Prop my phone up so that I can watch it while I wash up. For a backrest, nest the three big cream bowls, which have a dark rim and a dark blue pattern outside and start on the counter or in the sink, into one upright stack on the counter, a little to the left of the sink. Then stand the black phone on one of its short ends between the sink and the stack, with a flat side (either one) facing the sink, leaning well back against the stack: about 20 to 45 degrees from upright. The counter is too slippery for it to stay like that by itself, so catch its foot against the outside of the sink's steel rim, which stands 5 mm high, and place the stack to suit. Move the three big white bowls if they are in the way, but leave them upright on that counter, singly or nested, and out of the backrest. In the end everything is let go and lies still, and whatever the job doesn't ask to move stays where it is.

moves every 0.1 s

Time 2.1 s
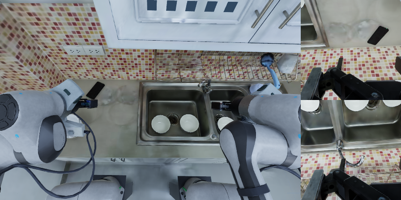C562 R579639322500587549400498503088e564599172 L428636324500586551400498502088e441599172

R508512502 L487501500
R517525503498499500500 L474502500
R520528504 L469502501
R527534506 L459503501
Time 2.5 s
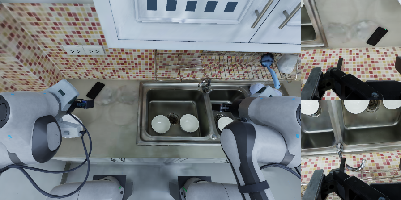C562 R581645322499588548400497503088e565598172 L423637323501586551400500502088e440599172

R530536508498498498500 L454502502
R533539508497498498500 L450501504
R527531506498498498500 L459499504
R528532506497498498487 L458498505
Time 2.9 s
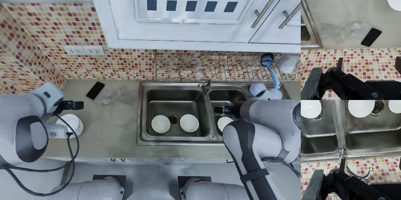C562 R588654323497589546400496502088e565594176 L413639323502586551400501502088e440598173

R529533507497497497487 L456498505500500503500
R532538507496497497488 L450498505500500503500
R527531506497498497500 L457498505
R528533506496497497500 L456498505499500503500
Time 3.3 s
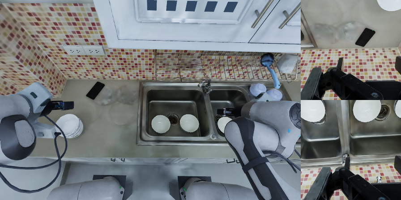C562 R595665325497591542400496500075e568588183 L402640323502586552400501502088e439595176

R530534506495497497500 L454498505499500503500
R533538506495496497500 L449499504499500503500
R528531505496497497500 L457499504499500503500
R528532507495497497491 L455499504499500503500
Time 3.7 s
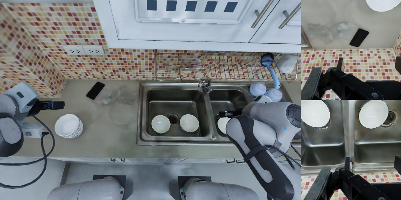C562 R601675325496592538400497498075e570583192 L391640323502586551400502502088e437592179

R528532508494496497491 L454499504500501504500
R531535510493495497491 L449499504500501504500
R527528510494496497500 L458499503500501503500
R529530511494496497490 L457499504499500503500
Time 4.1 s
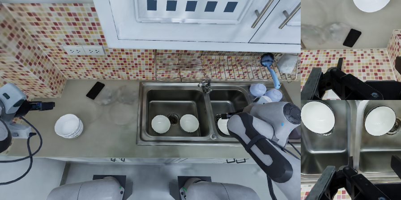C562 R607684326496594534400497496066e573578201 L381641323502586552400501502088e435590182

R530532511494495497490 L456498505499500503500
R532537511493495497491 L452498506499501503500
R526530510495496498500 L460498506499501503500
R526531511494496498482 L459499507499502503500
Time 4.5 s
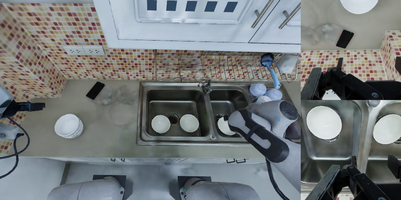C562 R615694327497596527400499492056e577575216 L369642322501586551400501501088e432587187

R526533512495496499481 L458499508499502503500
R529537513494496499482 L453499508500501503500
R526530511495497499500 L461498507
R527532511494496497500 L463498507
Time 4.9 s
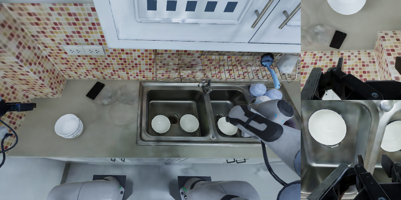C562 R621704328495598522401498489038e579573231 L358643322500586551400500501088e428584191

R528534512494496497500 L465497507
R530538512494496497500 L463497508
R527531510495497497500 L470496508
R528535510493496495490 L480496508
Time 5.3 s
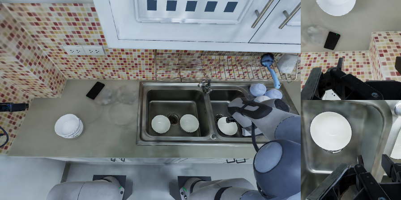C562 R627714330495598517401497486038e576574249 L350643322499586551400499500088e424583195

R527538510493496495490 L489495508
R526543511493495496490 L494495507
R521535509493496497500 L496495506
R517540508493496498500 L496495506
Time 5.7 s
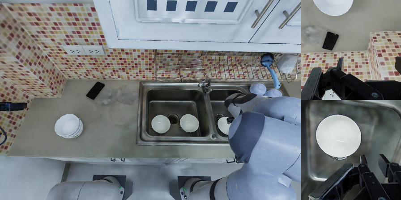C562 R632724331499599510402500482028e572580267 L348643323499586551400498501088e424582196

R511542509493496499500 L497496505
R508547510494495499500 L497498504
R506537509495496499500 L498499503
R504540508495497499500
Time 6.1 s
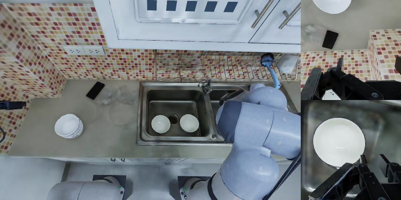C562 R633736332500600503402500478028e571588280 L347642324499586551400498502087e423582197

R502540509496497499500
R501541509497497499500
R502537508498497499500
R504533506
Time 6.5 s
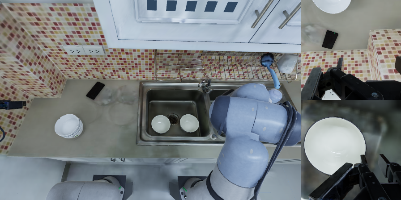C562 R632747333501600497403500476028e571595289 L347642324499586551400498502087e423582198

R505528506
R505522506
R505517506
R504514505
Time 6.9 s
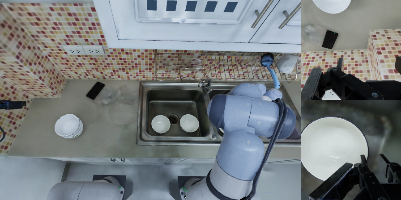C562 R632753334501600496403500475028e572599293 L347642324499586551400498502087e423582198

R504512505
R503511505e502510508
R503511505e501510508
R503511505501499499500
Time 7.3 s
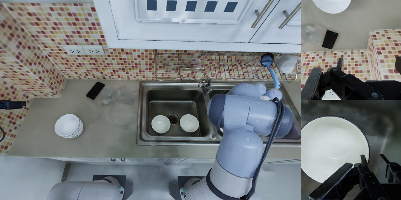C562 R632756334501600497403500475028e573602295 L347642324499586551400498502087e423582198

R503509505
R503507505
R502504505
R502502505
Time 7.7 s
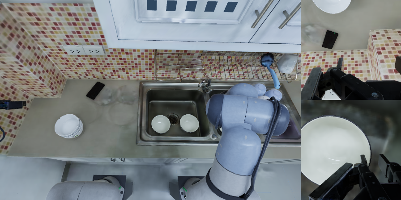C562 R632758334501600496403500475028e573603296 L347642324499586551400498502087e423582198

R502501505
R501501504
R501501503
R501502502
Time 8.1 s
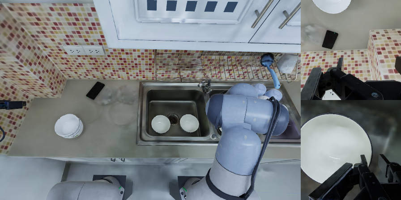C562 R633758335501600497403501475028e573603296 L347642324499586551400498502087e423582198

hold
hold
hold
hold
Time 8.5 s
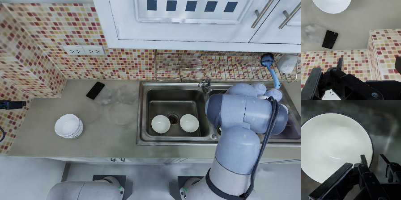C562 R633759335502600497403501474028e573604297 L347642324499586551400498502087e423582198

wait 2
R501492495500495501500
R503486490500491501500
R503480487500486501500
R503474483499482501500
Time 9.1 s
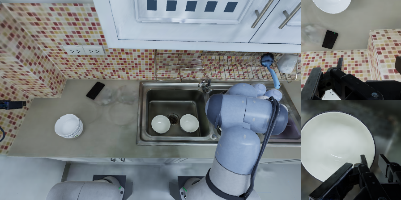C562 R634758334502600498406501465028e573603296 L347642324499586551400498502087e423582198

R499474482499483502500
R495476482499485502500
R493485484499490502500
R493492486499493502500
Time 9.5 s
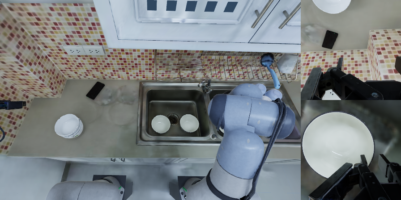C562 R635754333502600498411501454028e573600294 L347642324499586551400498501087e423582198

R495498488498496502500
R496501490499497501500
R497503491
R498505491
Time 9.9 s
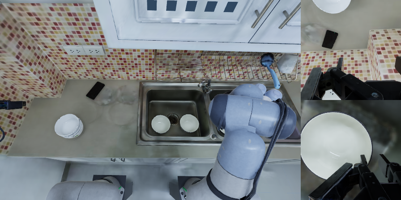C562 R634755332502600498412501452028e574600294 L347642324499586551400498501087e423582197

R498504491
R499502492
R499501493
R499500494
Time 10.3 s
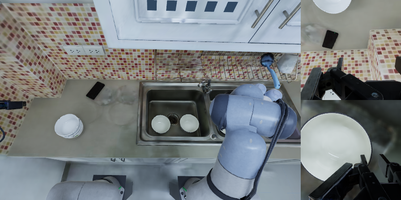C562 R634756331502600498413501451028e575601294 L347642324499586551400498502087e423582197

R499500494
R499499494
R499499494
R499498495
R499498497
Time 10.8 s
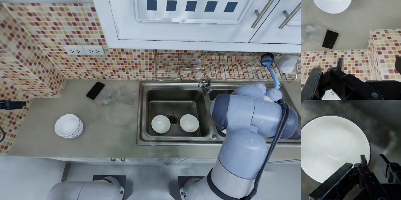C562 R634757330502600497413500451028e575601294 L347642324499586551400498502087e423582197

R499497499
R499497500
R498496501
R498496501
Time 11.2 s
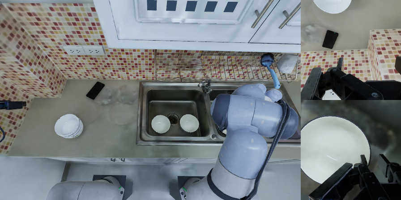C562 R634757329502600497413500450028e576601294 L347642324499586551400498502087e423582197

R498497501
R498497500
R499499499
R499500499
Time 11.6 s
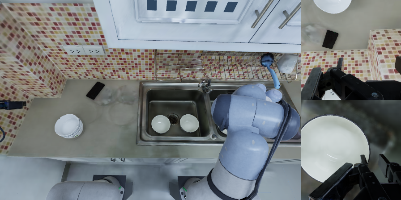C562 R634756329502600497413500450028e576600293 L347642324499586551400498502087e423582197

hold
hold
hold
hold
R502506501
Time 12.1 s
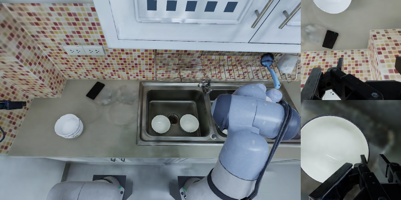C562 R634756329501600497413500451028e576600293 L347642324499586551400498502087e423582197

R504511501
R503519501
R503525501
R504528501
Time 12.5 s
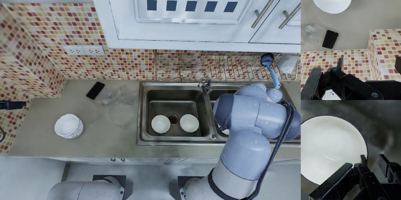C562 R633758329500600498413499451028e578601293 L347642324499586551400498502087e423582197

R505529501
R506526503
R507523505
R507520506
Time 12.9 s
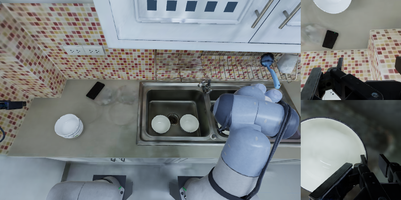C562 R632763328501600496413499451028e579603295 L347642324499586551400498502087e423582197

R507517506
R507516506
R506515505
R506514505
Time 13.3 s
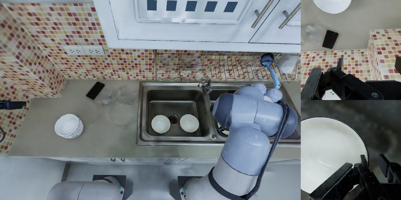C562 R632764328501600496412499452028e580605296 L347642324499586551400498502087e423582197

R506513505
R506512504
R506512504
R506512504
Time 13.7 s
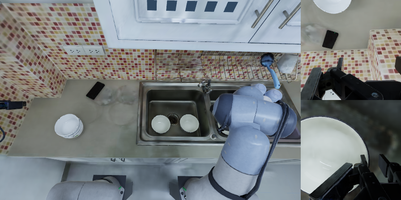C562 R633765328501600497413499452028e580605297 L347642324499586551400498502087e423582197

R506511504
R505509503500499500472
R503505502500499500472
R501501501500500500472
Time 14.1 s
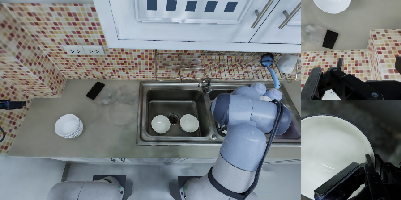C562 R634768329502600497413500451010e580609299 L347642324499586551400498502087e423582197

R500497500500500501488
R498497499500500501492
R498497498500500501492
R498497498500500501493
R498497498
R498497498
R498497498
R498497498
R498486498
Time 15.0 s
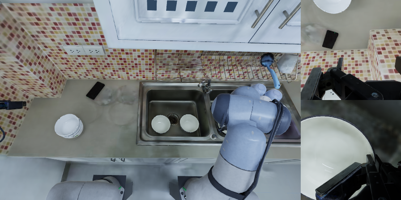C562 R635768330501600497413500451007e580608298 L347642324499586551400498502087e423582197

R497475498
R495462499
R491452499499499500494
R488447498499499499495
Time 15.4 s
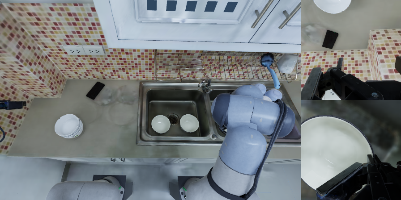C562 R635760330500600498413498450005e577603295 L347642324499586551400498502087e423582197

R488443498499500498495
R486440500500501497495e481455458
R483438500501502497495e483454452
R481441501501502497495
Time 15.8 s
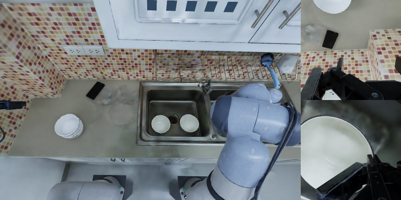C562 R632745331501600497414499449005e571593287 L347642324499586551400498502087e423582197

R480443501502502498495
R478445502502502498495
R477446503502501497495
R482460503502501497495
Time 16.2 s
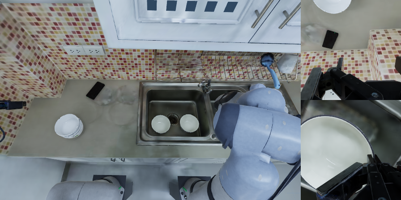C562 R626731331502600496414500449005e568584275 L347642324499586551400498502087e423582197

R488473504503502498495
R494485503503502498495
R501491502501502497495
R505493503501501496495
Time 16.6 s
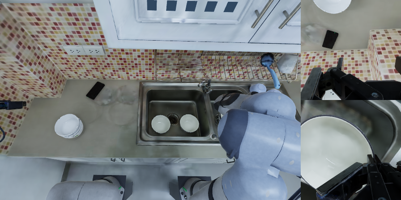C562 R623728330501600498414499450005e567581269 L347642324499586551400498502087e423582197

R505492505501501496495
R503493506502501497495
R502493506502501498495
R501495504
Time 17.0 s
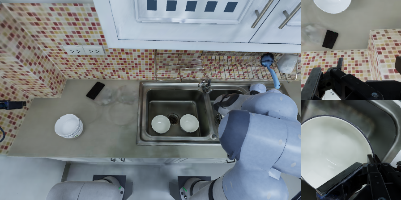C562 R624726332503600498413502450005e568580269 L347642324499586551400498502087e423582197

R501498501
hold
R500501498
R500502499
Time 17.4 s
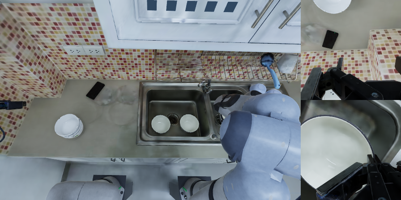C562 R624725332503600499413502450005e568580268 L347642324499586551400498502087e423582197

hold
hold
hold
R488486502
R476471503
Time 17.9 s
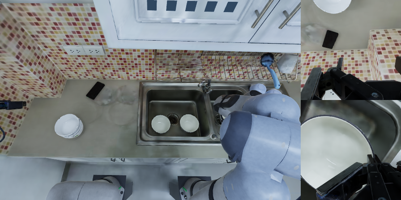C562 R624725331504600499413503450005e568580268 L347642324499586551400498502087e423582197

R456458505501500500495
R439450505502501503495
R433456503504501505495
R437463501504501506495
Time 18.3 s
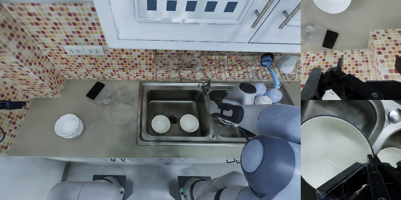C562 R609713334508600499413507450005e574574250 L347642324499586551400498502087e423582197

R445470499503500505495
R462479498
R464485499
R465489500
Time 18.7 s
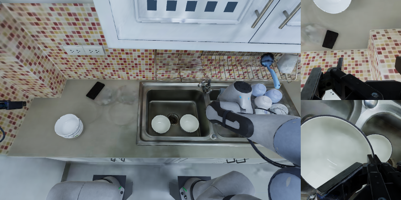C562 R595707335504600502413505450005e580573238 L347642324499586551400498502087e423582197

R460491500498501498495
R468492500
R465493500
R463494500499500498495
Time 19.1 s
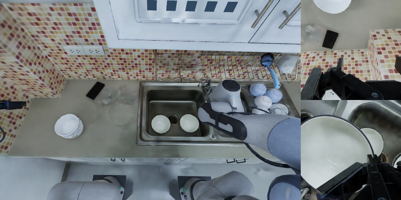C562 R584705336505600503413506451005e579573237 L347642324499586551400498502087e423582197

R458494500
R465494498
R464495498
R462496499
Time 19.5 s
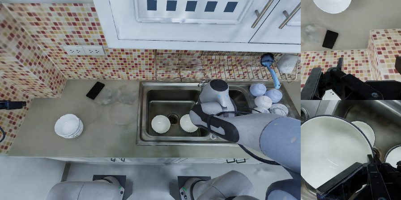C562 R572705336506600504413507450005e577573237 L347642324499586551400498502087e423582197

R457496499499500498495
R464497498
R462499498
R461500499
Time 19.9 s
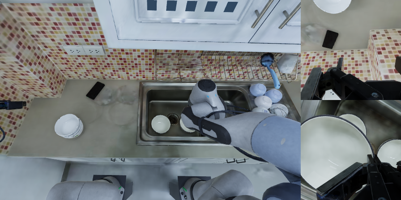C562 R560704337507600505414509450005e575573237 L347642324499586551400498502087e423582197

R457501500
R464502500497501499495
R461504501497502498495
R459505503497502498495
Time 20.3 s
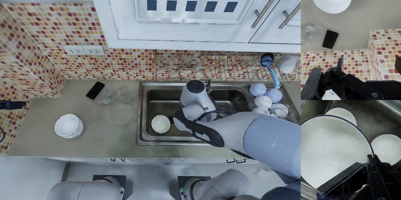C562 R549703336508599507414510449005e573572238 L347642324499586551400498502087e423582197

R454506505497502498495
R461507506497502498495
R460508508496502498495
R458509508496502498495
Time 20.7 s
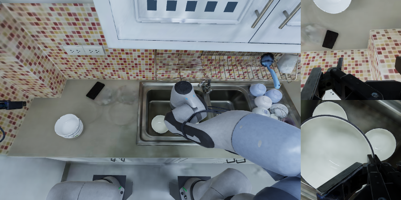C562 R537703336508599508414511450005e570572240 L347642324499586551400498502087e423582197

R452509509497502498495
R460509508497502498495
R457509507496502497495
R456510507496502498495
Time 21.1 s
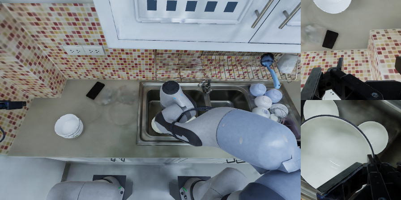C562 R527703337509599509414512450005e565572243 L347642324499586551400498502087e423582197

R451510507496502498495
R459510505496502498495
R457511504496502497495
R455511504496502497495
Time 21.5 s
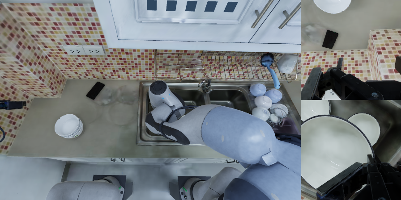C562 R513703338510599510414514450005e558573247 L347642324499586551400498502087e423582197

R450511504495502497495
R458511503495502497495
R456512503495502497495
R454513503495502497495
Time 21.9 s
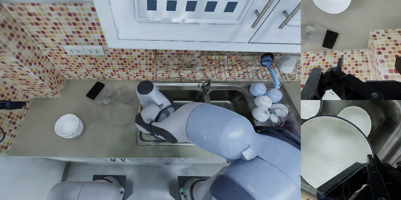C562 R502703339511599511415515450005e552575251 L347642324499586551400498502087e423582197

R449513503495502497495
R457513502495502498495
R455514502495502498495
R454514502495502498495
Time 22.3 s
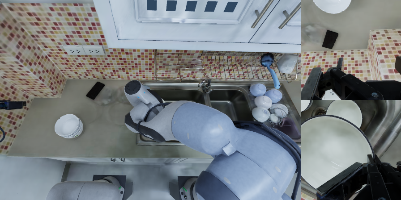C562 R490704340512599512415516450005e545577254 L347642324499586551400498502087e423582197

R449514501495502497495
R456514500495502497495
R454515499495502497495
R452516500495502497495
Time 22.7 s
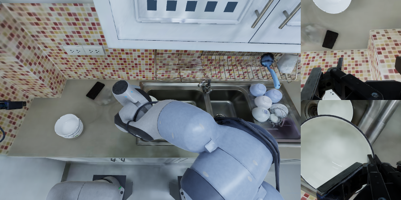C562 R478704341513598513415518451005e539580257 L347642324499586551400498502087e423582197

R448516500495502497495
R456516499495502498495
R454518498495502498495
R453519498495502497495
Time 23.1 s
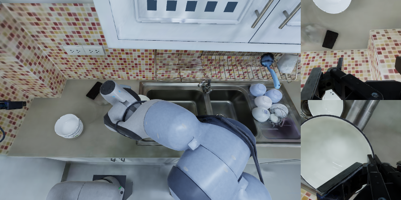C562 R466704342514598514415519451005e532584259 L347642324499586551400498502087e423582197

R448518498495502497495
R455518497495502497495
R453519497494501497495
R452520497494501497495
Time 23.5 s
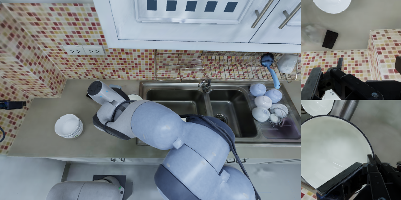C562 R455705343515598515415520451005e525588261 L347642324499586551400498502087e423582197

R448520498494502497495
R456520497495502498495
R454523496495502498495e468537520
R452525495495502497495e467541520
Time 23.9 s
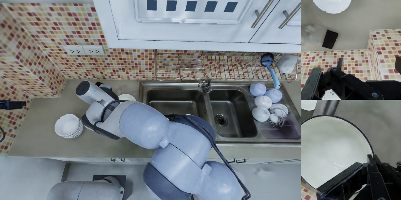C562 R442706344515598516415521452005e517595264 L347642324499586551400498502087e423582197

R449526496494502497495
R459524499495501497495
R464529501495501497495
R469531500496501497495
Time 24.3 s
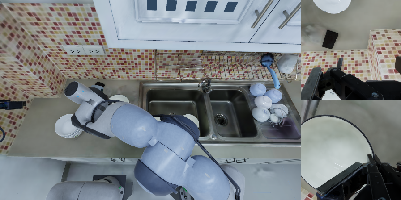C562 R431707344516598515415521452005e511602267 L347642324499586551400498502087e423582197

R472532498495501496495
R475530495495501497495
R481531494495501497495
R486531493495501497495
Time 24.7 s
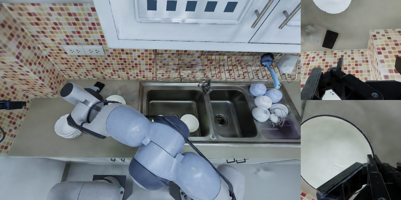C562 R424712346516597516415522453005e506609269 L347642324499586551400498502087e423582197

R491530492495500497495
R493528491495500497495
R495528491495501497495
R496527490495501497495
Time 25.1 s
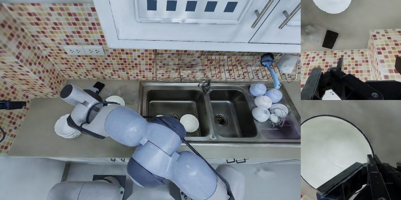C562 R423715346517597516415523453005e505612270 L347642324499586551400498502087e423582197

R497525490495501498495
R498525490495500498495
R498525490495500498495
R497523490495500498495
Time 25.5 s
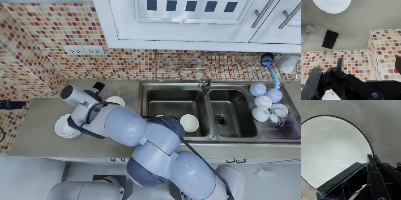C562 R423716346517597516415523453005e504613270 L347642324499586551400498502087e423582197

R497522491495500498495
R497521491495500498495
R497521491495500498495
R497520491495500498495
R497520491495500498495
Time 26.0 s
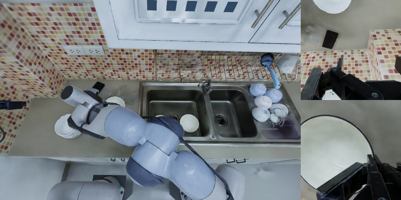C562 R423718345518597515415523453005e504614270 L347642324499586551400498502087e423582197

R497518491496500499495
R498514494496501499495
R499507496497501500523
R500500498498501501523
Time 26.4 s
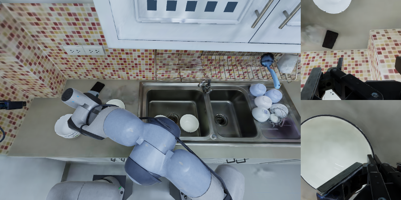C562 R422722344520597513415523452005e502618271 L347642324499586551400498502087e423582197

R500497499499500501523
R502499498499500501512
R503501497
R503501496
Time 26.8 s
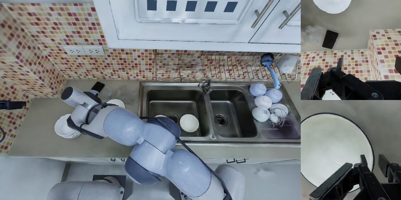C562 R421721344519597512415522453028e502618271 L347642324499586551400498502087e423582197

R503501496
R503501497
R503501497
R503500498
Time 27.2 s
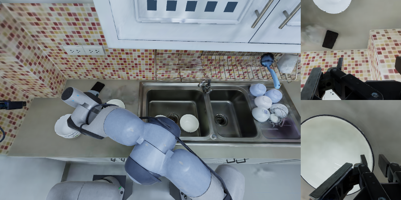C562 R422722344519597512415522453028e502618271 L347642324499586551400498502087e423582197

R502499499
hold
hold
hold
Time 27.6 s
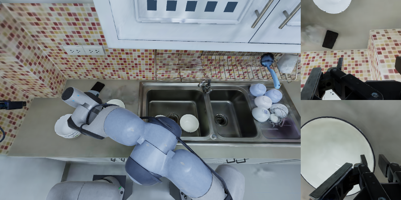C562 R422721343519597511415522452028e503617271 L347642324499586551400498502087e423582197

hold
hold
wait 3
R497486499
R494471497
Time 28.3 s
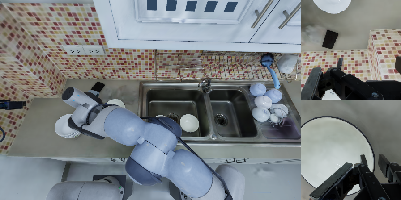C562 R422721343518598512415522452028e503616271 L347642324499586551400498502087e423582197

R501463496499500500500
R510460495498501501500
R526469496498502501500
R541481496497503502500
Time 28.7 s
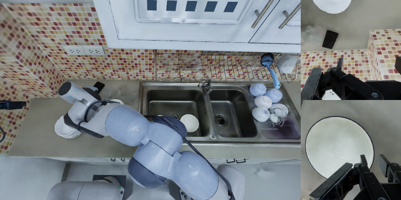C562 R424711343516598511414519453028e507610270 L347642324499586551400498502087e423582197

R550490496497503503500
R554496496497503504500
R556499494497503504500
R556500493497503504500
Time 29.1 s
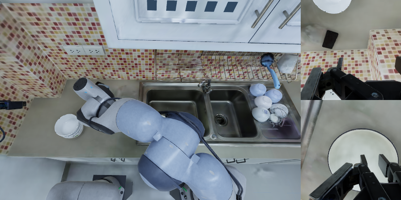C562 R438710344513599508412515455028e515599269 L347642324499586551400498502087e423582197

R542499493498503503500
R541500493498503503500
R541501494498502504500
R546503496498502504500
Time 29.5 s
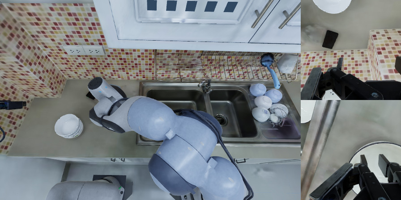C562 R449710343510599505410511457028e522593267 L347642324499586551400498502087e423582197

R538501498499502503500
R540501498499502503500
R541502498499503504500
R545504498499503504500
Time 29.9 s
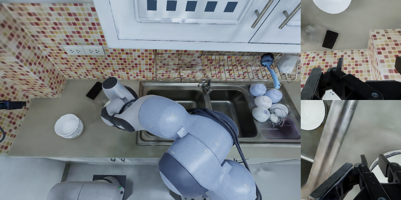C562 R462713343506600503409507459028e529588266 L347642324499586551400498502087e423582197

R537502498499502503500
R539503498499502503500
R539504498499502504500
R543506499499502504500
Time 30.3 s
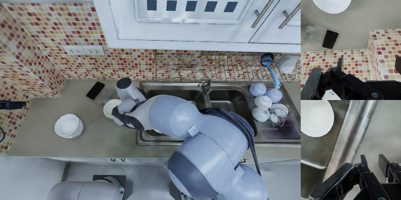C562 R474715343503600501408503461028e534585265 L347642324499586551400498502087e423582197

R536504500499502503500
R537505500499502504500
R537506500499502504500
R541509500499502504500
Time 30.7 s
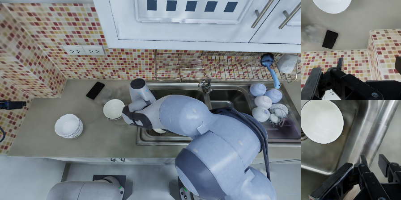C562 R486718343499600499407499463028e539583265 L347642324499586551400498502087e423582197

R533507500499502503500
R534508501499502503500
R534509502500502504500
R539512502500502505500
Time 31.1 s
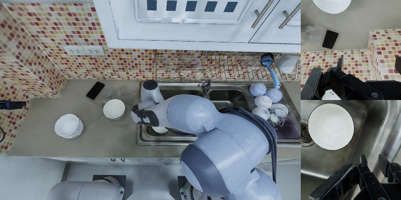C562 R497723343496600498406495466028e542582265 L347642324499586551400498502087e423582197

R532509502500502503500
R534510503499502503500
R533511503499502504500
R536514505499502504500
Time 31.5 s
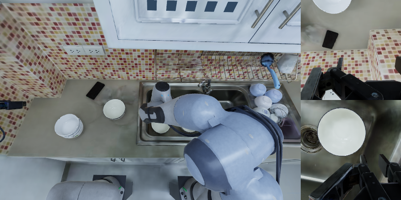C562 R508727343492600497406491468028e545582267 L347642324499586551400498502087e423582197

R530512505500501503500
R530515506500501503500
R529519507500501504500
R532524508499502504500
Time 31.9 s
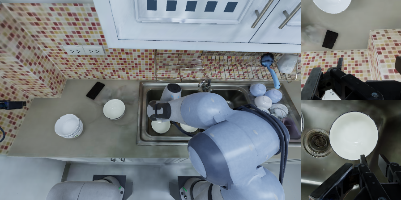C562 R519731344488599497405488470028e548582269 L347642324499586551400498502087e423582197

R525522508499501503500
R526525509499501503500
R525528510499501503500
R529531511499502504500
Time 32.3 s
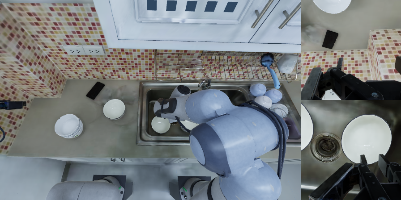C562 R529737344485599496405484472028e550584273 L347642324499586551400498502087e423582197

R523527511499501503500
R521530512499501503500
R516531513499501503500
R512532515500501503500e512523532
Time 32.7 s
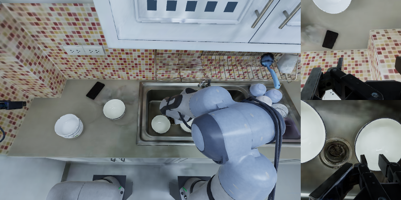C562 R537743344483598495405482474028e553587279 L347642324499586551400498502087e423582197

R510531515e512523532
R505524515
R499522513500500502500
R495520513
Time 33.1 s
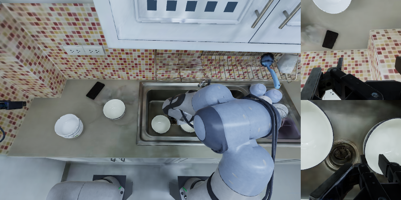C562 R542750345482598495405481475028e556591285 L347642324499586551400498502087e423582197

R492519512
R492518512
R493518511
R494517511
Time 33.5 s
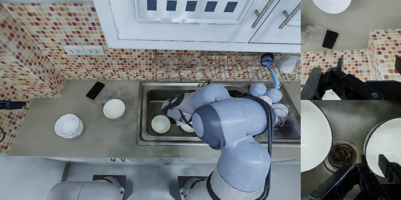C562 R541754345481598495405481475028e556594287 L347642324499586551400498502087e423582197

R494517511
R494517511
R494514512
R494511512
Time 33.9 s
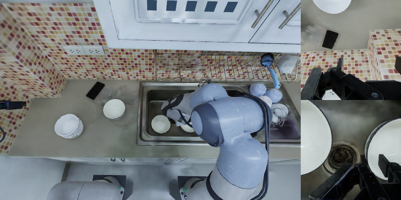C562 R541756345482598495405481475028e556595289 L347642324499586551400498502087e423582197

R494509512
R494507511
R494507511
R495506509
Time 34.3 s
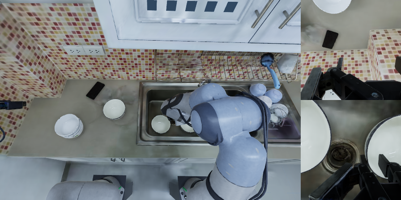C562 R540757347481598495405480475028e556597290 L347642324499586551400498502087e423582197

R497506506
R499504503
hold
hold
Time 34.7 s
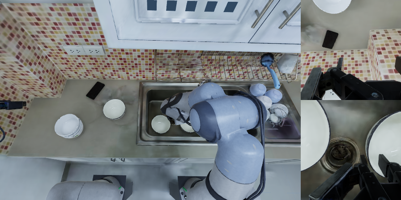C562 R539759348480598495405480475028e556598292 L347642324499586551400498502087e423582197

R500497498
R499497498
R499497498
R500497498
R500497498
R501497498
R501497498
R501497498
R500508497499500502500
R499519495498500504500
R497526495498500504500
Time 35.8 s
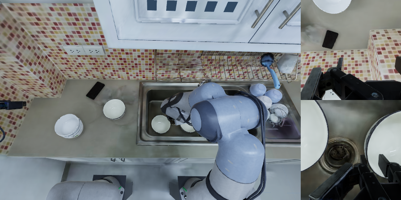C562 R539760347478597495406478475028e557599293 L347642324499586551400498502087e423582197

R497531496498500503500
R496530500
R495527504
R495522506
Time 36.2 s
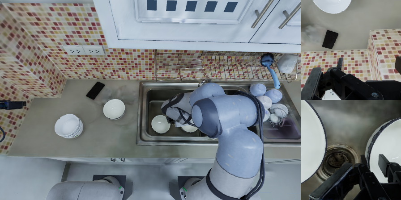C562 R538765345476597493406475475028e559603296 L347642324499586551400498502087e423582197

R496518506
R497515506
R498514506
R499513505
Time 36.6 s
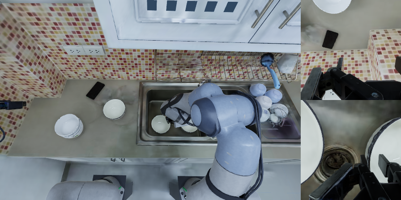C562 R538767345476597493406475475028e559604297 L347642324499586551400498502087e423582197

R499512505
R500511505
R500511505
R500510505
R499510505
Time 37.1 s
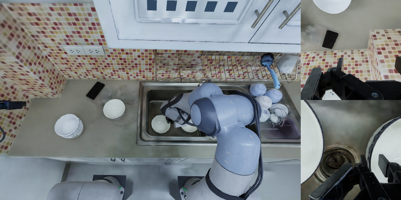C562 R538768346476597493406475475028e559605298 L347642324499586551400498502087e423582197

R499510504501501500472
R499508503501501500472
R500505502500500500473
R500501501500500500488
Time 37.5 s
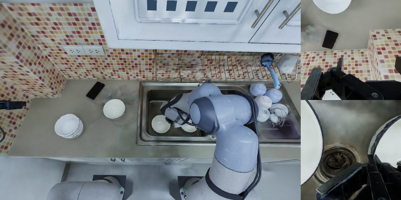C562 R537770347476597494406475476005e560607299 L347642324499586551400498502087e423582197

R500499500500500500495
R500499499500500500495
R500499499500500500495
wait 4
R500486499
R500474499
R499455498
R498437496
R497425491
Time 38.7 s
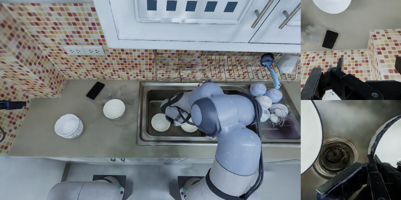C562 R537764349475597495407475475005e559603296 L347642324499586551400498502087e423582197

R497419486
R496422482498501497495
R496427479498500497495
R494431479498501497495
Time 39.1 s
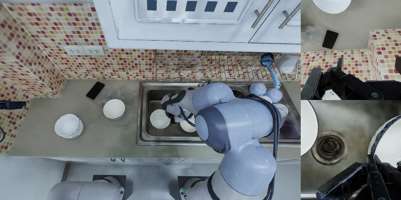C562 R534745348474597496407474474005e557590283 L347642324499586551400498502087e423582197

R492434479498501497495
R491440481498501497495
R490445482498501497495
R486447483498501497495
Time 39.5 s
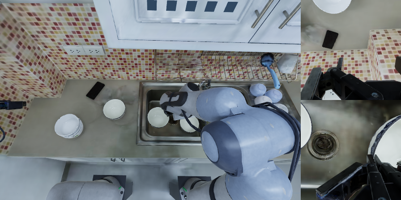C562 R530732346474597495407474474005e557582272 L347642324499586551400498502087e423582197

R483447483498502497495
R488458485499502497495
R496470487499502497495
R503481488499502497495
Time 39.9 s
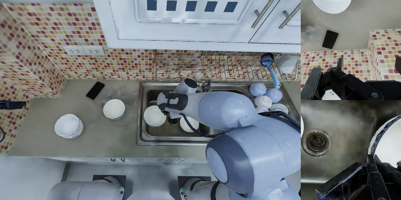C562 R524721344474596495407474474005e557578264 L347642324499586551400498502087e423582197

R507489490498502496495
R508491491498502496495
R507490493499501497495
R505490494
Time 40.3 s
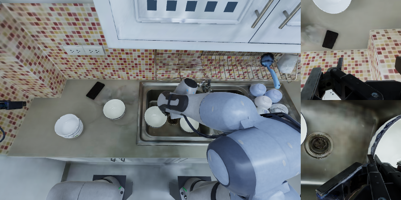C562 R525720343476597494406475474005e557578262 L347642324499586551400498502087e423582197

R502490495
R501493496
R500497498
hold
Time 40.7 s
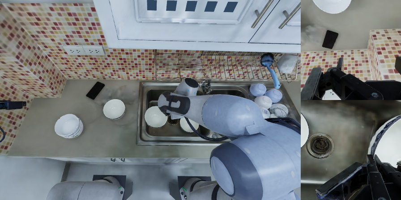C562 R526718342477597494406476475005e558576259 L347642324499586551400498502087e423582197

R500503501
R500503502
R500503503
R500503503
R500503503
R499503503
R499503503
R499503503
R484491502
R469479502
R450464502
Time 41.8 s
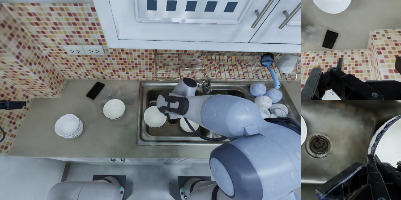C562 R522716342478597494406477475005e557576258 L347642324499586551400498502087e423582197

R438453499
R432446498
R432444497
R441452499
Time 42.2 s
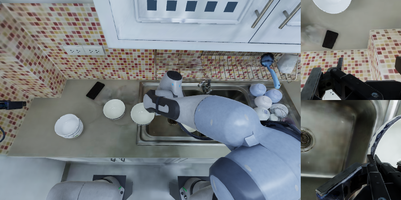C562 R502703342477597494406477475005e555575255 L347642324499586551400498502087e423582197

R449462501500501500495
R455470504
R468479504
R466485508
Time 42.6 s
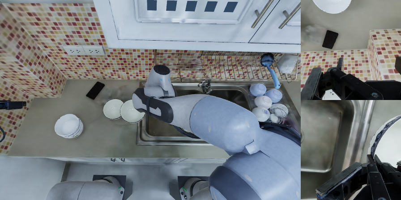C562 R489695342477597495406477475005e553575253 L347642324499586551400498502087e423582197

R462489512
R454491516
R460494514
R458498517
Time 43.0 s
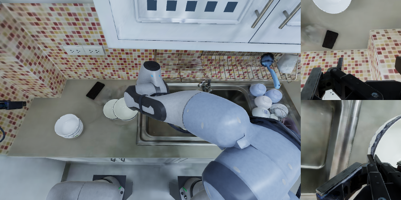C562 R479692345478597496406477475005e550577257 L347642324499586551400498502087e423582197

R457500520499500499495
R453500523
R459500519
R458504520
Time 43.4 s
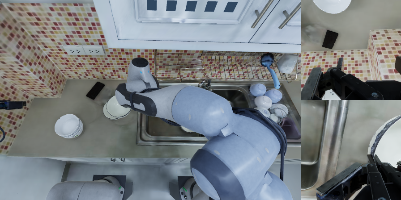C562 R468692350479598496406479475005e545581264 L347642324499586551400498502087e423582197

R458508521
R460508521
R464519518
R469528516
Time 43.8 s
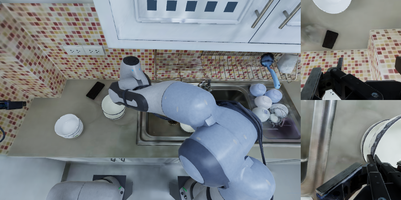C562 R459696355479598495406479475005e540586271 L347642324499586551400498502087e423582197

R478535511
R484535509
R489531507
R491522505
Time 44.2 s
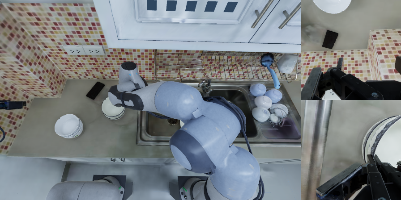C562 R456707356480598494405479475005e537591277 L347642324499586551400498502087e423582197

R492515504
R492510504
R493508504
R493507503
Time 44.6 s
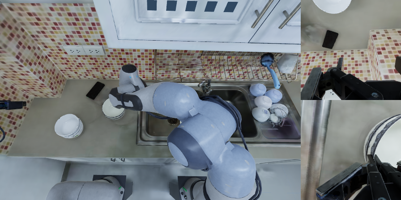C562 R456712356480598494405479476005e536593279 L347642324499586551400498502087e423582197

R494508503
R494509503
R495507503
R495506502
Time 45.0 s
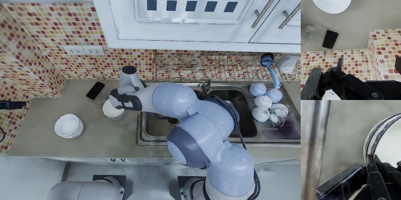C562 R456714356479598494405479476005e535594280 L347642324499586551400498502087e423582197

R495506503
R495504503
R495502503
R495501502
R495501502
R495501502
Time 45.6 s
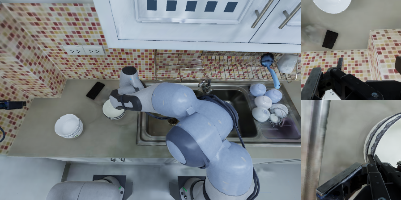C562 R455715357479598494405479476005e535594280 L347642324499586551400498502087e423582197

R496501502
R497501501500499501523
R498501501500499501523
R498501500500499500523
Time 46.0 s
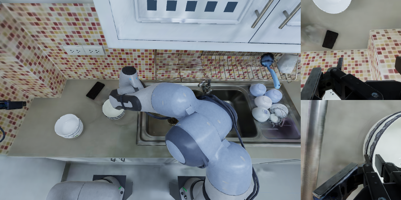C562 R454715358478598495405478476022e534594280 L347642324499586551400498502087e423582197

R500501499500499500512
R501502498
R502502498
R502502498
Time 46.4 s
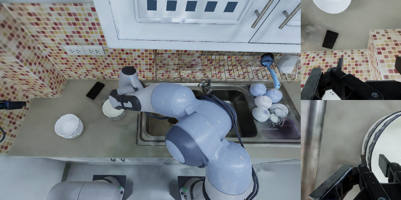C562 R454715357478598495406478475028e534595280 L347642324499586551400498502087e423582197

R502501498
R502500499
R502500499
R502500499
R502500499
R502500499
R502500499
R502500499
R502500499
R502499499
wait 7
R504484500
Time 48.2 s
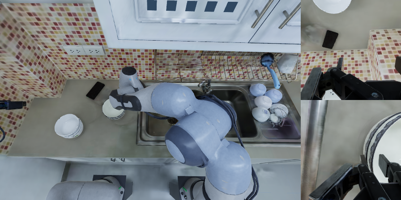C562 R454716357479598495406478475028e535594280 L347642324499586551400498502087e423582197

R508469500
R517465497500502499500
R525466492499503497500
R535483485499505495500
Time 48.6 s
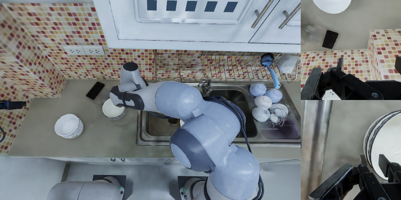C562 R457708358479598496406478475028e537591277 L347642324499586551400498502087e423582197

R541498480500507494500
R544510479500509493500
R544516480501510492500
R544518482501510493500
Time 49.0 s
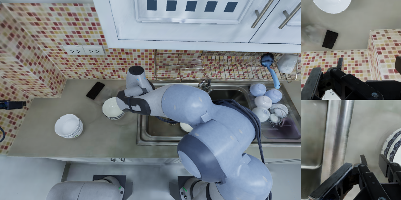C562 R471710353485599497403485480028e541586272 L347642324499586551400498502087e423582197

R543519483501511493500
R533513487501509495500
R533513490501509495500
R534513491502509494500
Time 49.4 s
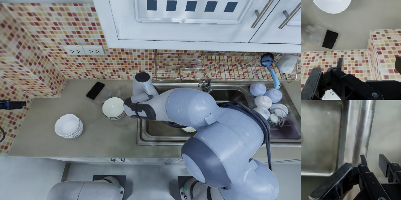C562 R481715349490599498402490485028e543584270 L347642324499586551400498502087e423582197

R539516492502510494500
R531512493502509495500
R532512494501509495500
R534513496501509495500
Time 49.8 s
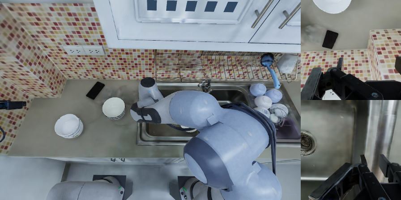C562 R491720347495600499401495491028e544583269 L347642324499586551400498502087e423582197

R539515497501510494500
R531512499502509495500
R532512499502509495500
R533513500502509495500
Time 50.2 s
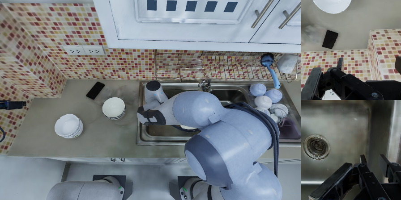C562 R504726345501600500400501497028e545583269 L347642324499586551400498502087e423582197

R538516500501509494500
R531512501501508495500
R532514503501508495500
R533516505501509495500
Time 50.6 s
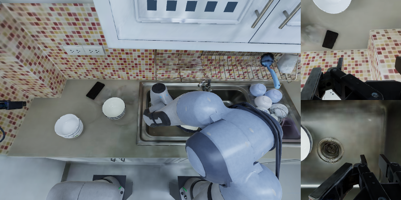C562 R515730345506600499400506502028e547583270 L347642324499586551400498502087e423582197

R538520506501510494500
R531519506501509495500
R532521507501509495500
R533523508501509495500
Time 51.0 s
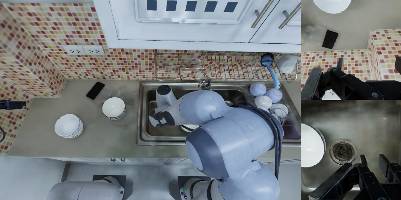C562 R525734344510599498401510508028e547584272 L347642324499586551400498502087e423582197

R539525510501509494500
R532521510501508494500
R534522512501508494500
R535522513501509494500
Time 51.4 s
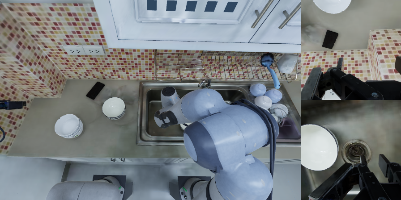C562 R536740345515599497402515513028e547586275 L347642324499586551400498502087e423582197

R540524515501510493500
R533520515501508494500
R532524518501508494500
R531526519501508494500
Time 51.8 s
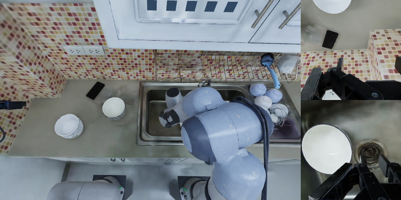C562 R546745345519598495404519518028e546589279 L347642324499586551400498502087e423582197

R531528521501508494500
R530528520501507494500
R524527519502506495500
R518525517502505496500
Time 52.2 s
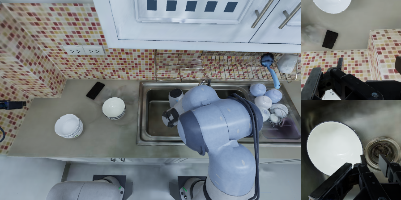C562 R553752347522597494405522522028e546594285 L347642324499586551400498502087e423582197

R513522515502504496500
R510519514502504497500
R509516514502503497500e497516515
R509514514502503497500
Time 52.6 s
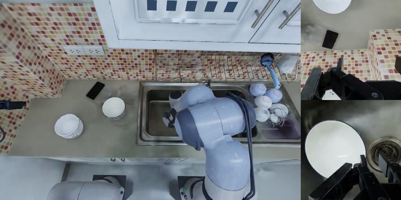C562 R555756347523597493405524522028e545597288 L347642324499586551400498502087e423582197

R509514514502504497500
R507514513502504498500
R505514513502503498500
R504512512502503498500
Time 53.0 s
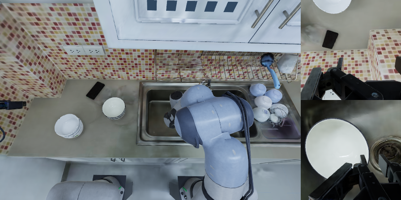C562 R557758348523597493406524523028e545598289 L347642324499586551400498502087e423582197

R503509512502503498500
R502507512502503499500
R502506512502503499500
R502505512502503499500
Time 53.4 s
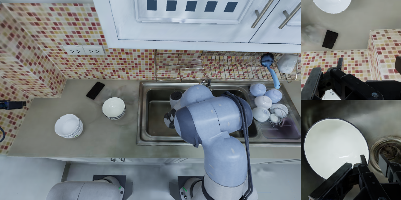C562 R557759348523597494406524523028e545599290 L347642324499586551400498502087e423582197

R502505512502503498500
R502505510501503498500
R502505507
R502503503
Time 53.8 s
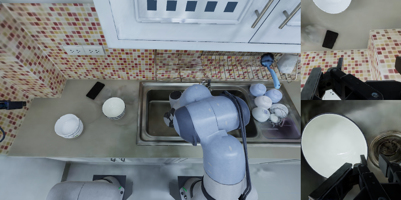C562 R557760350524597495407525526028e544601291 L347642324499586551400498502087e423582197

R502501501
R502498499
R501497498
R501496498
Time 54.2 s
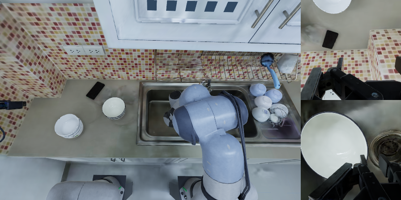C562 R557761351525597494407525526028e544602292 L347642324499586551400498502087e423582197

R501496498
R501496499
R500496499
R500497499
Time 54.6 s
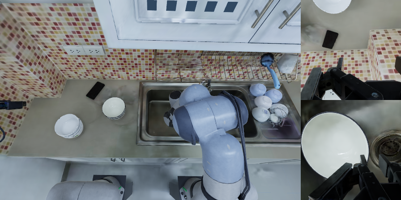C562 R557761351525597494407526526028e544602292 L347642324499586551400498502087e423582197

R499497499
R499497499
R501505496
R504513493
R505520492
R507525493
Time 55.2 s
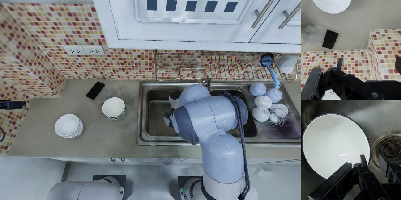C562 R558762350525596493407526526028e544602292 L347642324499586551400498502087e423582197

R506526496
R505525498
R504522500
R503518502
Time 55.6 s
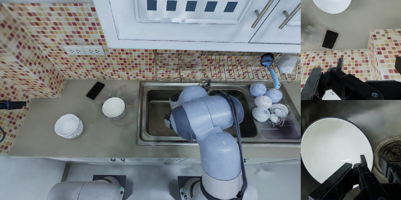C562 R559766348526596493407527526028e543605294 L347642324499586551400498502087e423582197

R502516503
R502515504
R502513505
R501513505
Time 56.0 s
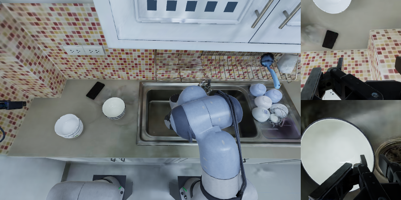C562 R559767348526596493407527526028e543606295 L347642324499586551400498502087e423582197

R501512505
R501512505
R501512505
R502511504
R501508502500500500472
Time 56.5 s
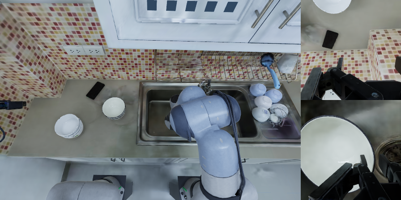C562 R560769349525597494407526526028e543607296 L347642324499586551400498502087e423582197

R500505501500500500472
R498501501500500500472
R498498500500500501488
R498497499500500501495
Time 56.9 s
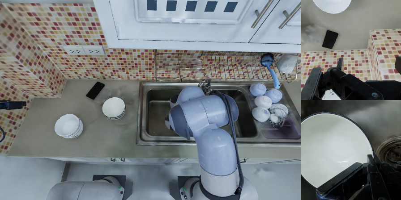C562 R560771349526596494407526526005e542609297 L347642324499586551400498502087e423582197

R498497499500500501495
R498497499500500501495
R498497499
R498497499
R498497498
R498497498
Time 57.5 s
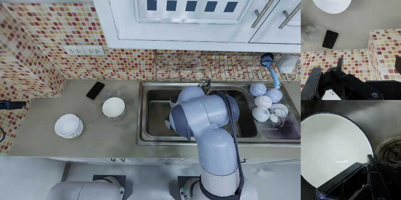C562 R560771349525597494407526526005e543609297 L347642324499586551400498502087e423582197

R499487498
R500477498
R497469497499499500495
R495464495
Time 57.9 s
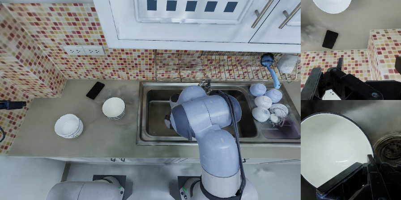C562 R558767351524597495407524527005e543606295 L347642324499586551400498502087e423582197

R489458492498497499495
R484455491498495499495
R488464490498495498495
R493476490498496498495
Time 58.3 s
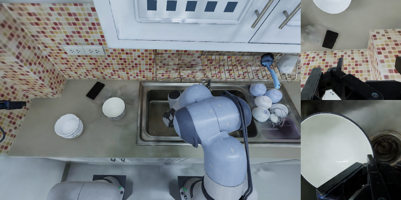C562 R554757351524597496406524524005e544599290 L347642324499586551400498502087e423582197

R500487490498498498495
R504494492498499498495
R506497493498499498495
R506496495
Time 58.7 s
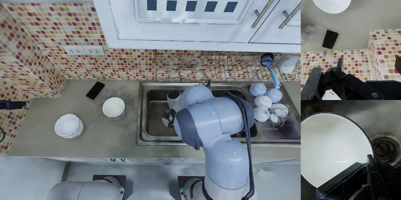C562 R553756349524597495406524524005e544597288 L347642324499586551400498502087e423582197

R505496497
R504495498
R502496499
R500497499
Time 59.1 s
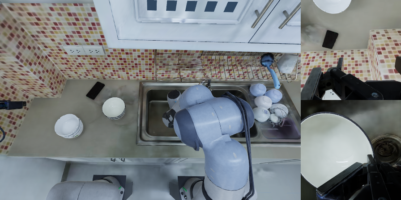C562 R554755349525597495406526523005e544597288 L347642324499586551400498502087e423582197

R500498500
hold
hold
hold
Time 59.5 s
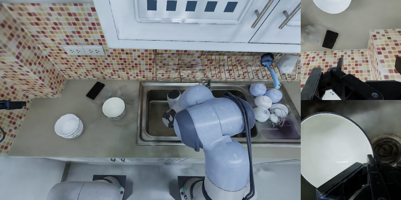C562 R554755349525597495406526522005e544597287 L347642324499586551400498502087e423582197

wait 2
R484490500500499500495
R469480499500498500495
R450467499500497500495
R436458498500496501495
R430454498501496501495
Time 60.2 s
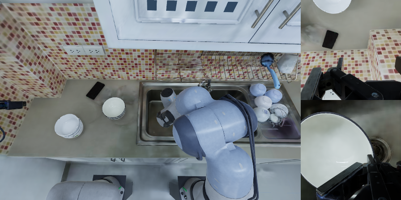C562 R542746348526596495405527516005e542592281 L347642324499586551400498502087e423582197

R429453499501497501495
R431455500501497501495
R432456502501496501495
R431458502501495501495
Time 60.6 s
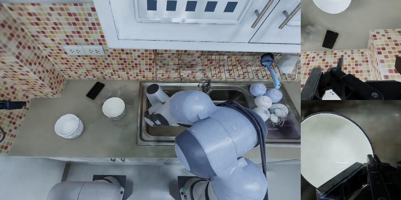C562 R522732346526596498404526507005e541586271 L347642324499586551400498502087e423582197

R430459503501494502495
R429459502500494502495
R428459502500493502495
R427459502500492502495
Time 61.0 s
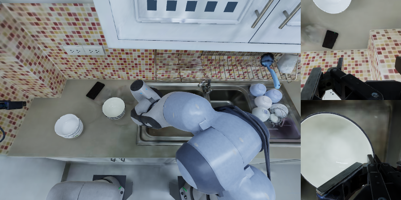C562 R504718346526596502404526497005e539583266 L347642324499586551400498502087e423582197

R425460501499492502495
R424461501499491502495
R424461501498490503495
R422463501498489503495
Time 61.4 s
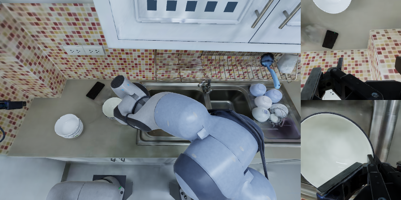C562 R487707345526596506404527489005e537583263 L347642324499586551400498502087e423582197

R421464501497489503495
R427472502497490503495
R431481503496491503495
R436489504496492502495
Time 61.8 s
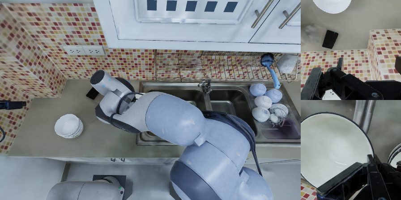C562 R467692344524596510407526476005e533584262 L347642324499586551400498502087e423582197

R449499505496495502495
R448502505496495502495
R445502504496494502495
R439499503496493503495
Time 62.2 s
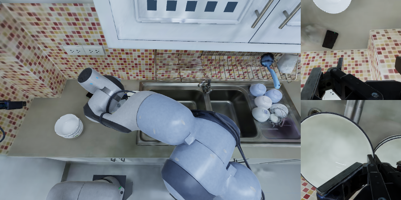C562 R457689345524596511409526469005e528587264 L347642324499586551400498502087e423582197

R446501502496495503495
R444503502496494503495
R442506502496494502495
R437507502496493502495
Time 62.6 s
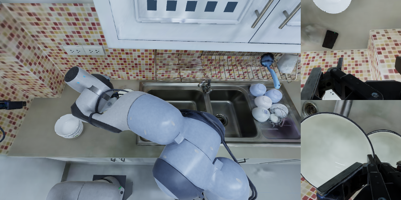C562 R445686344523597512411526463005e523592266 L347642324499586551400498502087e423582197

R446509502496494502495
R444514503496494502495
R443519504496493502495
R448520504497494503495
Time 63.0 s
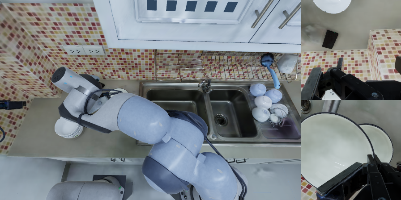C562 R435686344522597513413526457005e517598268 L347642324499586551400498502087e423582197

R454530504497495503495
R462540503497496502495
R472546503497498502495
R478546503498499502495
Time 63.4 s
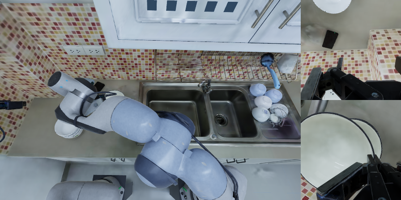C562 R426694344522597513416525453005e511606271 L347642324499586551400498502087e423582197

R481542504498499503495
R483534503499500503495
R485528503
R486525503
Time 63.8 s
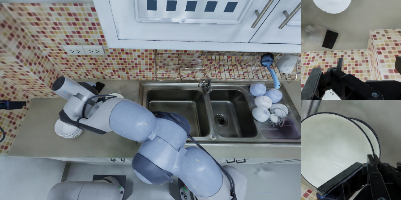C562 R425702344522597512416525452005e509609272 L347642324499586551400498502087e423582197

R487523503
R488522503
R488523503
R489523503
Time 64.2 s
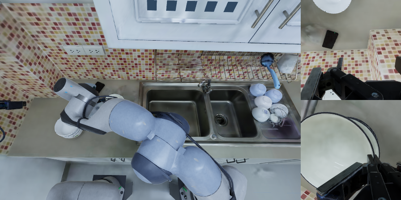C562 R425704344521597512416524451005e508610272 L347642324499586551400498502087e423582197

R489521503
R489520503
R490520502
R491519502
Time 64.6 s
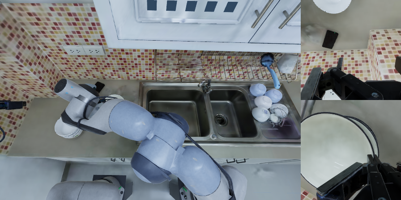C562 R424706344521597512416524451005e508611273 L347642324499586551400498502087e423582197

R491518502
R492517502
R492517502
R492516502
R492516502
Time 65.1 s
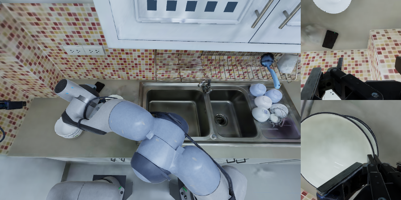C562 R424706344521597512416524451005e508611273 L347642324499586551400498502087e423582197

R493515502499502501523
R494511501499502501523
R495505501499502501523
R495501501500501501512
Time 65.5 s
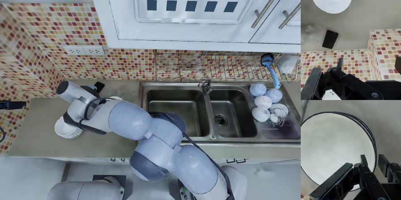C562 R423710345520597512416523452027e507613274 L347642324499586551400498502087e423582197

R497499499
R498500498
R500501497
R501501498
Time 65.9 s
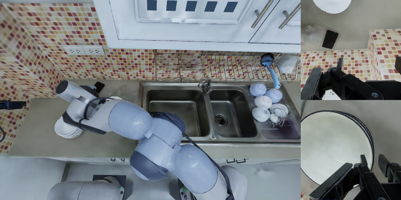C562 R422710345519597512415522452028e506614274 L347642324499586551400498502087e423582198

R501501499
R502501499
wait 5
R499487499 L506510509498495500500
R496474497 L511521518496491500500
R496471497 L512523521495489500500
R501469496 L515530526494485500500
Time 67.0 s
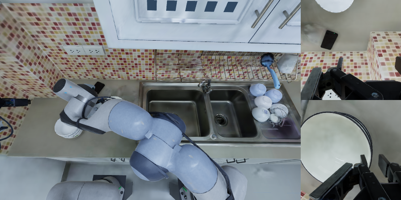C562 R421707344520597511415523452028e506614274 L349645327498587549400499497087e423580200

R508470495500500501500 L516534528493481500500
R511476495 L513530522494482500500
R525483494499499501500 L510529518493481500500
R539489492498499502500 L507527513493481500500
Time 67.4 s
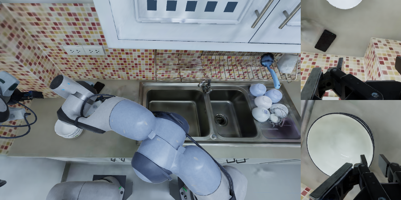C562 R423700345519597512415523453028e509609273 L355654337492591541402500480087e426576213

R545493491497499502500 L505523510494481500500
R551496490497498503500 L504521509494481501500
R554497488497498504500 L502519509494481501500
R556499486497497504500 L501517509494481501500
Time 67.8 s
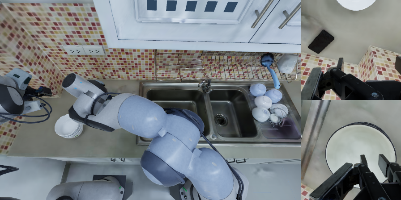C562 R436700345519598511414522454028e517600271 L359660341489594534407502464087e428573221

R543498485497497504500 L497511506496486502500
R544497485497497504500 L496510506496486502500
R544497485497498505500 L495510506495485502500
R549498486496498506500 L497511507494483501500
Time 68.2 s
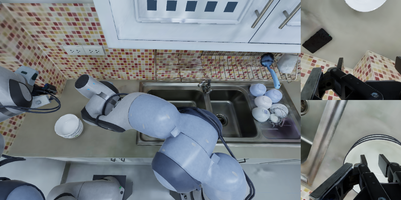C562 R448700344518598511414521453028e524592268 L361664345487595528412502452087e429573228

R540497488496498505500 L496508504495486501500
R542496488496498505500 L496509504494486501500
R543495488497498506500 L496509504494485500500
R547495488497498506500 L497510504493483500500
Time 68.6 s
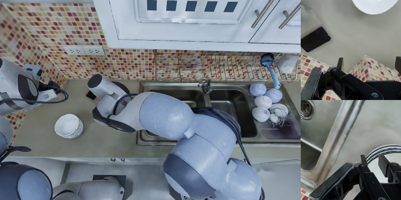C562 R460700343517598509414519452028e531587266 L362667348486597522419502441087e429572234

R539495488497499506500 L496507503495486501500
R541493489497499506500 L496507504495486500500
R543492489497499506500 L496508504495484500500
R548492489497499506500 L497509504494482499500
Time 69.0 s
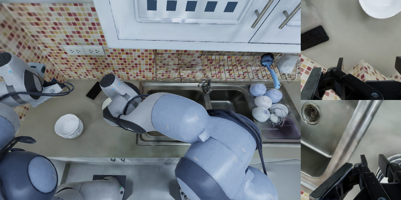C562 R471700342515599508414517452028e538582262 L364670350486598516427501431087e429573240

R539493490497499506500 L497506503495486499500
R540493490498499507500 L498507505495486499500
R541492490498499507500 L499508506496485498500
R547492489498499507500 L501509508496482497500
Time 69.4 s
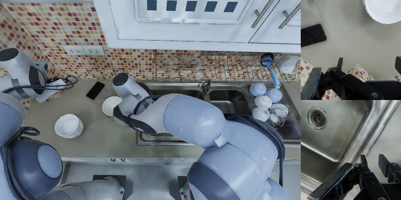C562 R483699342514599506414515452028e544579258 L365673352487599510437499423087e429573246

R537492490498499506500 L500507506497486497500
R539492490498499507500 L500507507497485497500
R540491490498499507500 L501508508497484496500
R545492490498499507500 L502509508497482495500
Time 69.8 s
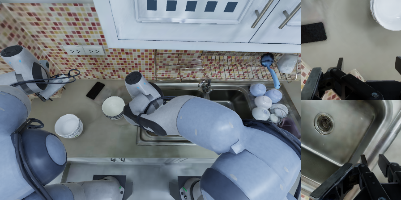C562 R495698341512599505414513451028e549576254 L366676355490599505447499415087e429574252

R536492491498499507500 L501506507498486497500
R537492490499499507500 L500507507498486497500
R538492490499499507500 L501508508498484496500
R544492490499499508500 L503509508497482495500
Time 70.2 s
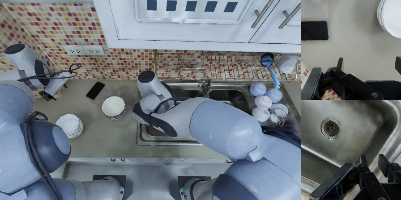C562 R505697341512599504414512451028e554574250 L367678357493600503457500410087e429576256

R534493491499499507500 L501506506498485496500
R536492491499500508500 L501507507498485496500
R537491490499500508500 L501508508498484496500
R542492490499499508500 L502509508498482495500
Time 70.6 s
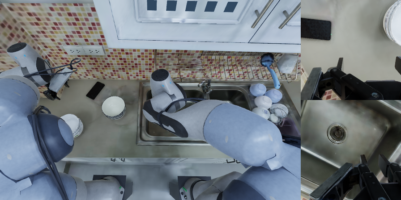C562 R518695340510600502413509451028e559573245 L370682360499600500471500404087e429578262

R533493491500499507500 L500506506498486497500
R534492490500499507500 L500507507498485496500
R535492490500499507500 L500507507498484496500
R541492490500499508500 L501508508498482495500
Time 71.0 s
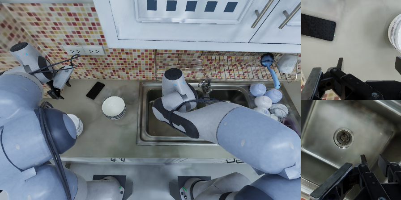C562 R530694340508600501413508451028e563572241 L372684363504600499483500401087e428580266

R532493491500499507500 L499506506499485496500
R534493490500499507500 L499507506499485496500
R535492489500499507500 L499508506499484495500
R541492489500499507500 L500508507499482494500
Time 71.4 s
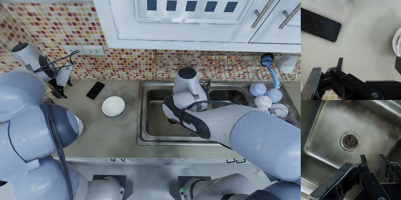C562 R541693340506600500413506451028e566572238 L373687366509600500496500400087e428581270

R532493490500499506500 L498506505499485496500
R534492489500499506500 L498507506499485496500
R535492489500499505500 L500507507499483495500
R542492489500498505500 L502508508500481494500
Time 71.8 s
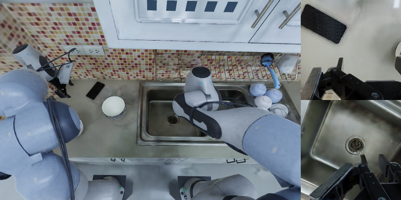C562 R551692339505600500412504452028e569572235 L374690368513599501507500400087e427583273

R533493490501498505500 L499506505500485496500
R536493490501498504500 L499508506500483495500
R538493489501498504500 L500509509501481494500
R534493490501498503500 L500509508501482495500
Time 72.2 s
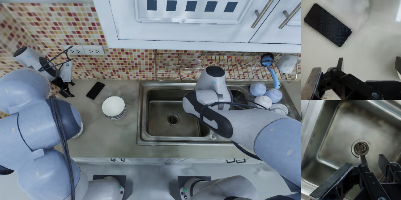C562 R564691338503600499412502453028e572572232 L377693371520598504523499403087e426585276

R524494491501498503500 L500512511501479494500
R511495491501497503500 L501514514502476494500
R503496492501497502500 L501516516503473493500
R500497492501497502500 L501517516504472493500
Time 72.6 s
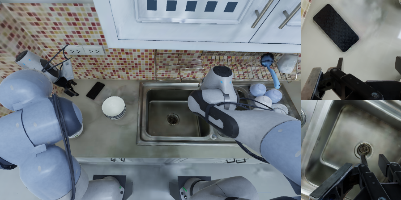C562 R568690338502600499412501453028e573572231 L380697376526596511543499410087e426587278

R500497493501497502500 L502518515504471493500
R500497493501497502500 L503518513505471493500
R500497493501498502500 L504519511505471493500
R500498495 L505518509506471493500
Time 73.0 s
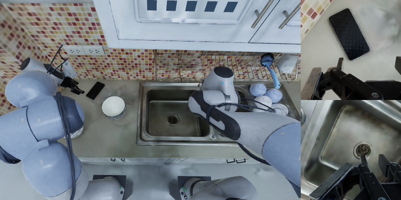C562 R568690337501600499413501451028e573572230 L382703384528593524565500424087e426589281

R500498497 L505519508506471494500
L505520508506471494500
L505523508505473495500
R499501502 L505523507505476495500
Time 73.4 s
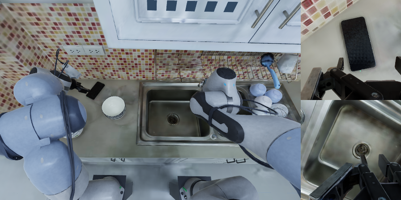C562 R568689336500600500413500450028e574572228 L385709389526588538582501442087e426590283

R499502502 L503519503503481497500
R500502502 L500517501501487498500
R501502502 L498514499500491499500
R501502502 L497511499500493499500
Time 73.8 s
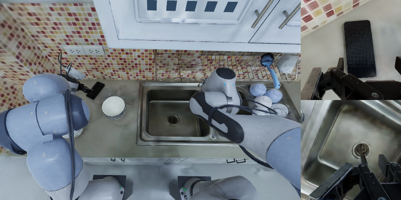C562 R568689336500600500413500450028e574572228 L387715392524587543587500451087e427592286

R501502502 L496509500500494500500
R501502502 L495508500500494500500
R501502502 L495507501500495500500
R501502502 L494507502501495500500
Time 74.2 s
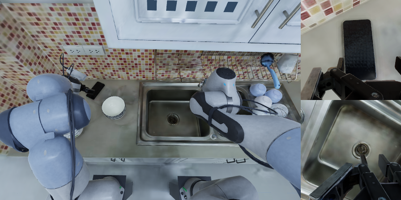C562 R568689336500600500413500450028e574572228 L388718392524587543588499453087e427593287

R501501502 L494506503501495500500
R501501502 L493505502501496500500
R500500502 L492502501501497501500
R500499503 L491500500
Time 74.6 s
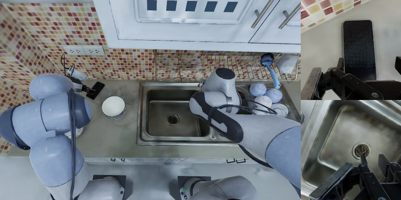C562 R568690335500600499413500450028e574572228 L389720394524587544589499455087e427594288

R500499503 L491499499
R500499503 L491498498
R500499502 L492498498
L493498498
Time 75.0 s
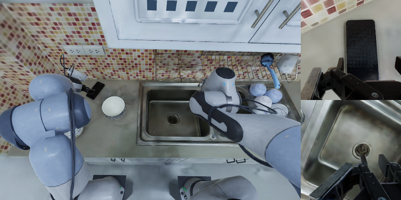C562 R568689336500600500413500450028e574572229 L387720394522587545590500456087e427595288

L496498498
L499498498
L501498498
L502498498
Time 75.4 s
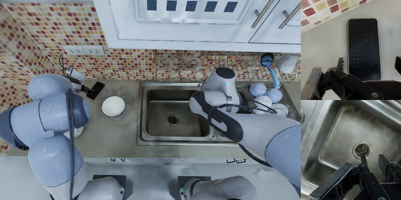C562 R568689336501600500413500451028e574572229 L386720394522587545590500457087e426595288

L502498498
L502498498
L501498498
L501498498
L501498498
L501498498
L501498498
L501499498
L501500497
L501500497
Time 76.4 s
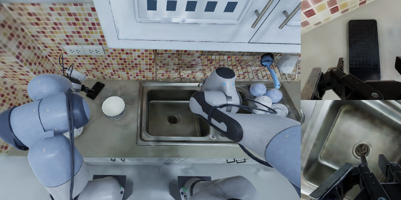C562 R568689336501600500413500451028e574572229 L387720394522586545590500457087e426594288

L501500497
hold
hold
hold
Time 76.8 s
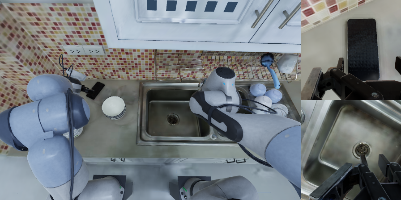C562 R568689336501600500413500451028e574572229 L387719393522586545590500456087e426594288

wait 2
L502512506
L505523512
L507533517
L506542521
L502541524
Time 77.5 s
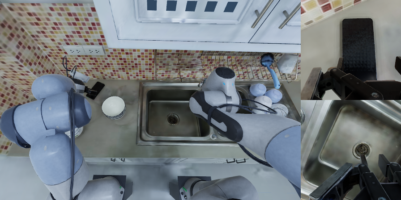C562 R568689336501600500413500451028e574572229 L391725394523586545590499456087e426596290

L499537526
L496529524
L495524522
L495519519
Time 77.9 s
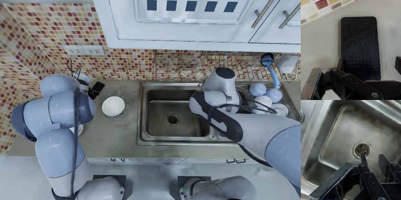C562 R568689336501600500413500451028e574572229 L392732397522587544590499456087e426601295

L495516517
L495514516
L495513515
L495513515
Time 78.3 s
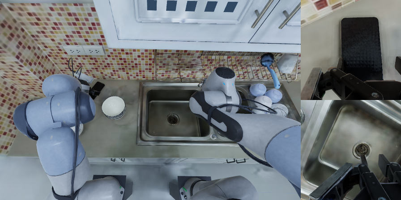C562 R568689336501600500413500451028e574572229 L392733398522587544590500456087e426603296

L495513514
L495512514
L495512513
L494511512
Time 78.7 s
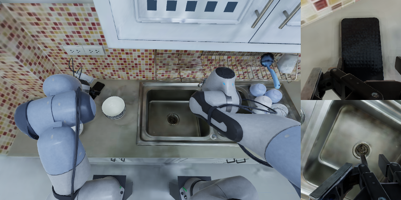C562 R568689336501600500413500451028e574572229 L392734399522587544590500456087e426604297

L494511512
L494510512
L495509511
L496507509500500500460
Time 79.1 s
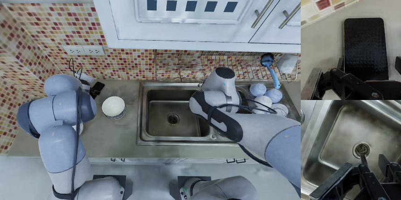C562 R568689336501600500413500451028e574572229 L391736401522587545590500456087e425605298

L498504506500500500460
L499500503500500500460
L501498499500500500460
L502498497499500499460
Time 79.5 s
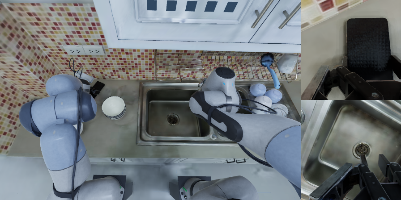C562 R568689336501600500413500451028e574572229 L390737403522587545590500456074e425607299

L502498497499500499460
L502498497
L502498497
L502498497
L502498497
L502498497
L501498497
L501490497
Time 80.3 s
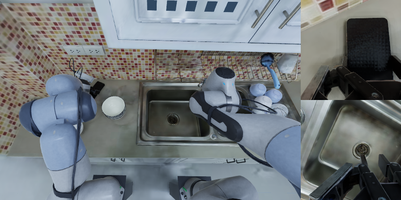C562 R568689336501600500413500451028e574572229 L391737402522587545590500457074e425607299

L501481497
L500470497
L499460497
L500466496
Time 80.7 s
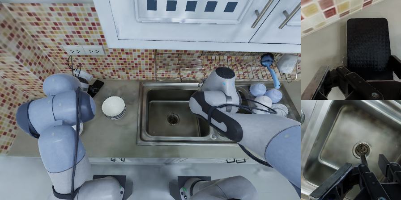C562 R568689336501600500413500451028e574572229 L390731404523586545590499457074e425605297

L501476494
L503487492
L503495492
L503497494
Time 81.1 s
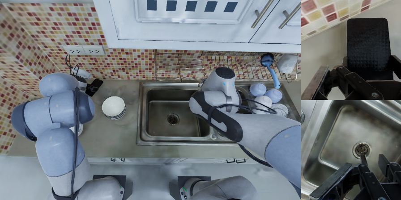C562 R568689336501600500413500451028e574572229 L390727402523586545590499456074e425602295

L501497498
L500497500
L498497501
L498499501
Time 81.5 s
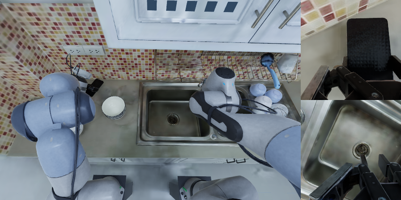C562 R568689336501600500413500451028e574572229 L391726402523587544590499456074e427601295

L498500501
hold
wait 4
L512490493499502501490
L524480485497503502490
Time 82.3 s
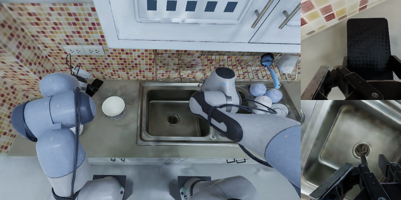C562 R568689336501600500413500451028e574572229 L392726401522587543589499455074e427600294

L540467475495506503490
L551456468494508504490
L557451461493510505490
L558450457491511505490
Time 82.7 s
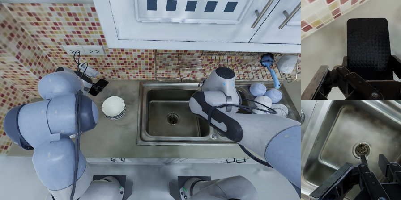C562 R568689336501600500413500451028e574572229 L405715395520591535585501448074e434591285

L552457457491512505490
L545465460491512505490
L538471464491512505490
L525481474493508503490
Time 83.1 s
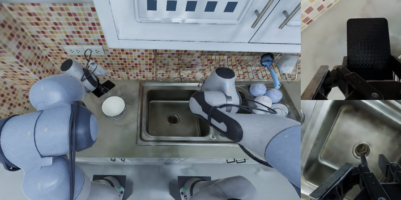C562 R568689336501600500413500451028e574572229 L419705384518595524578501438074e439582273

L525483475493509504490
L526483475492510505490
L530482473491512506490
L534480472492513507490
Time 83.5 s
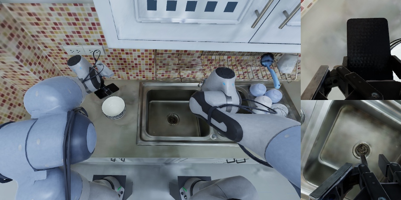C562 R568689336501600500413500451028e574572229 L426702378514598515572500431074e440579268

L535480470492513508490
L532483470492512508490
L532485468492513508490
L532487467492514509490
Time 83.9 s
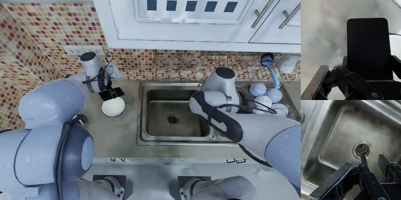C562 R568689336501600500413500451028e574572229 L436698370506600505563500422074e441577261

L530489470493513508490
L531490469494513509490
L532492467494513510490
L528493470494512509490
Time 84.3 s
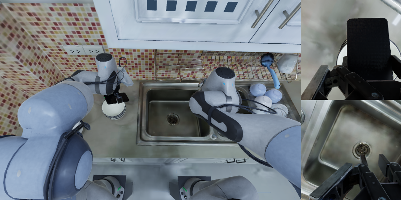C562 R568689336501600500413500451028e574572229 L447696359494600497550500413074e442575256

L529495468494513510490
L529497468494515512490
L524497473495513510490
L527501474495514512490
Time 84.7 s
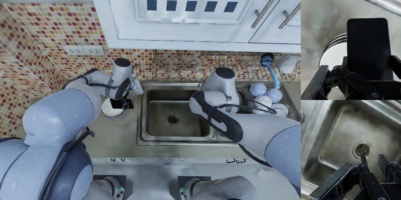C562 R568689336501600500413500451028e574572229 L456697350482598493537500407074e444574253

L527504475495515514490
L528508481495517516490
L531510489495519517490
L530514505496519518490
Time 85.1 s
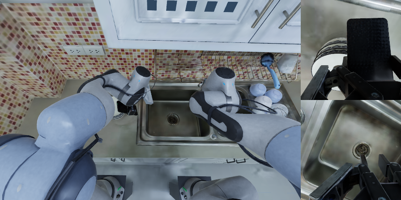C562 R568689336501600500413500451028e574572229 L463699344468595494522501403074e446574252

L529517518496519519490
L520514522496512514490
L515517528497510513490
L509518530497508511490
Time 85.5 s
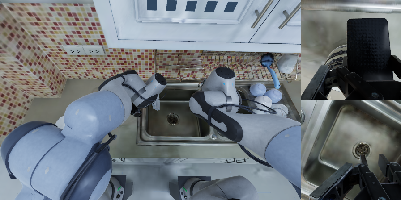C562 R568689336501600500413500451028e574572229 L470704346453588499505501400074e454577259

L506516527498507510490
L503516521498504507490
L501515515498502505490
L499513512498501504490
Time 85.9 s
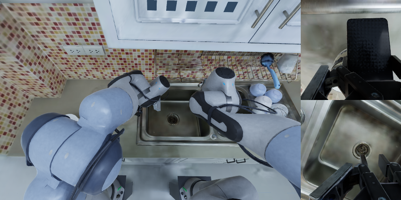C562 R568689336501600500413500451028e574572229 L470708349449586500500501400074e457580264

L498511512499501503490
L498510512
L498511513
L498512513
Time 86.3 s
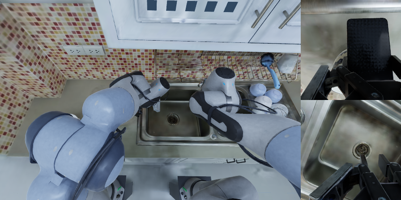C562 R568689336501600500413500451028e574572229 L469710349447585500499500400074e458581266

L497512513
L497511512
L498508512
L499506511
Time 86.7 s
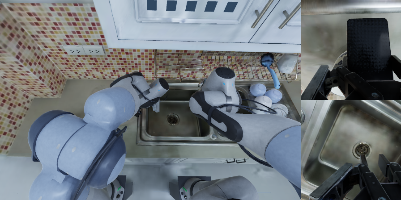C562 R568689336501600500413500451028e574572229 L468712350447585500499500400074e459581267

L500505511
L500505511
L500505511
L500504510
L500503509
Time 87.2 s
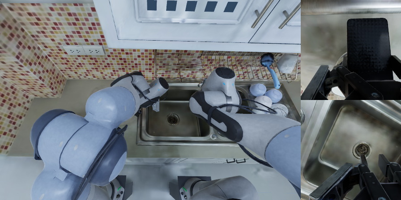C562 R568689336501600500413500451028e574572229 L468713351447585500500500400074e459582268

L501502506
L501501503
hold
L500498498
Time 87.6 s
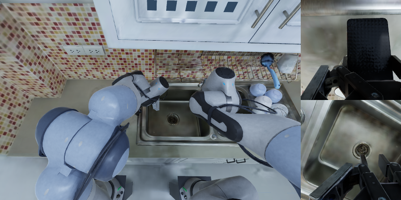C562 R568689336501600500413500451028e574572229 L468714353446584500500500400074e460583270

L500497497
L500497497
L500497497
L500497497
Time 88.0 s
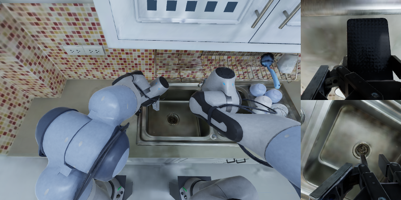C562 R568689336501600500413500451028e574572229 L468714353446584500499500400074e460583270

L500497497
L500497497
L499497497
L499497497
L499498497
L499498498
L499499498
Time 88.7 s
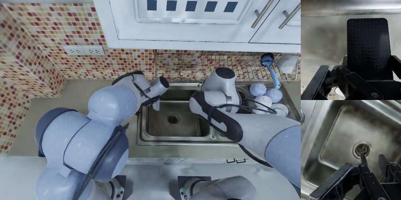C562 R568689336501600500413500451028e574572229 L468713353446584500499500400074e460583269

L499500498
L499501498
L500501497
L500502497
L500501498
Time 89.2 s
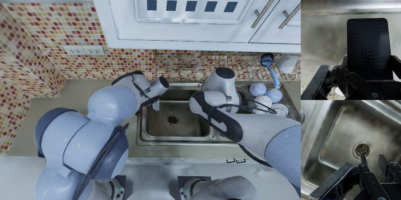C562 R568689336501600500413500451028e574572229 L468713353446584500499500400074e460583269

hold
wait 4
L497506500
L494511500
L493512500
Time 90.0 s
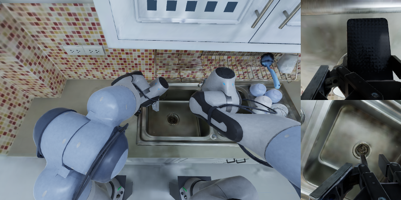C562 R568689336501600500413500451028e574572229 L467713352446584500499499400074e460583269

L493514502
L493513504
L494512505
L495512506
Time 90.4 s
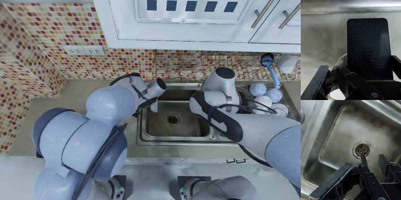C562 R568689336501600500413500451028e574572229 L465716350447585499500498400074e459583269

L495512507
L495512508
L495512508
L495512508
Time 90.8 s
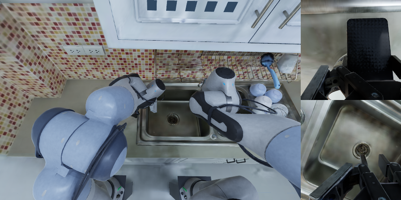C562 R568689336501600500413500451028e574572229 L464717350447585499500498400074e459583269

L495512509
L496512509
L497511509
L498510509
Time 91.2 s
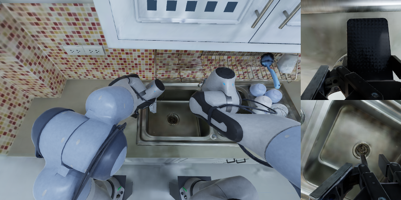C562 R568689336501600500413500451028e574572229 L464718350448585499500498400074e459583270

L498509509
L498509509502501501514
L498508508502501501513
L499506506501500501513
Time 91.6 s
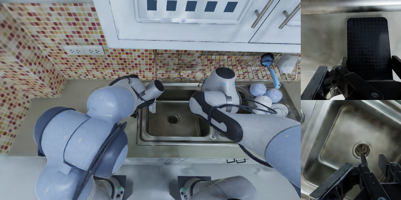C562 R568689336501600500413500451028e574572229 L463719351447585500498499400082e459584271

L501503504501499501511
L503501503
L503500503
L503500502
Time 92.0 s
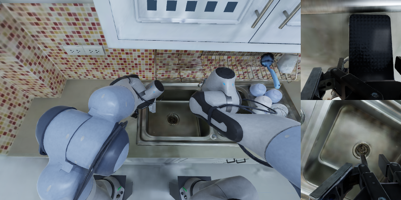C562 R568689336501600500413500451028e574572229 L463720352447585500499500400087e460584271

hold
hold
hold
hold
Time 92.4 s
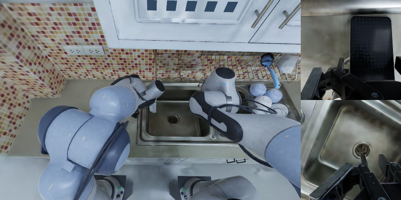C562 R568689336501600500413500451028e574572229 L463720352447585501499500400087e460584272

L499499499
L499499499
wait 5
L506489499
L511479499
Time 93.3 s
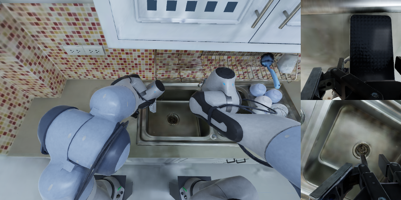C562 R568689336501600500413500451028e574572229 L463719353446584501499500400087e460584271

L519464499
L525453497
L527451494
L525453491498500497500
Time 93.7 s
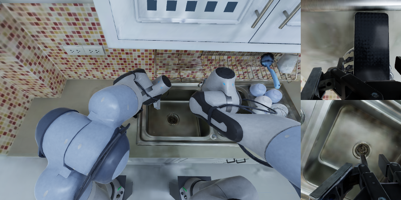C562 R568689336501600500413500451028e574572229 L469708354444583502499502400087e461583268

L517468490498501496500
L509483491497501496500
L504494491497500496500
L502499491496500497500
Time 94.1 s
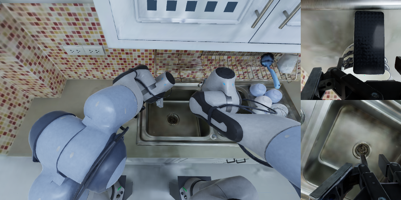C562 R568689336501600500413500451028e574572229 L472702354444583503499503400087e460581265

L501499491497500497500
L502499492497500497500
L501499493497500497500
L500498495
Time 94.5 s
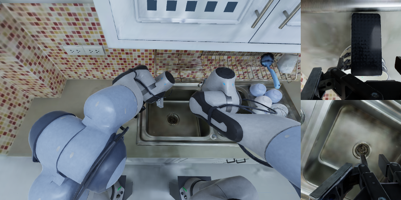C562 R568689336501600500413500451028e574572229 L473703353445584501499501400087e460581265

L499497496
L498497498
L498499498
L499500498
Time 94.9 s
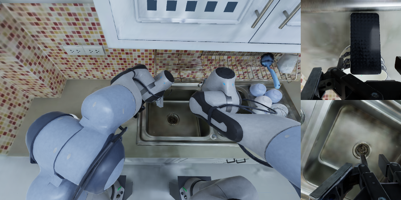C562 R568689336501600500413500451028e574572229 L473702353447584500499500400087e459581265

L499501498
L500502499
hold
hold
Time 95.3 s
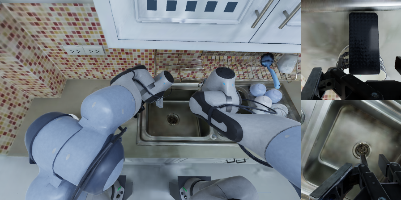C562 R568689336501600500413500451028e574572229 L472702352446584500499499400087e458580265

hold
hold
hold
hold
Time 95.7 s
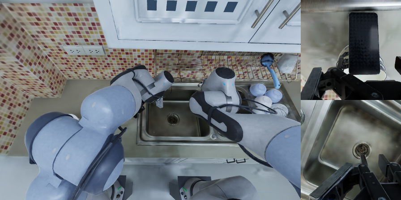C562 R568689336501600500413500451028e574572229 L472702352446584500499499400087e458580265

hold
hold
hold
hold
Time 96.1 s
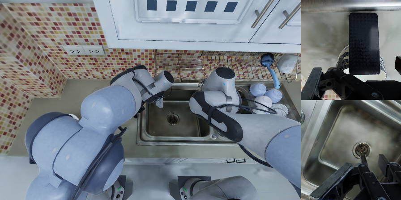C562 R568689336501600500413500451028e574572229 L473702352447584500499499400087e458580265

hold
hold
hold
hold
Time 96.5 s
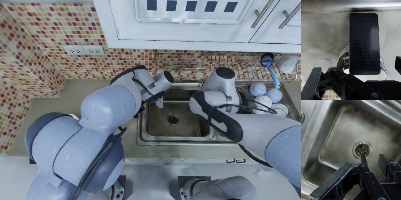C562 R568689336501600500413500451028e574572229 L473702352447585500499499400087e458580265

done
